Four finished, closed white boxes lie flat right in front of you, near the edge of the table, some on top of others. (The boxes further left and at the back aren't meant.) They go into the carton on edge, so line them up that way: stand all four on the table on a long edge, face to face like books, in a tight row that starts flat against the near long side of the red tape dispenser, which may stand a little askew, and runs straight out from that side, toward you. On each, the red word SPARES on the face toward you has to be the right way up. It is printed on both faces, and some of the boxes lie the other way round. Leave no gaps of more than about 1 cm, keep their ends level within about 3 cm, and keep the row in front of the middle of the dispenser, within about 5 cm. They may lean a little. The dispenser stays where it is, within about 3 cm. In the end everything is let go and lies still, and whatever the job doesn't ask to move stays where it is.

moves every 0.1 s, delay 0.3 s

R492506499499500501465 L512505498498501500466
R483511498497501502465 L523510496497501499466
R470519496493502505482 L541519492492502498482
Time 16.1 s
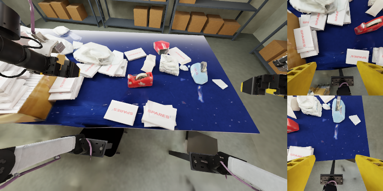C560 R609569297506587549599500489094 L417572318505590543600499490095

R462521495491504508500 L551522490489501497500
R457525493488506510500 L559524488486501496500
R455529490485508511500 L561529487483499496500
R454532489483509512500 L561534485480498497500
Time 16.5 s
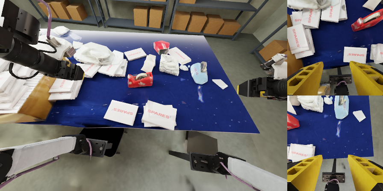C560 R603574297502590544600502490060 L426576317508592537599498485061

R454535490482509512500 L562534484479498497500
R453535490481510512500 L562532483479498497500
R452534490481509513500 L563531483479498497500
R450533490482509513500 L565528483479499496500
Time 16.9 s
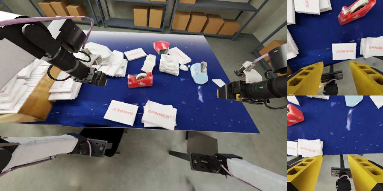C560 R588583295494595531599510488060 L449585314513597522597492478061

R449532491482509514500 L568525484480500494500
R447531492483509514500 L569523484480500493500
R447531494483509514500 L571523484480500493500
R448530494483508514500 L570523484481501494500
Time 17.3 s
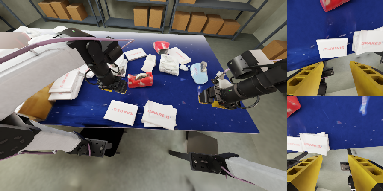C560 R573595292486598513596517480060 L469597310514599500596487476061

R449529494484508514500 L568522484481501494500
R456523495487507512500 L556518485484500495500
R462518495490505509500 L546513486487499496500
R475509497494504506500 L526505489491498497500
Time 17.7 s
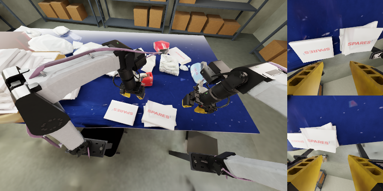C560 R558605290475597497593523471060 L492607306518597482594478475061

R485505497496503504500 L514498493494498498500
R493502497497502503500 L505496495496498499500
R496501496497501502500 L503496496496498500500
R497501495497500501500 L501498496496499500500
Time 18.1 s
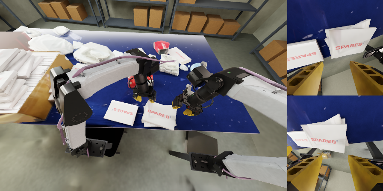C560 R548611290468594491590528465060 L505613304521594472593472476061

R498501494497500501500 L501498496496499500500
R499502495 L500499495496499501500
R499501495 L499500496497499501500
R499500497 L499500497
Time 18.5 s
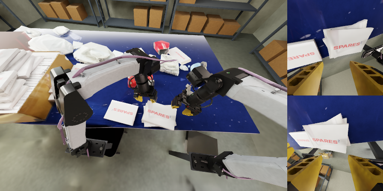C560 R547611290466594491589529463060 L506612304522593472593471477061

L499500498
hold
hold
hold
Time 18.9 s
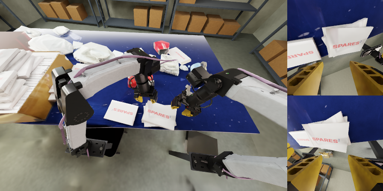C560 R546611289465593490588529463060 L506612303522593469593471479061

R500515498493500498505 L503514497497501505504
R499529496487499496505 L507526494493502510500
R500542496484499495500 L508539494490502513500
R500545495484499495500 L505545492490502514500
R501536496491499498500 L499537493493501510500
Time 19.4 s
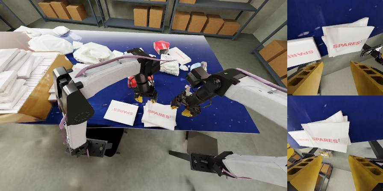C560 R546613289466593487589527462063 L507613303521592468594472479063

R500529500497499500500 L497527497497500505500
R499520502 L497518499
R498516505502499502500 L498517500
R499513505502499502500 L499514501
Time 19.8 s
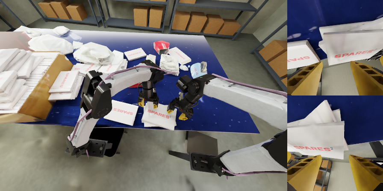C560 R547628287472591471590515459064 L509627301509590458596481480064

R499511504 L500511502
R500509503 L500511501
R500508503 L500510501
R501507502 L499509501
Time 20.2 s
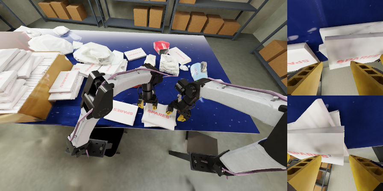C560 R546632287471591471590515459064 L508632300508590457596482480064

R501508502 L499509500
R501508502 L498509500
R501508502 L498507500
R501508502 L498506500
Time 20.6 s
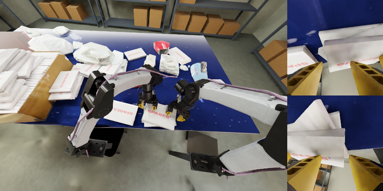C560 R546634287470591471590516458064 L509633301509590458596481480064

R501507502 L497506499
R501507502 L497506499
R501507502 L497506499
R501507502 L497505499
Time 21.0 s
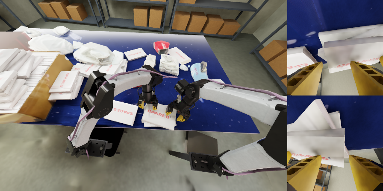C560 R546634287470591471589516458064 L509634301509590458596481480064

R501507502 L497505499
R501507502 L497504500
R501507502 L498504499
R501507502 L498504499
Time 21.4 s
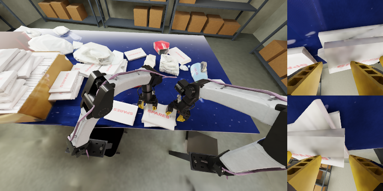C560 R546634287470591471589516458064 L509634301510590457596480481064

R497504505503498502487 L502502499501501499488
R492501507505498505487 L507501498501501496488
R490501511506498506493 L511500499501502495493
R489500513507498507500 L513500500502502494500
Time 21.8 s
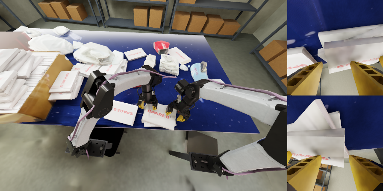C560 R546634287469591471589517458061 L509634301511590457596480481062

R482496519511499513500 L522497500501501487500
R475492526515500520500 L532493500500500479500
R475489526515501522506 L530490500499499479506
R475486526515501522506 L530488500499499478506
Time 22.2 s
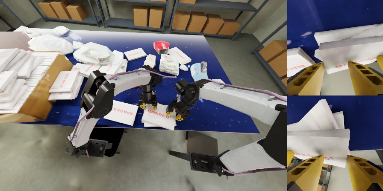C560 R545634288468590472589519458053 L510634300513589456596477482053

R475480526516500519500 L533481502502500478505
R477473525517500517500 L534474505505500477500
R476463525521498515500 L536463505511499476500
R476454525526496513500 L537452505517498474500
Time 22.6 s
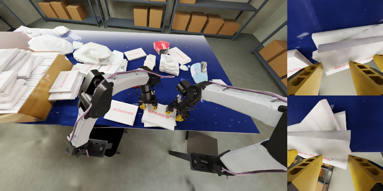C560 R544634288461588475586526456058 L511635300519587455595471485059

R474445526533494510500 L535438502524496473500
R474440524537492508500 L535427498528495473500
R472437525539491507500 L535423497531495473500
R472436527541491507500 L537422498532495472500
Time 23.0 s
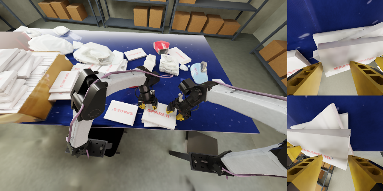C560 R544629289460590482586531460059 L511632301525589462593467485061

R468436533542491507500 L536425505533494471500
R464434540544491508500 L535425511534494470500
R457433549547490510500 L531427520536494470500
R452431556549489512500 L528428526537494470500
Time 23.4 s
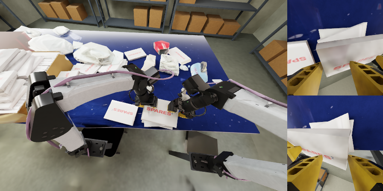C560 R543617289465594503591535476059 L508618298532594488592467481061

R448431559551489514500 L525432531538494471500
R445430560551488515500 L523434533539494471500
R444431558552488516500 L522437534540495471500
R444433555552487517500 L521438533541496472500
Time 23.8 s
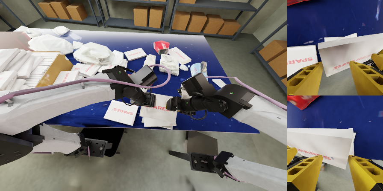C560 R539610294470592526594533493059 L504608300537591518592467479061

R444437552551486517500 L520438533542497473500
R445436549551486517500 L519436532543498474500
R446436547551485517500 L516435532543499475500
R446438544550485517500 L514434531544499476500
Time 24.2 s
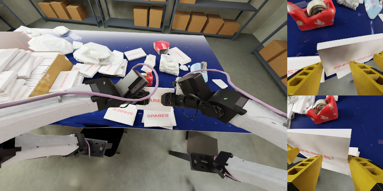C560 R533606305468580551595530512059 L497605308537580547593470478061

R447442540548484516500 L511435530543499478500
R448444536547484515500 L508435530543499479500
R448446534544484515500 L507436531541500481500
R450448532541484514500 L505437531539501482500
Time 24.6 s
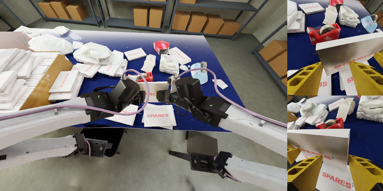C560 R527605316463561570593524528059 L491604315534561571594477475061

R453454529537484513500 L507443530536503483500
R456461526534484513500 L509452529533505485500
R461471520529484511500 L513466523528506488500
R465480515524484510500 L515475519524507490500
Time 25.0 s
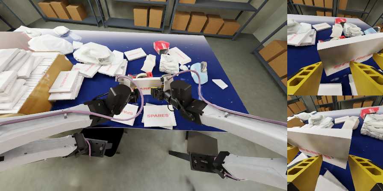C560 R520606327457542580590515540059 L484604324528540587596485476061

R469480509521486509500 L519477513520509490500
R471479506518486509500 L521478511517509490500
R473476504516487509500 L522475508515510489500
R474475503515488509500 L523475507513511489500
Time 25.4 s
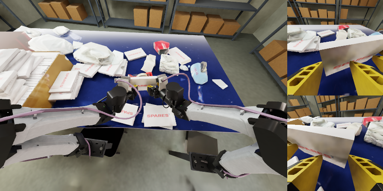C560 R515613335454531583588510546059 L480610331524529593597491477061

R474473502514489509500 L523474505512511489500
R474473501513489509500 L523475504511511490500
R475468500512489509500 L524472501510511490500
R475464499513489509500 L524469500510511490500
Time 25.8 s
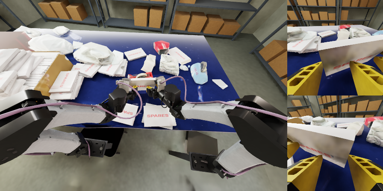C560 R515619338452528583588508548059 L479615334523526594597493478061

R475461499513489509500 L524467499510511490500
R475461499513489509500 L524467499510511490500
R475462498512489508500 L524468499509511490500
R475462498512489508500 L524469498509511490500
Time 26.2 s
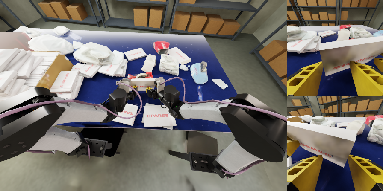C560 R515621338452528583587508548059 L479616335523525594597493478061

R475464498512490508500 L523471498508511491500
R475465497511490508500 L523472498508511491500
R475466497511490508500 L523472497508511491500
R475466497511490508500 L523472497508511491500
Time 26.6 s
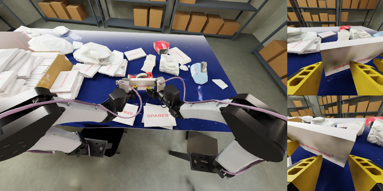C560 R515620339452527583587508548059 L479615336523524594597493478061

R476466496511490508500 L524473497507511491500
R476466496511490508500 L524473497507511491500
R475467501510490508500 L523476502508511491500
R474468506510490508500 L523478507508511490500
R473469511510490508500 L523483512508511490500
R474471512509489507500 L524486514507511491500
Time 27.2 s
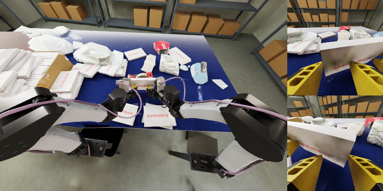C560 R514620339452527583587508548059 L479615336523523594597493478061

R475475512508489507500 L526483516508511491500
R476480512507490506500 L527478518509512490500
R475485511507490506500 L527476518510512489500
R475488509507490506500 L527476517510512489500
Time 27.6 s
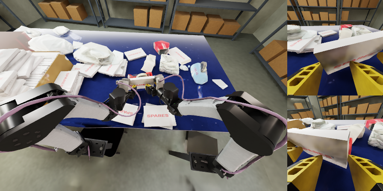C560 R513619344451524584587508549059 L477620339523525594597493478061

R476492504507489506500 L528479513510512490500
R476494500507490506500 L529480509511512490500
R477496497508490506500 L529480506511511491500
R477496495508490506500 L528480504511511491500
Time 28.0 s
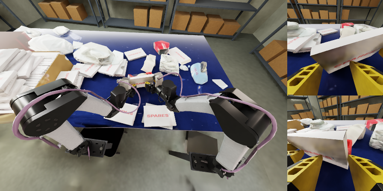C560 R512621349451524584587509549059 L477625344523526594597492478061

R476497494507489506500 L527484502509511492500
R476502491504489504500 L527488500507511494500
R476502490503489503500 L527488499506511495500
R476498489502489503500 L526485499505511495500
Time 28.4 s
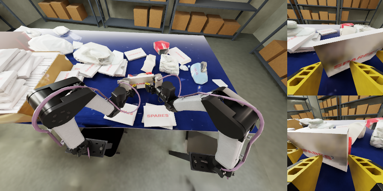C560 R513625351451521584587508548059 L477627346524523594597490478061

R475492489503489504500 L526484498505511495500
R475489489503489504500 L525484498505510495500
R475489489503489504500 L525484498505510495500
R475489489503489504500 L525484498505510495500
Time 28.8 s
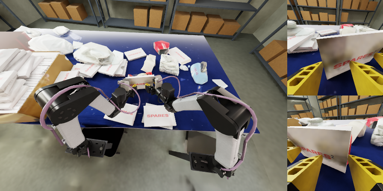C560 R513628351451522584587508548059 L477628346525522594597490477061

R475489489503489504500 L525484498505510495500
R475489489503489504500 L525484498505510495500
R488496494502495502500 L513492500503505498500
R501503500500500499500 L500500501500500500500
R505501500 L497499501
R508501500 L493498500
R513499500 L488497499
R519498501 L484494498
R520491490493502499500 L487485489495500499500
R520482480488503498500 L492476479490499498500
R521472471480505498500 L499470470482499497500
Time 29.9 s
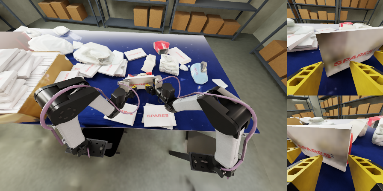C560 R513630350449523583586509551059 L476630345526525593596490475061

R521468469475507498500 L502478464473498498500
R524480464468508496500 L504496460464498501500
R527497458462508494500 L506507459460497503500
R530507457459508492500 L508513456457497505500
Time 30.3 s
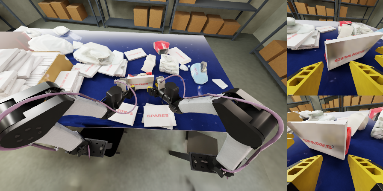C560 R517626344449536578586513550059 L475622339529533590596485475061

R533506456459508492500 L508514454457497505500
R536503456460508492500 L509510454458497504500
R538500454460508493500 L511506455459496503500
R540498454461508493500 L513505455459496504500
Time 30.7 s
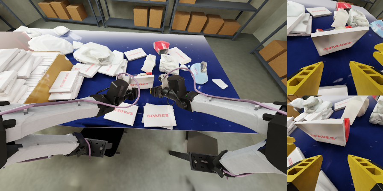C560 R522621332454562564588524541059 L482619328532561573595475479061

R540497453461508493500 L515506455459497504500
R539495451461507492500 L514504454460497504500
R538493450461506492500 L515500454460497503500
R537495449460506492500 L516497454461498503500
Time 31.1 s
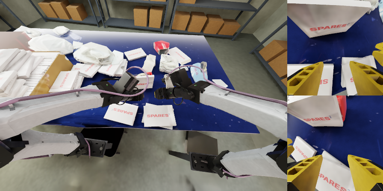C560 R529621320460584537591531527059 L490619317532584544595469489061

R538500447458506491500 L517495455461498502500
R537502446461505491500 L517494455465498502500
R536500447465504492500 L516494456468499503500
R527497461476503494500 L509494468478499503500
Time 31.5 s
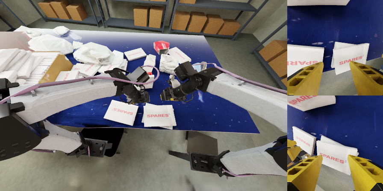C560 R537617309465594508593533512059 L499619306531594510595468502061

R518496475486501496500 L502494481487498502500
R511496487493500497500 L496494491494497502500
R509497494496500498500 L495494496497498502500
R509498496497500498500 L496495500
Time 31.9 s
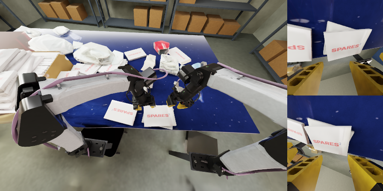C560 R545618297470594481595530498059 L505619296531593483595470510061

R509498497498500498500 L496495501
R508498498 L498495502
R506499499 L499496501
R503499500 L499497502
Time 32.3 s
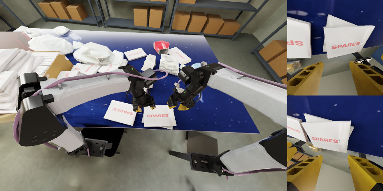C560 R545617295471593478596529497059 L505618294531593479595471512061

R502500501 L499499501
R502501501
R501501501
hold
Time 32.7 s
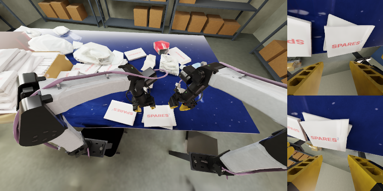C560 R547617295471593476596529497059 L505618293530593479595472512061

hold
hold
hold
R498515501495500497506 L503513500496500503505
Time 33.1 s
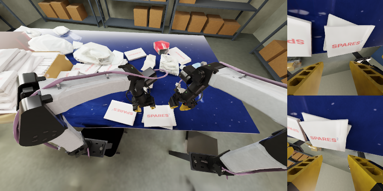C560 R547617295472593477596528497059 L505618293530593479595472513061

R496530501490500493506 L506526500491501505505
R496543501487500491500 L507541499487501508500
R498548499486500491500 L505551497484502509500
R497539498492500494500 L500545495488501506500
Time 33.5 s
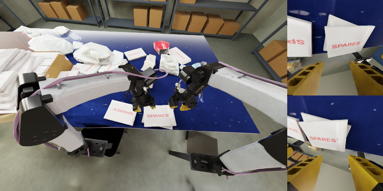C560 R547619295473593475596527497063 L505618294529593479595473513064

R496531500498501497500 L499534497492501502500
R496522501 L500523498496501499500
R497521498 L500522497497501499500
R498518497 L499523496496501500500
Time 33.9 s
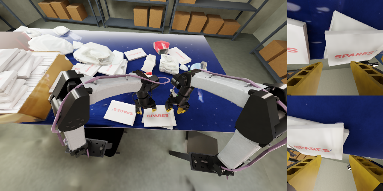C560 R547633295481591462598518494064 L506632294521592468597483515065

R498517496 L498522496496501500500
R498513496 L498518496496501500500
R498509495 L497515496496501500500
R498507494 L497513496496501501500
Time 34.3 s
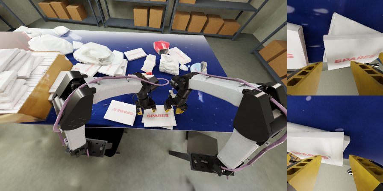C560 R547637296481591464598518494064 L507635294522592468597482515065

R499506493 L496512495496501501500
R499506493 L496512495496501501500
R499506493 L496512495496501501500
R499506494 L496511495496501501500
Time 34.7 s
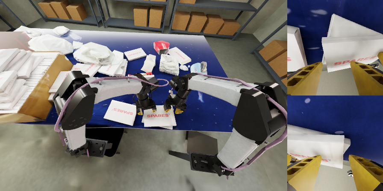C560 R547639297481592465598519494064 L507636295523592469597481515065

R499506494 L497507497
R499506494 L499502498
R499506494 L499502498
R499506494 L499502498
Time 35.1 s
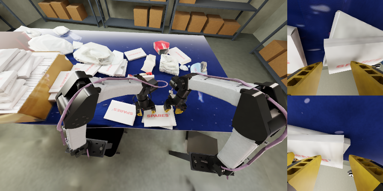C560 R547639297481592465598518494064 L507639294522591466597482515065

R499506494 L499502499
R499506494 L499502499
R499506494 L499502499
R499506494 L499502498
R499506494 L499502499
R499506494 L499502499
R499506494 L498502499
R495504495498499502487 L504500501501500498487
R490501495499499505487 L508499502501500495487
R488501497500499506493 L513497504503500493493
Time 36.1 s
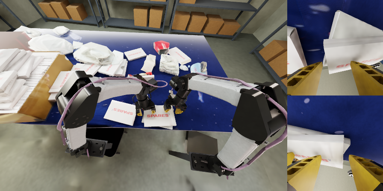C560 R547639297481592465598518494064 L507639294523591465597481515065

R487501499500500506500 L515496506504500492500
R480499503502501513500 L525490510506500484500
R472496506503502520500 L535485514507499476500
R473493506503503521507 L535482514508499475506
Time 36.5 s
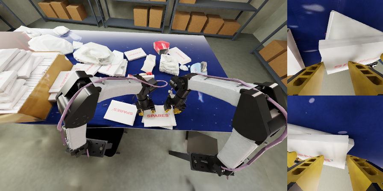C560 R545638297478591465598521493052 L508639294526590465596478515053

R473490505502503522507 L535479514508498475506
R473484507505502520505 L535472514510498477505
R474477508507501519500 L534465514511498479500
R474468509513499518500 L534455514516499480500
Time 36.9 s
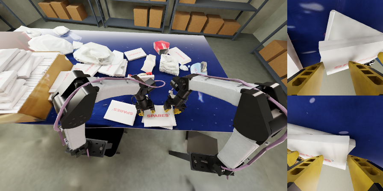C560 R545639297473589465596526491057 L508639294532588465595472517057

R473458510519498518500 L535445513521499480500
R473446509526498518500 L536431511529498481500
R474439507530497517500 L537420510534497480500
R473436506533496516500 L536417510537496480500
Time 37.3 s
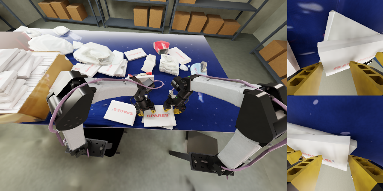C560 R544638297469590469595530490060 L508639294535588468593469518060

R472437508535495515500 L537416511538496480500
R470439512536495515500 L536417515538495479500
R467438515536495516500 L534417518538495479500
R460438521538495518500 L530416522539495478500
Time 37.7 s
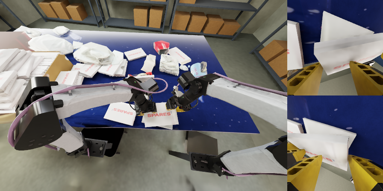C560 R544624296465593490594535501060 L509627291534593489594467509061

R456437525539494519500 L527416525539495477500
R451438530540493520500 L524418529539496476500
R448438534541493521500 L523419532540496474500
R446441536542493521500 L521422536541497473500
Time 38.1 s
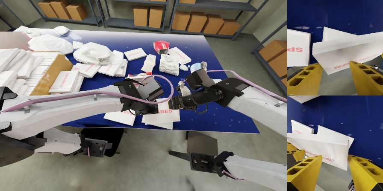C560 R543612297465592517593533513060 L508615292531593518595468500061

R445441536543493521500 L521423537542499473500
R445442536543492521500 L519424538543500472500
R446442535544492521500 L519423538543500472500
R446442533545491521500 L517423537544501472500
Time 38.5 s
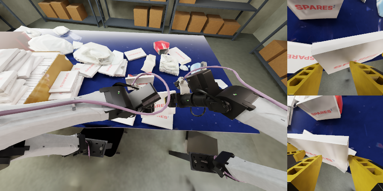C560 R537605303461582542592530526060 L501609298527585545596472494061

R446442531545490521500 L514422537544501473500
R446444529544489520500 L510423537543502474500
R447447528543488518500 L507423536543502475500
R449451526540488517500 L505425535541503476500
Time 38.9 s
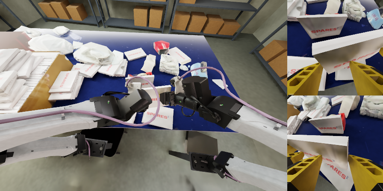C560 R530603312458565564591525534060 L495607306526568568596478485061

R450454524538488515500 L504427533540504478500
R452459522534488514500 L504433532536505479500
R455464519531488513500 L505439530534506481500
R461474514527488512500 L510451525529508483500
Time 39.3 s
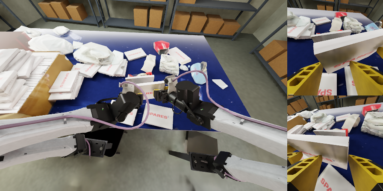C560 R522604321455544577589517542060 L487607315525547585597486479061

R466481511523489510500 L514465520524509486500
R471483507519489509500 L519471514520510487500
R475484504517490509500 L523471511517511486500
R477480503515490509500 L525467508515511485500
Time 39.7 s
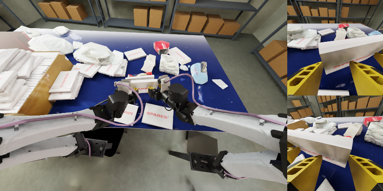C560 R516609329452531582588511547060 L480608325522531592597492479061

R478478502514490509500 L525466507513511484500
R478476500512489509500 L525465506512511484500
R477475499512489509500 L525467505511511485500
R477472497511489509500 L524464503511510486500
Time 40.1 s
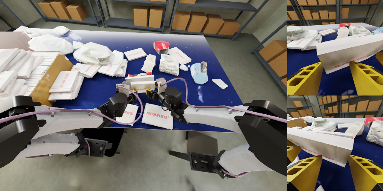C560 R514617333452528583588509548060 L479615328522528593598496478061

R477469496511489509500 L524461501511510486500
R477465495511489509500 L524458500511510486500
R476465495511489509500 L524458500511510485500
R476466495511489508500 L523459500510509486500
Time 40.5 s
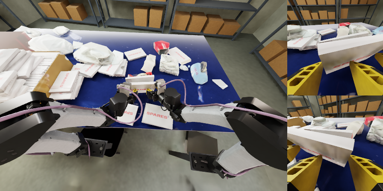C560 R515620334452528583588508547060 L479618330523528593597496477061

R477467495510489508500 L523460499510510486500
R478469495509489508500 L523461499509510486500
R478470494509489508500 L523462499509510487500
R478471494508489508500 L523463498509510487500
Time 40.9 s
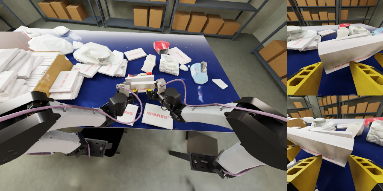C560 R515619334452526584588508547060 L479617330523526594597496477061

R478472494508489508500 L524463498509510487500
R478472494508489507500 L524463498509510487500
R478472494508489507500 L524463498509510487500
R478473493508489507500 L524463498509510487500
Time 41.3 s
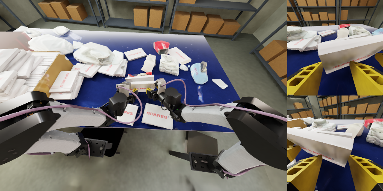C560 R515618335452525584588508548060 L479617330523526594597495478061

R478473493508489507500 L524464498509510487500
R477476499506489507500 L523467504507510487500
R476479505505489507500 L523471510506510487500
R475482511503490507500 L523475516505510487500
R476487514501490506500 L525477520504510487500
R478492515500491505500 L528473522505511485500
R478495514499491505500 L530468522506511484500
R479499510499491505500 L530472518507511484500
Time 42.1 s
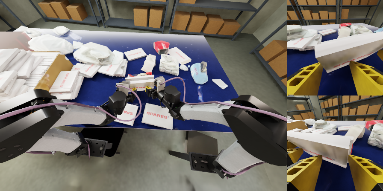C560 R513617338450523584587508549060 L477619333522528593598495478061

R479502505500491506500 L531474515508511484500
R480508499500490505500 L531479509508511485500
R480511496500491505500 L531479507509511485500
R480507495502491506500 L530476506510510485500
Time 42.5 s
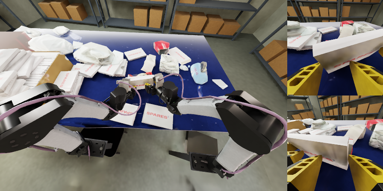C560 R512619345450525583587509549060 L477623339522531593598493479061

R479503494502491507500 L528478505509510487500
R477497492503490507500 L526478503508509488500
R477497490501490505500 L527478501507510489500
R477497489500490505500 L527477500506510490500
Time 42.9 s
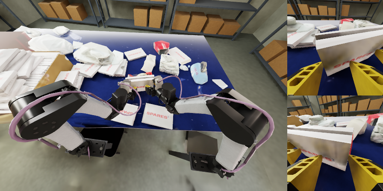C560 R513626346451527583587509548060 L478627340524531592597491478061

R478497489500490504500 L527478500505510490500
R478497489500490504500 L527478499505511491500
R478497489500490504500 L527478499505511491500
R478497489500490504500 L527478499505511491500
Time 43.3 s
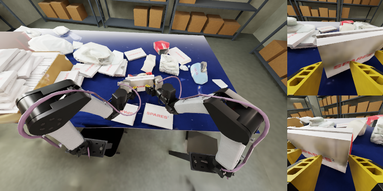C560 R513626347451525583587510548060 L478627341523528593597490479061

R478497489500490504500 L526478500505510491500
R489499495500495502500 L513487500503505495500
R501501501500500500500 L499497501501500500500
R504500501 L496496501
R507500501 L492495500
R513498502 L487493499
R519497503 L484488500
R521493491493503500500 L487479493497499498500
R521486479487506500500 L494471485492500498500
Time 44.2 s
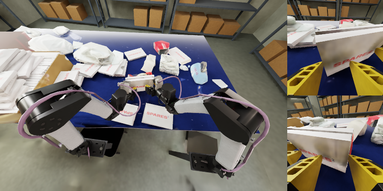C560 R513626347450525583586510549060 L477629340525531592597491477061

R522478470479509500500 L500467476484501498500
R523475467473512501500 L501477470475502499500
R526488463466513500500 L506490467467502502500
R533506460461514497500 L509499465463502504500
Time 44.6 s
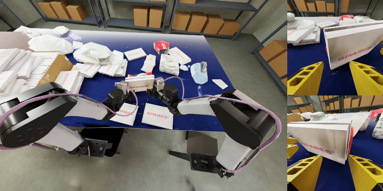C560 R515626342448533579585513550060 L474626336526537589596491475061

R538516460458515496500 L512505463461502506500
R539515459458515496500 L513507461461502506500
R541511458459515496500 L515504463462502506500
R541507458459515497500 L517505465462502505500
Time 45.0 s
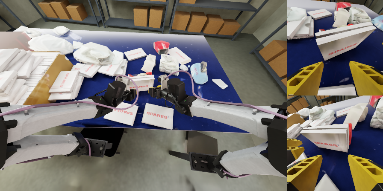C560 R519618331452553570588527540060 L479620328531560574595483473061

R543506458460515497500 L518505466462502505500
R543505456460515497500 L519502466463502505500
R542505453460514497500 L521498466463502505500
R540502451460513497500 L522496467464502504500
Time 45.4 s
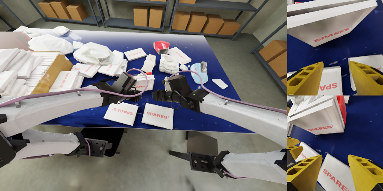C560 R526621319459577548591536520060 L487622320531584545594478475061

R539500451461512497500 L522494466464502504500
R538500451460512497500 L521494465464503505500
R537502451463511496500 L521493466467502505500
R536505451465510496500 L520492466470502504500
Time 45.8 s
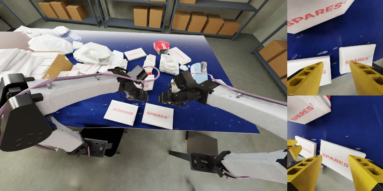C560 R535622308463591521592538497060 L497624313528595511594474480061

R528505461475507495500 L509490473480500503500
R519502474483505496500 L500489481488499503500
R513502484490503496500 L495488490494498502500
R512502489493503496500 L497488497498498501500
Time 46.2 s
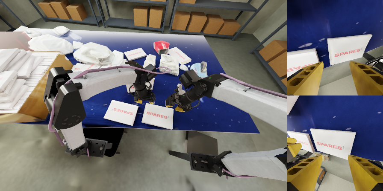C560 R543622297464593495591534478060 L506625306526594480594471484061

R512502492494503496500 L499489500
R512502493495503496500 L499490501
R510502494496503496500 L499491502
R508502497497502497500 L499494501
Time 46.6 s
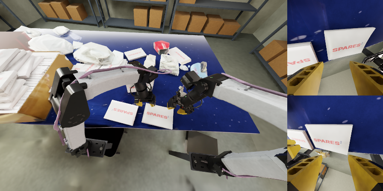C560 R545621294464593489591532475060 L506624302524593472595471486061

R505502498499501497500 L499495501
R504502500 L499496501
R502501501 L499496501
L500496501
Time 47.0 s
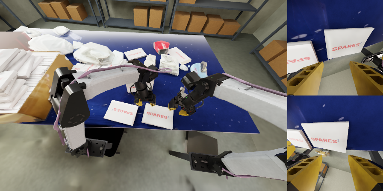C560 R547622292466593486591530472060 L506623302524593472595471487061

L500496501
L500496502
L500497502
L500498501
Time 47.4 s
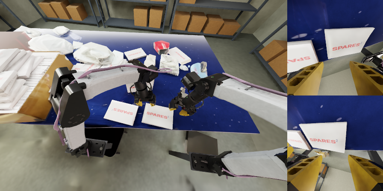C560 R547622292467593486592528472060 L506623302524593472595472487061

hold
hold
hold
hold
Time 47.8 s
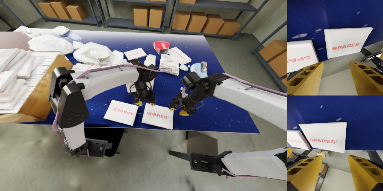C560 R548622292467594486592528472060 L506622302525593473595471487061

R496514500494500499504 L502515496495500505505
R494527500488499497500 L504529492490501509505
R493539500485499497500 L503544491487501512500
R494540500485499497500 L501559488484501515500
R494531500492499500500 L496556487486501512500
R493523503498499502500 L497545490490500508500
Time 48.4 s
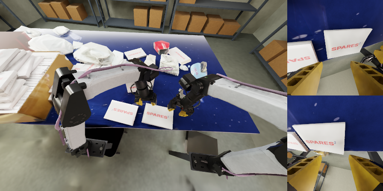C560 R548628292470593479593522470063 L507623303523593472595473487065

R493516504501499503500 L499531492494500503500
R494515501 L499528493495500502500
R496515497 L498529491495500502500
R497513496 L498528491495500503500
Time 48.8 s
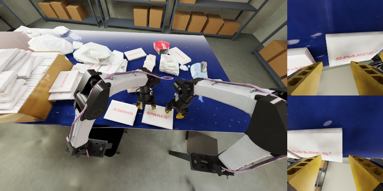C560 R547639292474591469593516467064 L507637302513592463598481488065

R497508496 L497525491494500503500
R496505497 L498522492494500503500
R497503496 L497520491494500503500
R497503495 L497519491494500503500
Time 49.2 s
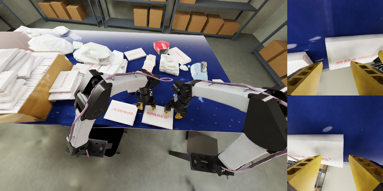C560 R547643293473592470593517468064 L507639302514592464597481488065

R497503495 L497518491494500503500
R497503494 L496518491494500503500
R498502495 L496516491495500503500
R498502496 L497510494497500502500
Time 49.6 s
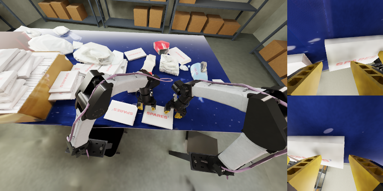C560 R547643293473592471593517468064 L508640302514592463597481488065

R499501496 L499505496
R500501497 L498505496
R500501497 L498505496
R500501498 L498505496
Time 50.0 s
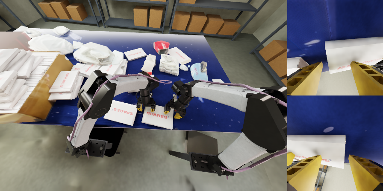C560 R546643293471591470593518467064 L507643301513591460598482489065

R501501498 L498505497
R496501501501500502488 L503503497499500499487
R492500503502500505488 L508501497499500496487
R490499506504500506493 L511500498500501494493
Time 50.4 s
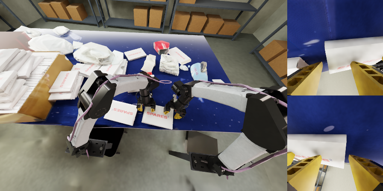C560 R546643292471591470593519468064 L507643300513591460598481489065

R488499509505500507500 L513500499501501493500
R480495515508501514500 L523496501501500486500
R473491520511502520500 L533491502500499478500
R473488520511503522505 L532489501499499477507
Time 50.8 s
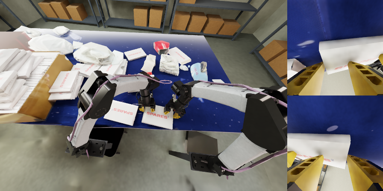C560 R545643293469590470593521469054 L509643300516590459597478490053

R473486521511504522506 L532486502500498477507
R474479522511503520505 L534479504503499477505
R475472523513502518500 L535472507506499478500
R475462523518501516500 L536461508512499477500
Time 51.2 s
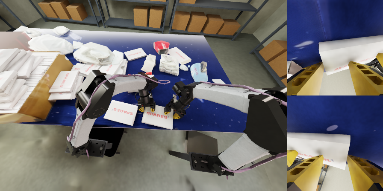C560 R544644292464589472591526468057 L509644300522588458596473493058

R474453524523499515500 L538451508517498476500
R474441524530497513500 L537437506524497475500
R473435525536496511500 L537425506530495475500
R473432524539495510500 L537419507533494475500
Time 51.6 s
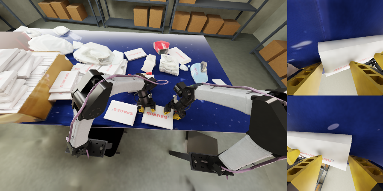C560 R544642292461588475590530468060 L509644299527588460595468494061

R473431525540495510500 L539418508535494474500
R473432528541495511500 L539419511536493474500
R472432529541495511500 L539419512536493473500
R468430532543495513500 L537418515537493473500
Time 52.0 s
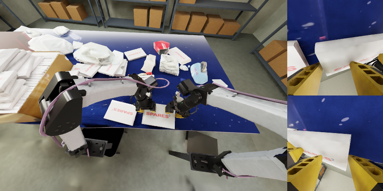C560 R543630291464593493592535481060 L508632296531593480594467490061

R465427534544494514500 L535416519537493472500
R460425538545493515500 L532416523538492472500
R456423541546493516500 L529415526539492471500
R451425544547492518500 L525417529539493470500
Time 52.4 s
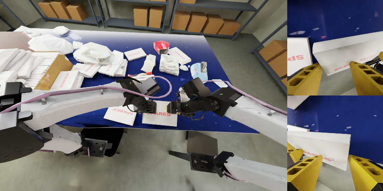C560 R543618291467593517594534497060 L507620294533594508594468485061

R448425544548491519500 L523418531539494470500
R446426544548491521500 L520421533540494470500
R445425543548490521500 L518423533541495470500
R444426540548489522500 L515426533542496471500
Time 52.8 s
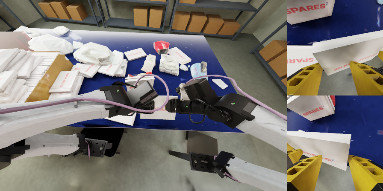C560 R538609297467585541594531513060 L503611297533587537594472482061

R444427538548488522500 L513427533542496472500
R445433536546488521500 L510429532541497474500
R446437533544487520500 L507430531540498475500
R446439531541487520500 L505431532538499476500
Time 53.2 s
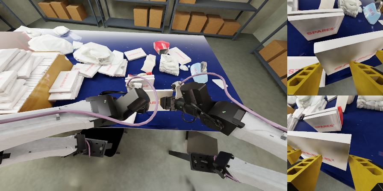C560 R531606306463569563593525527060 L496607303532571563595476479061

R446440528539486520500 L502432533537500477500
R449447526536486518500 L503438533534501479500
R451454523532486517500 L503445530532502481500
R458464518527487515500 L508455526527504483500
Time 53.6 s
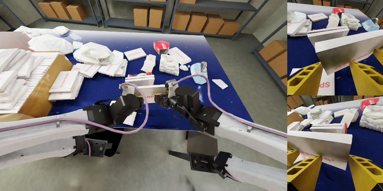C560 R524606315458550576591517538060 L488606311529551581596483476061

R464471514524487514500 L513466521524505485500
R470473510520488514500 L519472517519507486500
R472473508517488514500 L521473514516507485500
R473469506515488514500 L521469512514508485500
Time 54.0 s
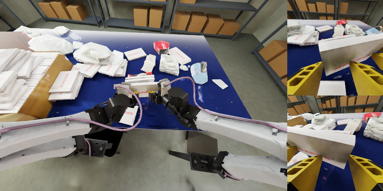C560 R517611323455537581589511545060 L482609319525536590597490477061

R474467505514488514500 L522469510512508484500
R474467503513488513500 L522469508511509485500
R475468502511489513500 L522471507510509486500
R475465500511489513500 L523468505509509486500
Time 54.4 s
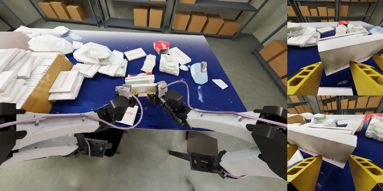C560 R516618327454533582588508546060 L480615322523532592597493478061

R476461499511489513500 L523465504509509486500
R476458498511489513500 L523462503509509486500
R476458498511489512500 L523463502509509486500
R476459497510489512500 L523464502508509486500
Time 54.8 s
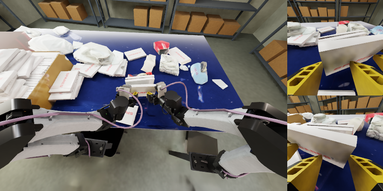C560 R515620328453532582588508547060 L480617324523531592597494478061

R476459497510489512500 L523464502508509486500
R476460497510489512500 L523465501508508487500
R476461497510489512500 L522466501508508487500
R476461497510489512500 L522466501507508487500
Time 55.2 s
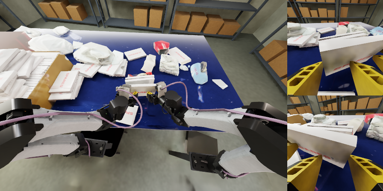C560 R516620328453531583588508547060 L480617324524530592597493477061

R476461496510489512500 L522467501507508487500
R476462496509489511500 L522467501507508488500
R476462496509489511500 L522467500507508488500
R475463501510489511500 L522468506509508486500
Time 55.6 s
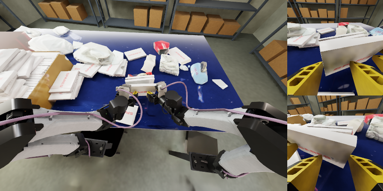C560 R516620329453531583588508547060 L480616324524529593597493477061

R474464506510489512500 L522468512510508485500
R473465512511489512500 L521473517510509486500
R471465515511489512500 L521477518510509487500
R472464517512489512500 L522477519510509488500
R472464518512490512500 L522476519511509488500
R473465518513490512500 L523474520511510488500
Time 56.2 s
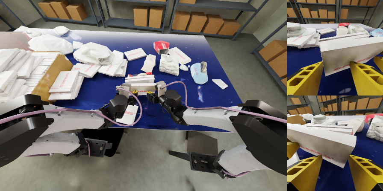C560 R515621331453531583588508547060 L480618327524528593597491478061

R473467517513490512500 L524472521512510488500
R475471512513490512500 L526475515512510488500
R476476507512490511500 L526479510511510489500
R476479502511490511500 L526481506510510489500
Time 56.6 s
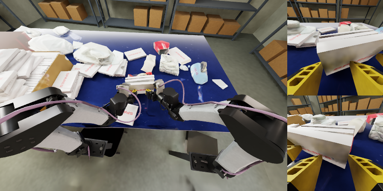C560 R514624336452530582587509548060 L478623332524528593597491478061

R475481500511490510500 L526481505510510489500
R476486499509490509500 L526482503509510490500
R477491497507490507500 L526487501507510492500
R477490495505490506500 L526486499505510493500
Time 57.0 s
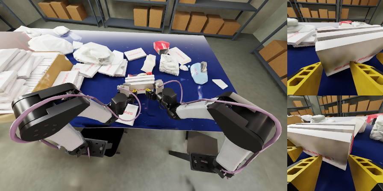C560 R513627339451526583587509548060 L478627335524526594597491478061

R477490494503490506500 L526486498504511494500
R477489493502490505500 L526486498504511494500
R477490493502490505500 L526486498504511494500
R477490493502490505500 L526486498503511494500
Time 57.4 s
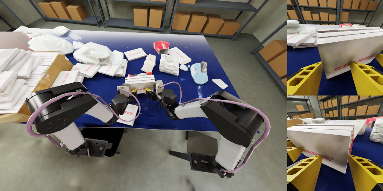C560 R513627340451521585587508549060 L478627336524522595597490478061

R477489493502490505500 L526486497503511494500
R477489493502490505500 L526486497503511494500
R477490493502490505500 L526486497503511494500
R477489494501490505500 L526486498502511494500
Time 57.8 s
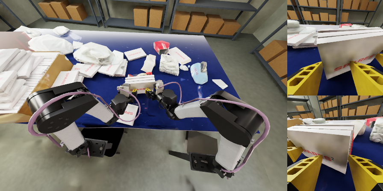C560 R513627340451521585587508549060 L478627336524522595597490478061

R477489495499490505500 L525486499501511493500
R476489496498490505500 L525485500500511493500
R476489497497490504500 L525485501498511493500
R488494499497495502500 L513493502497505497500
R500499500496500500500 L500500502496500500500
R504498499497500501500 L496499501
R507496500 L493496501
R512489502 L487490501
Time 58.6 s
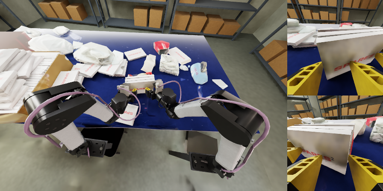C560 R513628342451522584587508548060 L478628337523524594597490479061

R517484505501500503500 L483486501502499497500
R519476496495503504500 L485480494496499497500
R519466487489507504500 L490476487490499498500
R516460479482510505500 L495474480481501499500
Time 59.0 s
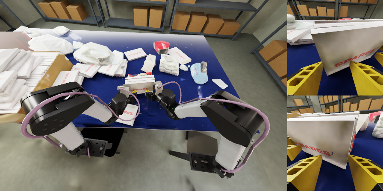C560 R513632339449528581586508551060 L477631335526530592597491475061

R513463475475513505500 L494484475473501502500
R505479470469514503500 L489497472465502506500
R500492469464515501500 L484506468461503508500
R494497472463516500500 L474511467459503509500
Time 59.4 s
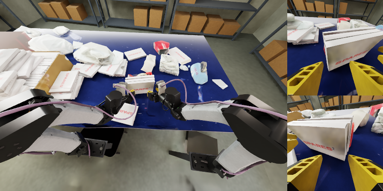C560 R516625333449538577586516549060 L475623331530537588595485474061

R493497473462517499500 L467512467459502509500
R491496474463517499500 L463508469460503508500
R489497474463517498500 L465503469461504507500
R487504473461516497500 L465499471463505506500
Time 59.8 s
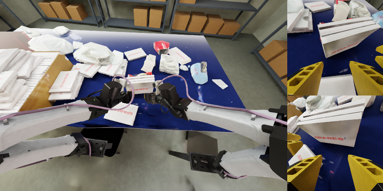C560 R511623322454563563588530536060 L474621324533565568594480473061

R487510470460516496500 L466499472463507506500
R487509468460516496500 L465502471463508506500
R487505468461516497500 L465501470463509506500
R485501468461515497500 L466497469463510505500
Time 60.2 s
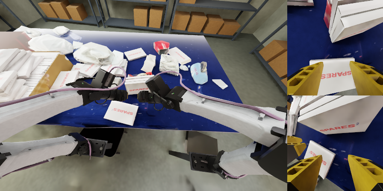C560 R501620314459581541591538515060 L464621318531587538595475481061

R484499469462514497500 L466494470464510505500
R483498469465513496500 L466493470467509504500
R484498468468512496500 L466491469470509504500
R494498476477510496500 L475490473479507503500
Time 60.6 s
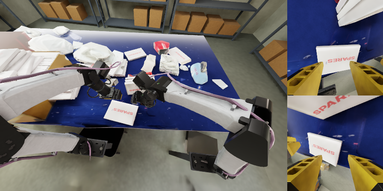C560 R493623305464592512592537492060 L455623314528596501595472486061

R503497486486508496500 L484489480488505502500
R509495496493507497500 L491489486494503501500
R508494504498506498500 L493490492497502501500
R506494507500505499500 L494490495
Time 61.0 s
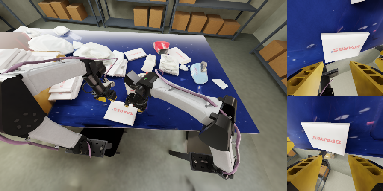C560 R485624296465593488592531476060 L448624309526593475595470488061

R505494509501505499500 L494491496
R504494508501504499500 L494492497
R503494507502503499500 L495495498
R503496506 L496496499
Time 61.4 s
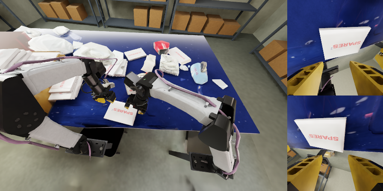C560 R486624294467593484592528473060 L447623307525592471594470486061

R503499505 L498497500
R502499503 L498498501
R501499502 L499498502
hold
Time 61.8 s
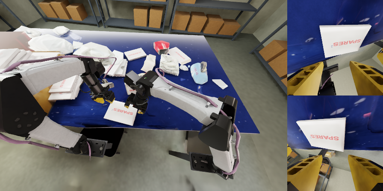C560 R486622295467593485591528470060 L446622306525592469594470487061

hold
hold
hold
R494501504507485504500 L505504494504489501488
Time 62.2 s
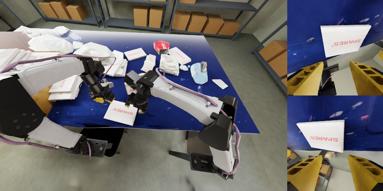C560 R487622296468594486591527470060 L446621306524592470595471486061

R488503508513471507500 L509506489507478502488
R483505512519459510500 L513509483509469503493
R480510515523453512500 L516511486511464503500
R480515515524450512500 L518514490511461503500
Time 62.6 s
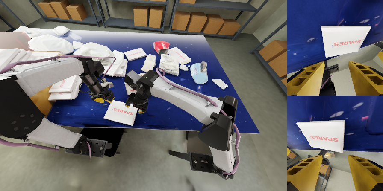C560 R487622296467594487592529475060 L446621305525593473595472490053

R479516515524448512500 L517515493511458504500
R476514516525447513500 L516515495512457504500
R475511515525447514500 L515514496512456503500
R476510513525446514500 L514514496512455503500
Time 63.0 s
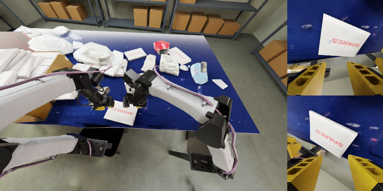C560 R482623300463592490590538521060 L449623297526596491596476516049

R476510513525446514500 L513513497513454503500
R476512512524446514500 L512514497513453503500
R478514510524446514500 L509514497514452503500
R479526508517459512500 L510524494511461502500
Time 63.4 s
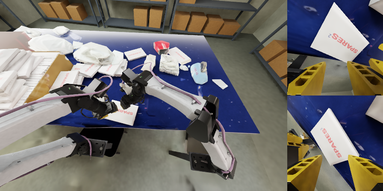C560 R476626305457590491563537568060 L454626290521597510587477545049

R481537507510471510500 L511533490509471501500
R485541503504483506500 L506539495506479500500
R488539501502490504500 L503538501505485499500
R490528499501493502500 L503530508505489497500
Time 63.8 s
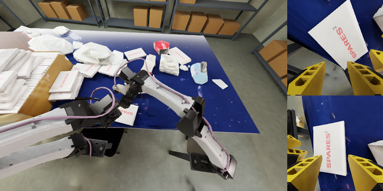C560 R470629310451586490523524594060 L459630284510596525570475567049

R491522499500495502500 L504524509505493497500
R492520498500496502500 L505518508504496497500
R495519497499497501500 L503515506503497498500
R495515496499497501500 L501511504503498499500
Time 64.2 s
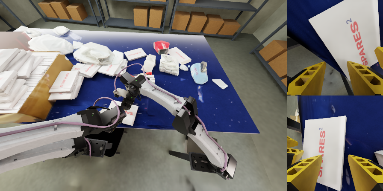C560 R468639311451586488515522596060 L459641282505596528562475575049

R495513496499497501500 L499509502
R496513496499497501500 L498508502
R496513497499497501500 L497507501
R496512497499497502500 L496507501
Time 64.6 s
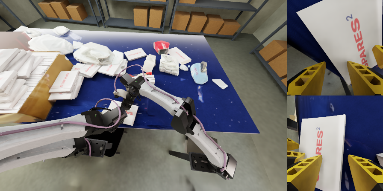C560 R468641312451586488514522596060 L461643283508595530560472575049

R496512497499497502500 L496508500
R496511497499497501500 L496507500
R497509496 L497506500
R499505497 L497506501
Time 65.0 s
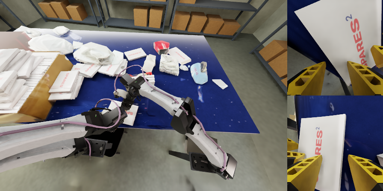C560 R468642312451586488514522597060 L461643284508595531559471575049

R499502498 L497506501
R499502498 L497506500
R499502498 L497506500
R500502498 L497506500
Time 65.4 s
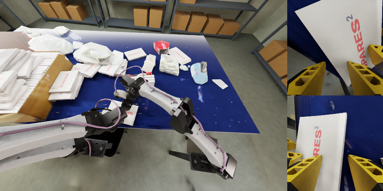C560 R467643312450586486512522597060 L461644284508595531559471575049

R500502498 L496506501
R500502498 L496506501
R500502498 L497506501
R500502498 L497506500
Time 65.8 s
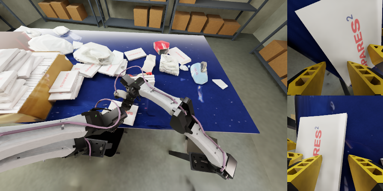C560 R467643312450585486511523597060 L461644284508595531559471575049

R500502498 L497506500
R500502498 L497506500
R500502498 L497506500
R500502499 L497506500
R500502499 L497506500
R500502499 L497506501
R500502499 L496506501
R500502499 L497506501
R500500497499500500500 L498503501502499500494
R500499496498500500500 L499501502504500499494
R499500493497500500494 L500500504506499497490
R499500491495500500494 L501500506507499496493
R497499487495499501500 L505497510508499495500
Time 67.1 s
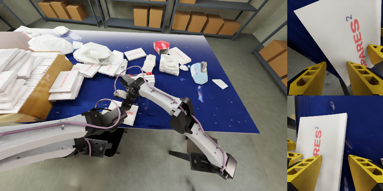C560 R467643312450585486511523597060 L461643284508594532558469575045

R495499483494498501500 L509494513509499495500
R495497475491496501500 L510488515511498492500
R496495467488495501500 L510482517514497490500
R497486465487495504506 L508474519517496490505
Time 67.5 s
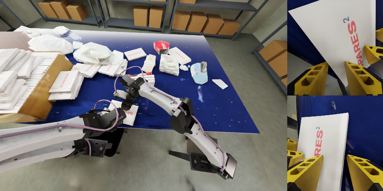C560 R467643311450585484511524596055 L461643285511592537557464574038

R495477460485493507506 L506467522519495491505
R495477462486494506500 L507471522517495493500
R496477465487494504500 L506477521514495494500
R496478466488494503500 L507481522513495495500
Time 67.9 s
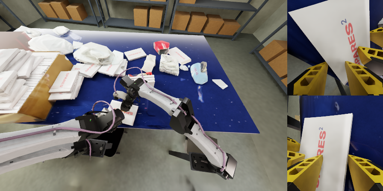C560 R466643309448584482509527596058 L461641286515590542554457572041

R496478466488494503500 L508481522513496495500
R496478466489494503500 L508481522513496495500
R496478466488494503500 L508481522513496495500
R496478467489494503500 L508482522513496495500
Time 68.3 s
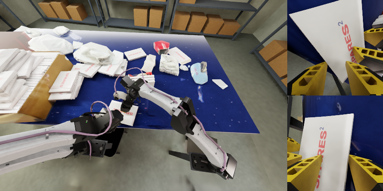C560 R466643308447582480509529595060 L461639285517588544554455571042

R496478466489494503500 L508482522513496495500
R503477469488499499500 L508485519509496492500
R509476472487504494500 L509488516505495488500
R509474472484510491500 L510486520503493482500
R509472472482515489500 L513485523502491478500
R509472471479524486494 L514482524506504482500
R505472472478529486494 L519479524511518486500
R502469473479536487492 L522476522515539489500
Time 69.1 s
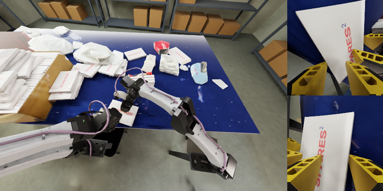C560 R467643308450584481517531593061 L459639287519588543547453575042

R500466473479540487495 L524475520518554491500
R486462480483541499494 L521479517516560492500
R475457486487541509500 L519482514513561492500
R475454486489542515495 L519483513511560491500
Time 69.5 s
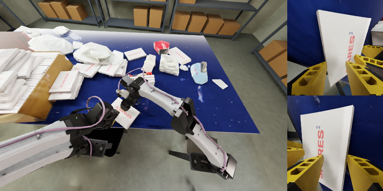C560 R471643308458589484551538578053 L456639290528588538552453571043

R474450489491543518500 L519481514511558490500
R474447491492544521500 L519482513510557488500
R472445492493544522500 L518483512509554487500
R471443497495545523500 L520484509506553486500
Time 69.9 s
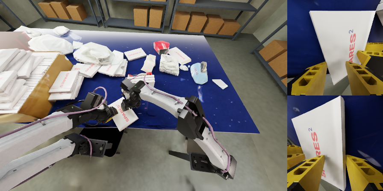C560 R474644305460591491581539544047 L453641292540589519578455543043

R471441503497547524500 L521486503503551486500
R471440508502549525500 L522488499504551486500
R472439512506551524500 L523490495504550487500
R473440515508553523500 L521492491504550489505
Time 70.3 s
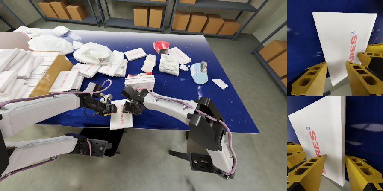C560 R476644298458591501591542501046 L451641297543590500590457504043

R477441517509554522500 L520494487502549491505
R483448518510554517500 L519495483501549490505
R490456519510553513500 L518496480500548490500
R487456518513536510500 L517496477499547489505
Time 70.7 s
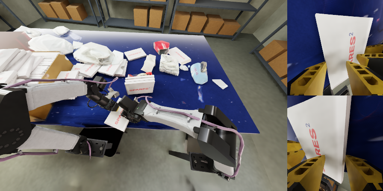C560 R474644291461591517582542461046 L454640303541590488581458460046

R483458518516519506500 L516496477499546489500
R489466519523510496500 L516496475499546487506
R497472520528508486500 L516496473498546485500
R500473521531507481500 L518495470497545481507
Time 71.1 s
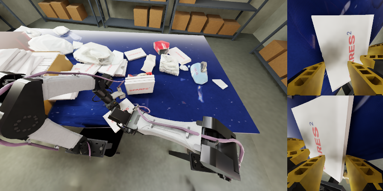C560 R471642285470590533564544437046 L458640304535591478553461425052

R501472523532507479500 L520494468495544478505
R500470524530505482500 L521493467493539476506
R499471523527504484500 L522493467491534476500
R498472525521504491500 L517493467488524482500
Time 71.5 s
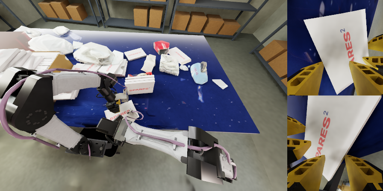C560 R467643282484587547571543445046 L460641304531591473514467407060

R497472527517504496500 L513493468485515488500
R497480520509503502500 L513499481491508492500
R494489512502502505500 L514506495497504493500
R494485512502502506500 L513504494496501493500
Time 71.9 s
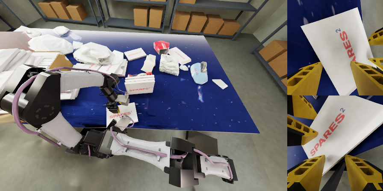C560 R463643279495580560579540454046 L463641304532589468481473406064

R495482512503501506500 L511502494495499493500
R496481507503500504500 L510499498496498493500
R497482502503500503500 L510498501496498493500
R499479499503499502500 L511495504496499493500
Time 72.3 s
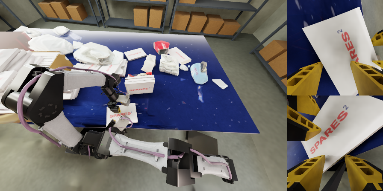C560 R461644279495579561579540454046 L464643305533589469476476406064

R498476495504498502500 L512492508495499494500
R506462497503498502514 L507481507493497495500
R515448501501498502514 L501472501491494496500
R524437510493492504508 L494467493484476502500
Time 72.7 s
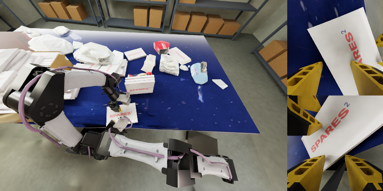C560 R460644278493579561580541455046 L465643307534590471476478405064

R526427517485485507500 L490464489478460508500
R527432528480480509500 L487462485475447512500
R526443539477478510500 L484463484475440514500
R527461540476475509500 L480470479474436516500
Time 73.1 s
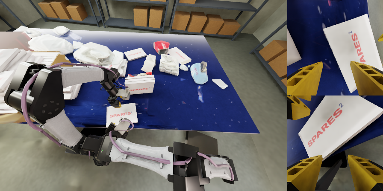C560 R465640273493583555584535459059 L464637312535590473488476404064

R527473534475472508500 L477476474472435517500
R527476527474470508500 L475483469470434517500
R528472524474469508500 L474487468470434517500
R527468525474469509500 L474487468471434518500
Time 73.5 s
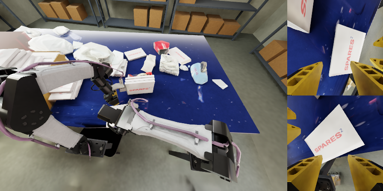C560 R475630286481594529589529464059 L458627312536591480544464418064

R529475525474469508500 L474487469472434518500
R526485510480477504500 L484490475478452512500
R522489494486484501500 L493494479484470506500
R517486484492490500500 L500498483489485502500
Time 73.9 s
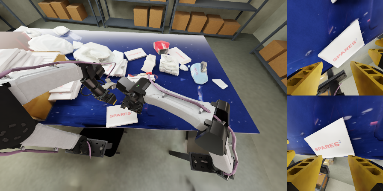C560 R481625298471596498594528479059 L449623307531593482588465470064

R507480486497493502500 L502499485491492499500
R504480495500497503500 L503498487493496498500
R505480501502499503500 L504497487494497498500
R504481504502500502500 L504497489495498497500
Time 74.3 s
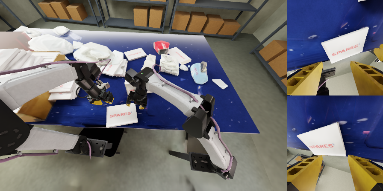C560 R487627301472594479596526488059 L445622304528594482596472502064

R503481504503501502500 L504497492496499497500
R501482504503501503500 L504498496498500497500
R501488503502501502500 L503499498
R501494503
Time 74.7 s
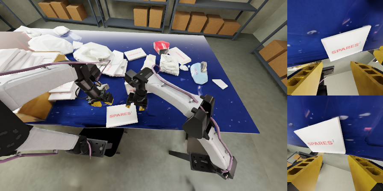C560 R487626299473593477596526491059 L445622302528594478596472506064

R501501502
R501504502
R500504501
R499504501
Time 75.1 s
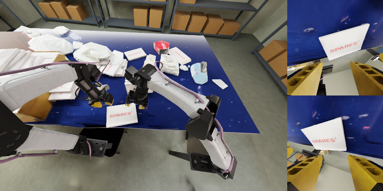C560 R487621299470593479595529491059 L446621301530592477595471507064

R499504501
R499504501
R500504500
R500505500
R500505500
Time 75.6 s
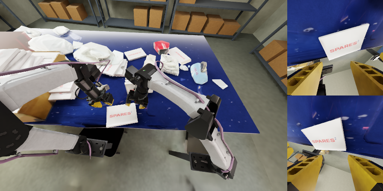C560 R487621299470593479595529491059 L446621301530592477595470507064

R500505500
R500504500
R500505500
R500504500
R500504500
R500502500
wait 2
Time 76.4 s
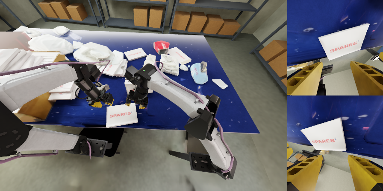C560 R487622299470593479595529491059 L446621301530592477595470507064

hold
R500514499497493501484 L499511489495495503500
R499527498494486501484 L499522476490489506500
R499541497492481502491 L498537470486484508500
R502546495491479503500 L499544473486482509500
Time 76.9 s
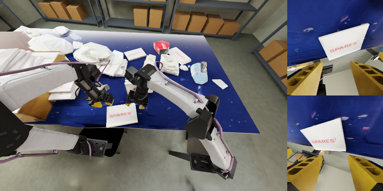C560 R487622299470593479596528491056 L446622301530592477595470507064

R505537492492484501500 L500542488492486507500
R502525493496489500500 L501539499496491505500
R499513495499493501500 L501531506499494503500
R499507496500495502500 L501525507500496502500
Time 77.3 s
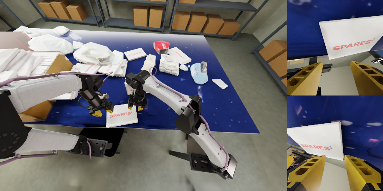C560 R487637300475591468596528502044 L445632290528590467595478522064

R499506497500497501500 L500519506500497502500
R500507497499497499500 L500515504
R500505498 L499511501
R500505498 L499507500
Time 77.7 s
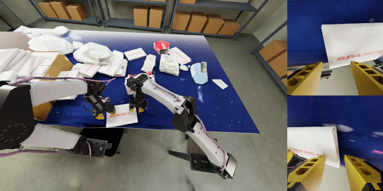C560 R488643300477590464596527507044 L445641290528590467594480526064

R501505497 L499505499498498502500
R501505497 L499505498497498502500
R501505497 L498504497497498502500
R501505497 L498504497497499502500
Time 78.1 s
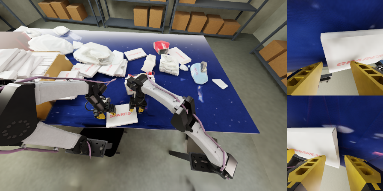C560 R487643300477590464596527507044 L445643291528591469594480526064

R501505497 L498503497497499502500
R501505497 L499503497498499502500
R501505497 L499503497
R501504497 L498503498
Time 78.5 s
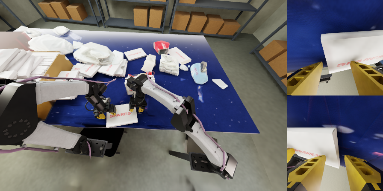C560 R487643300477590464596528507044 L445643291528591469594480527064

R500504497 L498503498
R500504497 L498503498
R500504497 L499503498
R499503497499500502495 L500501498498500500500
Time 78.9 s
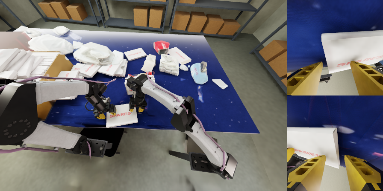C560 R487643300477590464596528508044 L445643291528591469594480528064

R498502497499500504495 L501500498
R497502497499500506492 L502500499499500499492
R497502497498500506494 L503500499499500499492
R495502497498500508492 L504500500500500498491
R494502497498500509495 L504501501500500497495
R490501498500499509500 L507501504501500496500
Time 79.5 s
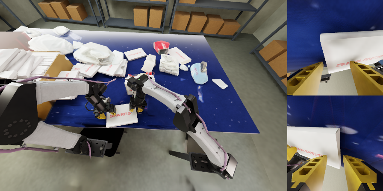C560 R486643300472589464594533508036 L446643291529590469594479528060

R486499499501499509500 L508500507503500495500
R473495500501499511516 L514498512505499489500
R461490499500499514516 L520496517508497482500
R461486499499500514519 L521493517508497480507
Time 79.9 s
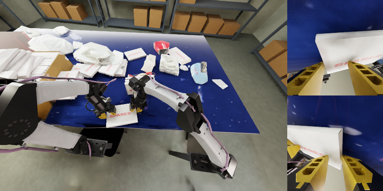C560 R486643300466587463592539508030 L446643291531590469593478528053

R464482499499502515510 L520490514508497480507
R466477499501501515509 L520483514509498482505
R468473499501501515500 L519478514510499484500
R462464503509501515500 L519469514515500485500
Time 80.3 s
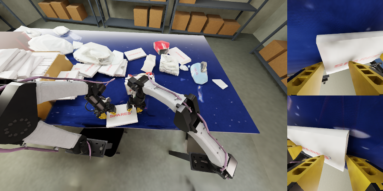C560 R483644300465586462591540507053 L447644292536589471591473531058

R456455507516501515500 L519462514520500487500
R456442505524502516500 L520453512526501488500
R457429504530501519500 L520449511530502490500
R459416502534501522500 L521447509531503491500
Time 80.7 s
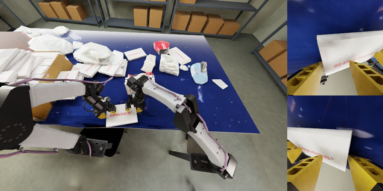C560 R482643300465586464592539505060 L447641293539589476590469531061

R459407503536501525500 L520447510532503492500
R460404505537501527500 L522447513533502492500
R460404505537500528500 L523445516535502492500
R462403507537500530500 L527444519536502491500
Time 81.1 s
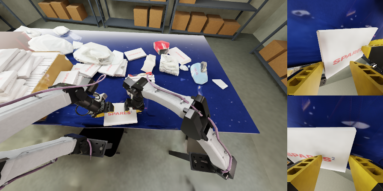C560 R482638298469593482593533513061 L448628292537593498591464520061

R463402508537499531500 L531441523537502490500
R468402510537498532500 L537440527538501488500
R471400515539498533500 L543436532540500487500
R476399519541496534500 L549435536541499484500
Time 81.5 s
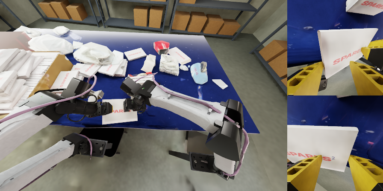C560 R484625298467594510593530522061 L450617291534591523593464507061

R479399521542495535500 L553434538542498482500
R482402521543494534500 L555436540542497480500
R484404522543493534500 L557439539542496479500
R488407523544493534500 L558443538541497478500
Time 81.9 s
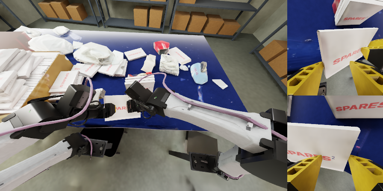C560 R490617300464586535592526529061 L456609292531583546594468494061

R491407524544492534500 L559444536541497477500
R493408523544491533500 L558445534540499476500
R495408523544490532500 L556444531539500477500
R495411523543490530500 L554445529537502478500
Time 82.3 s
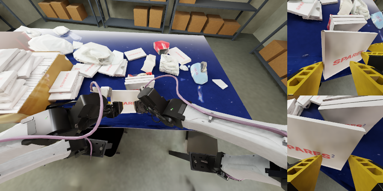C560 R500615304461572557591519537061 L465605299529567568595474485061

R496413522542489528500 L552447527534503479500
R495419522539489527500 L548453526531505481500
R494426521536488525500 L546460525528506483500
R487438517531487523500 L537472521524507486500
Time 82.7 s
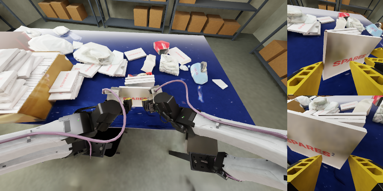C560 R510615311458554573590513542061 L475606307526546585596481480061

R480452514526486520500 L528481519520507488500
R474464508521485517500 L522483515516507488500
R473469505517486515500 L521482513514508488500
R474466504515487515500 L522478510512509487500
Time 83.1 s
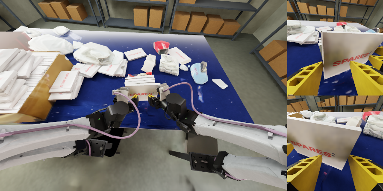C560 R517614319457537582590508544061 L482610314526532591597488477061

R475464503514487515500 L522478509510509486500
R476462502513488515500 L523477506509510487500
R476462501512488514500 L523478505508510488500
R477459499511488514500 L523476502507510488500
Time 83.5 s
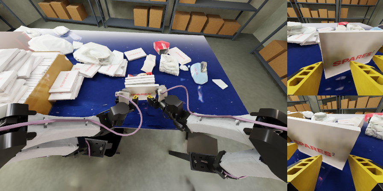C560 R516621322454533583588506546061 L480617318523529593597492478061

R477456498511488514500 L523473501507510488500
R477454497511488514500 L523471500507510488500
R477454497511489514500 L523471500507510488500
R477454497511489514500 L523472499507510489500
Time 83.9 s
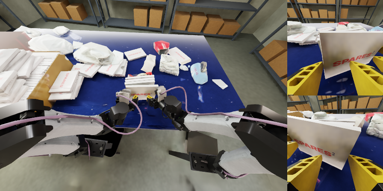C560 R516623323454533583588506547061 L480620319523528593597492478061

R477455497511489514500 L523473499506510489500
R477456496510489513500 L523474499506510489500
R477457496510489513500 L523475499505510489500
R477458495510489513500 L523475499505510489500
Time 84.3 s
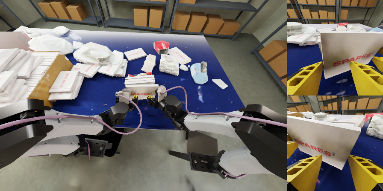C560 R516623324454532583588506547061 L480619320524527593597492478061

R477458495510488513500 L523476498505510489500
R476456501513488514500 L523472504510510486500
R475454506517488515500 L523468510515510483500
R474457510519488515500 L522475514517510485500
R472459511520488514500 L521478514517510488500
R472459513520488514500 L519485513515511492500
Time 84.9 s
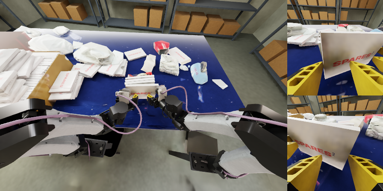C560 R516622325453529584588506547061 L480618321524524594597491478061

R472458514521488514500 L519491513514511495500
R473462514521488514500 L520491514511512496500
R475467514520488512500 L522487515510512495500
R478471509517489511500 L524480513509511492500
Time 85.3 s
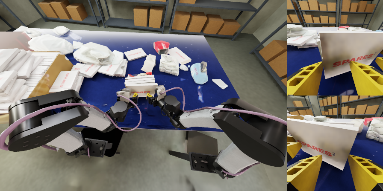C560 R515625329453523585588504548061 L479624326523519595597493478061

R479473505515489511500 L526481510507511490500
R479477500512490510500 L526485504506511490500
R479485497510489509500 L527489502504511491500
R480491495507489507500 L527493500503511492500
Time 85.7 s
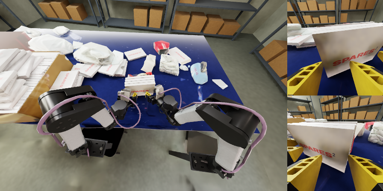C560 R513628334451515586587502550061 L478629330523519595597497477061

R480496494505489505500 L527497499502512493500
R480496492503489504500 L527497498501512494500
R480496492501489503500 L527497497500512494500
R480496491500489503500 L527497496500512495500
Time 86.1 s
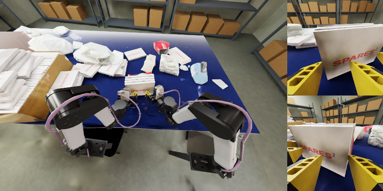C560 R513628336451507587587502549060 L478629332523517596597495478061

R480496491500489502500 L527497496500512495500
R480496491500489502500 L527497496500512496500
R480496491500489502500 L527497496500512496500
R481496491500489502500 L527497496500512496500
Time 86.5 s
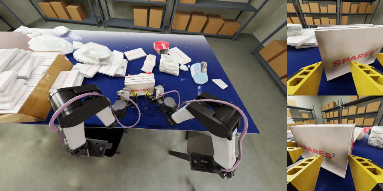C560 R513628336451505587587502549060 L478629332522515596597494478061

R481496491500489502500 L527497496500512496500
R481496490502489502500 L527497495500512496500
R481496488504489503500 L527497494499512497500
R481496487504489503500 L527498493500512497500
R481496486503489503500 L528498492500512498500
R491499491501495501500 L514499494500507500500
R501501496501500500500 L500500497500501502500
R504501497 L496500496
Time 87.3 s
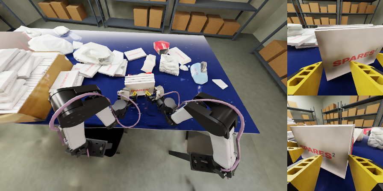C560 R513628336450502587587502549060 L478629332522515596597494478061

R507500497 L493499495
R513497498 L488495497
R519493501 L485490499
R524484494498502501534 L486481490500499498534
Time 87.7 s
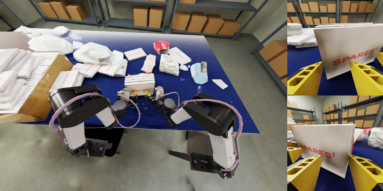C560 R513629335450502587587501550060 L477631331523517596597495477061

R527475487495503501534 L488472481498499496534
R536457479489504501518 L483462470492499494518
R542441478486504503500 L475461463485497494500
R544443480484504503500 L468470463481496497500
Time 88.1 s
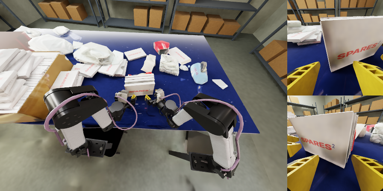C560 R515634331447509584585500553084 L474631328525521594597497475085

R544458482482505501500 L466488464478496502500
R532489487483504499500 L473518475478497510500
R521511491485503497500 L483529485482497512500
R515519496489503498500 L491524494488498509500
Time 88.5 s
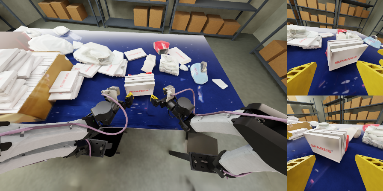C560 R525614323447516583585506553093 L469609317530520593594480474094

R513512499494504499500 L495511498494498505500
R512501503498505501500 L498497501
R512496505500505503500 L500489503502498497500
R511494505501505503500 L501487504503498496500
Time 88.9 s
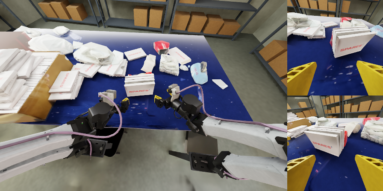C560 R529614320447528580585510552093 L464617312525539588597486478094

R507493503502503502500 L501489504503499497500
R503491502502502502500 L500493503502499498500
R501490502503501502500 L500496502
R501491502503501501500 L500497501
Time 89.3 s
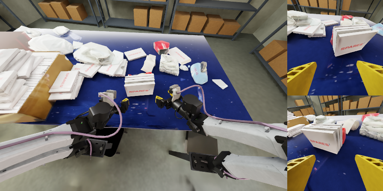C560 R531617320449531580586512550093 L464616312525540588597486479094

R500493502 L500497501
R500495501 L500497501
R500496501 L500498501
R499497501
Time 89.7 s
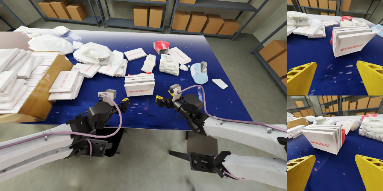C560 R532615320450530581586512549093 L464616312525540588597485479094

R499498500
hold
hold
hold
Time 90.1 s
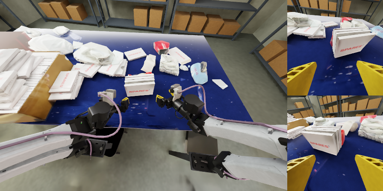C560 R532614320450529582586512549093 L464615312525539589597484479094

hold
L508488510494497503500
L515474521488494504500
L524462533481491506500
L522467537475489509500
L519491539469489512500
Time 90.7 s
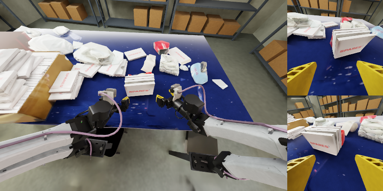C560 R532614320450529582587512549093 L466612314524540588597484480094

L516510539465490514500
L514527540464490515500
L514532540464490514500
L514532539464490513500
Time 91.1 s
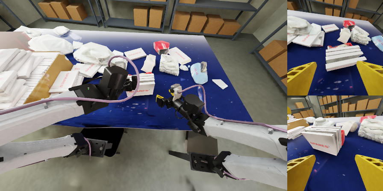C560 R532614320450529582586512549093 L478592332514552584598483494094

L513530539465490512500
L510537533472493510500
L507548526478496509500
L497562504481499509500
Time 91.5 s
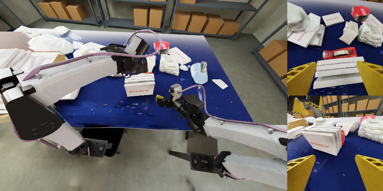C560 R532614320450529582586512549093 L489594354501573569599491509094

L494565493485500508500
L491558486488500506500
L495544490493500502500
L499521494
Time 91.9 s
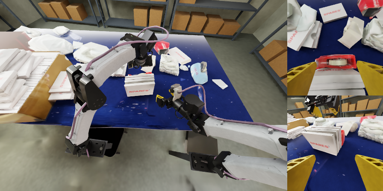C560 R532614320450529582586512549093 L494604367494581558599497514094

L501508494
L500502488
L500499484
L499496483
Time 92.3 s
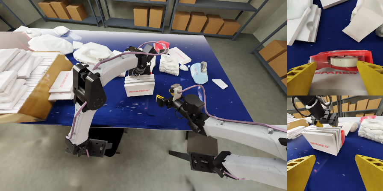C560 R532614320450529582586512549093 L492618365490585552599502515094

L499496481
L500498481
L499499482
L498500485
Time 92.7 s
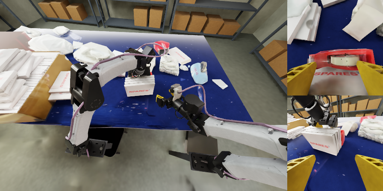C560 R532614320450529582586512549093 L492619363491585552599501515094

L497501487497500502500
L496501489497500502500
L496501489497500502500
L496501489497500502500
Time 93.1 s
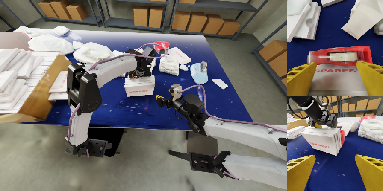C560 R532614320450529582586512549093 L493618361492585553599500515094

L496501489497500502500
L496501490497500502500
L496502492498500502500
L496502495
L496502497
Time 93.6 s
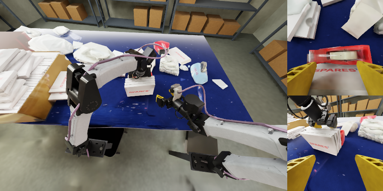C560 R532614320450529582586512549093 L493618360492585553599500515094

L497502499
L498502500
L498502500
L498502500
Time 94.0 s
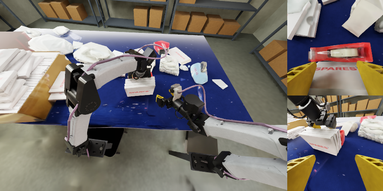C560 R532614320450529582586512549093 L493618358492585552599501515094

L498502500
L498502500
L498502500
L499502500
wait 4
L500499503
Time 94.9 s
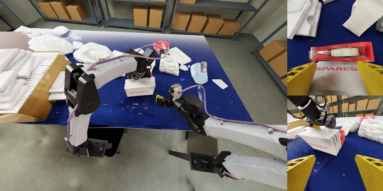C560 R532614320450529582586512549093 L492618358491586551599501515094

L500498504
L501496506
L502495506
L502494509
L502495511
L502497512
L501500512
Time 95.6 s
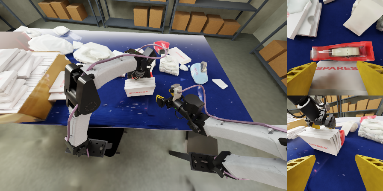C560 R532614320450529582586512549093 L492617358490586551599502515094

L502502512
L502503511
L502500512
L502497512
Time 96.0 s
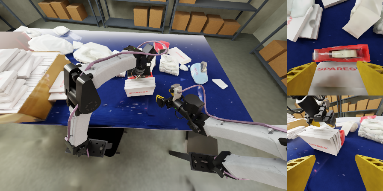C560 R532614320450529582586512549093 L492614359491585552599502515094

L502490510
L502484507
L501473502501503500500
L499465499503504500500
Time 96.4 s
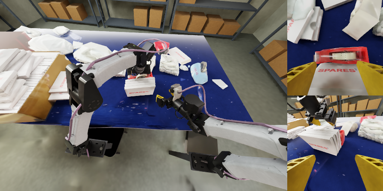C560 R532614320450529582586512549093 L492612361491585552599502515094

L485471483505506501500
L473472469507507500500
L464473458511507498500
L468468463517507494500
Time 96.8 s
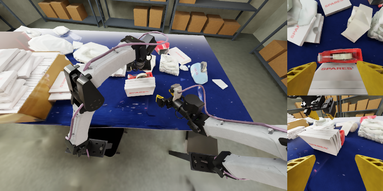C560 R532614320450529582586512549093 L491605361491584553599502513094

L472474468519508492500
L474482470518508493500
L477486474516508494500
L479486476516507494500
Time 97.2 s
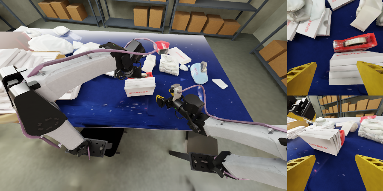C560 R532614320450529582586512549093 L475601343491583555600507506094

L491485490513505494500
L501486502510503495500
L510487511507502496500
L510492511505501496500
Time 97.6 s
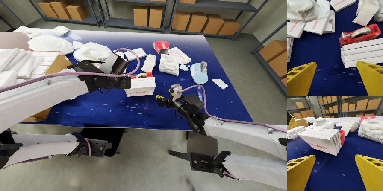C560 R532614320450529582586512549093 L463600329497577564600505500094

L509494509504501497500
L509494509504501497500
L508495508503501497500
L506496506502501498500
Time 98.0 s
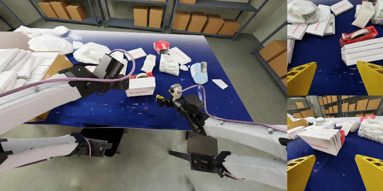C560 R532614320450529582586512549093 L463598329499574567600503498094

L504496503
L503496502
L502497501
L502497500
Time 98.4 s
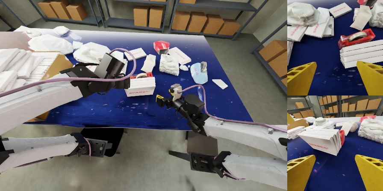C560 R532614320450529582586512549093 L464598330500573569600502498094

hold
hold
hold
hold
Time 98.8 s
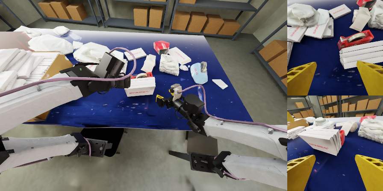C560 R532614320450529582586512549093 L465597331501572570600501498094

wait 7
R482504498498507498500
R465508497497514495500
R450513495496520492500
R452523496493526490500
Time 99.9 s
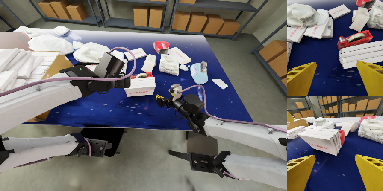C560 R532614321451529582587511548093 L465597331501572569600501497094

R462531498492532488500
R468533499492534487500
R478531506494526489500
R487530513495519491500
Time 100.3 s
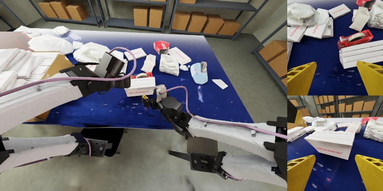C560 R510612318461531587592508539093 L465597331501572569600501497094

R502527518496513492500
R508524522497509493500
R510520518497506495500
R508517515498504496500
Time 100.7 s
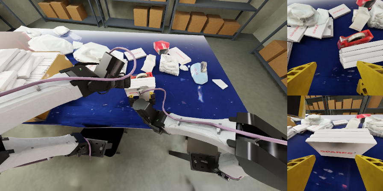C560 R496616320479535591598503521093 L465597331501572569600501497094

R505517512498503496500
R502517510498502496500
R502518510498501496500
R502518510497501496500
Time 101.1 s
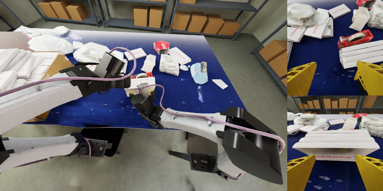C560 R497617325485536592599502515093 L465597331501572569600501497094

R502518509497500495500
R501518509497500495500
R501519507497500495500
R501519506497500495500
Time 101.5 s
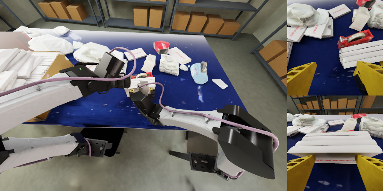C560 R497617329486536592599502514093 L465597331501572569600501497094

R502519503497500495500
R502519502497499496500
R502519501497500496500
R502519501498500496500
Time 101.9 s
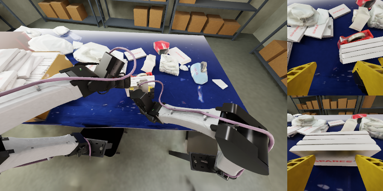C560 R496617331486536592599502514093 L465597331501572569600501497094

R502519501498500496500
R502519500498500496500
R502515500498500497500
R502508500
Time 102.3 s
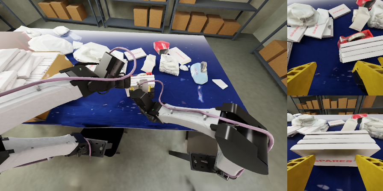C560 R496617331486536592599502514093 L465597331501572569600501497094

R502503500
R501502500
R501502500
hold
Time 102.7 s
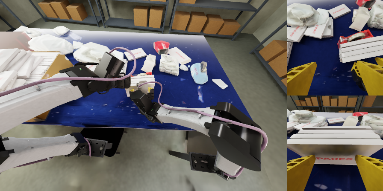C560 R497621331487538591599499514093 L465597331501572569600501497094

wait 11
R501499491
R502499483
R507496472
R511485466501499501500
R520471471501493504500
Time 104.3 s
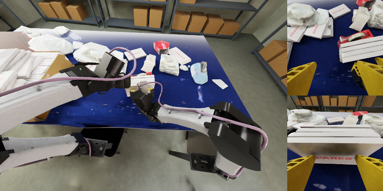C560 R498623331488539591599498514093 L465597331501572569600501497094

R529460481501488506500
R534459491499483506500
R536463498498480504500
R532469497497478503500
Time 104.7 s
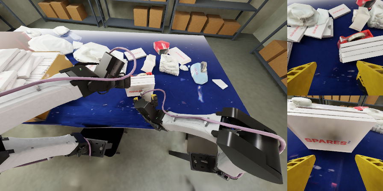C560 R504627320485545588598493520093 L465597331501572569600501497094

R528474493497475502500
R512481491498479501500
R499487491499485501500
R490492491499490500500
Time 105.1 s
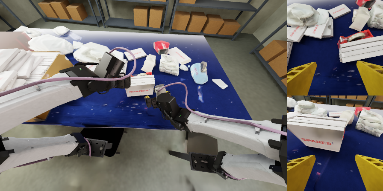C560 R520618320472547584594497533093 L465597331501572569600501497094

R490495491499493500500
R493494493500495500500
R494493494500497501500
R496492495
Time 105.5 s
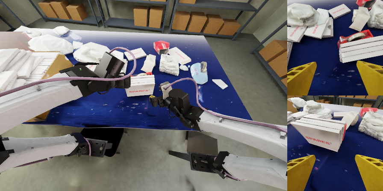C560 R524616320463549579590499543093 L465597331501572569600501497094

R498492497
R500493500
R500496501
hold
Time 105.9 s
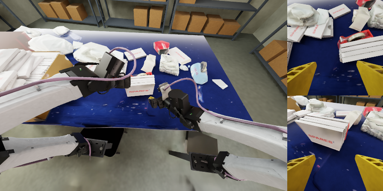C560 R522616319460549577589499546093 L465597331501572569600501497094

hold
R500498501
R500498501
R500498501
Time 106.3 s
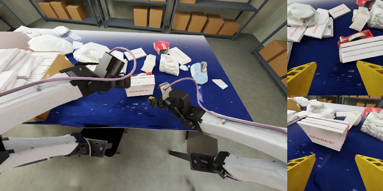C560 R522615318460549577588499547093 L465597331501572569600501497094

R500498501
R500498501
R500498501
R500498501
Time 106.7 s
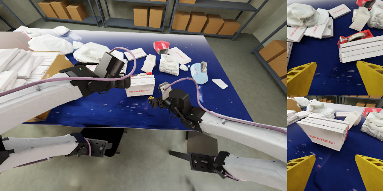C560 R522615318460549577588499547093 L465597331501572569600501497094

R500498501
R500498501
hold
R500498501
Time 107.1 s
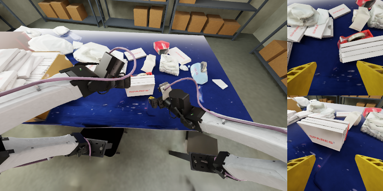C560 R522615318460549577588499547093 L465597331501572569600501497094

hold
hold
hold
hold
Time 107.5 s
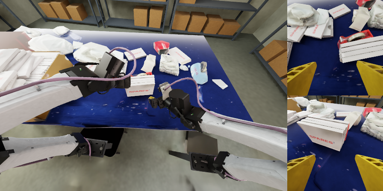C560 R522615318460549577589499546093 L465597331501572569600501497094

done
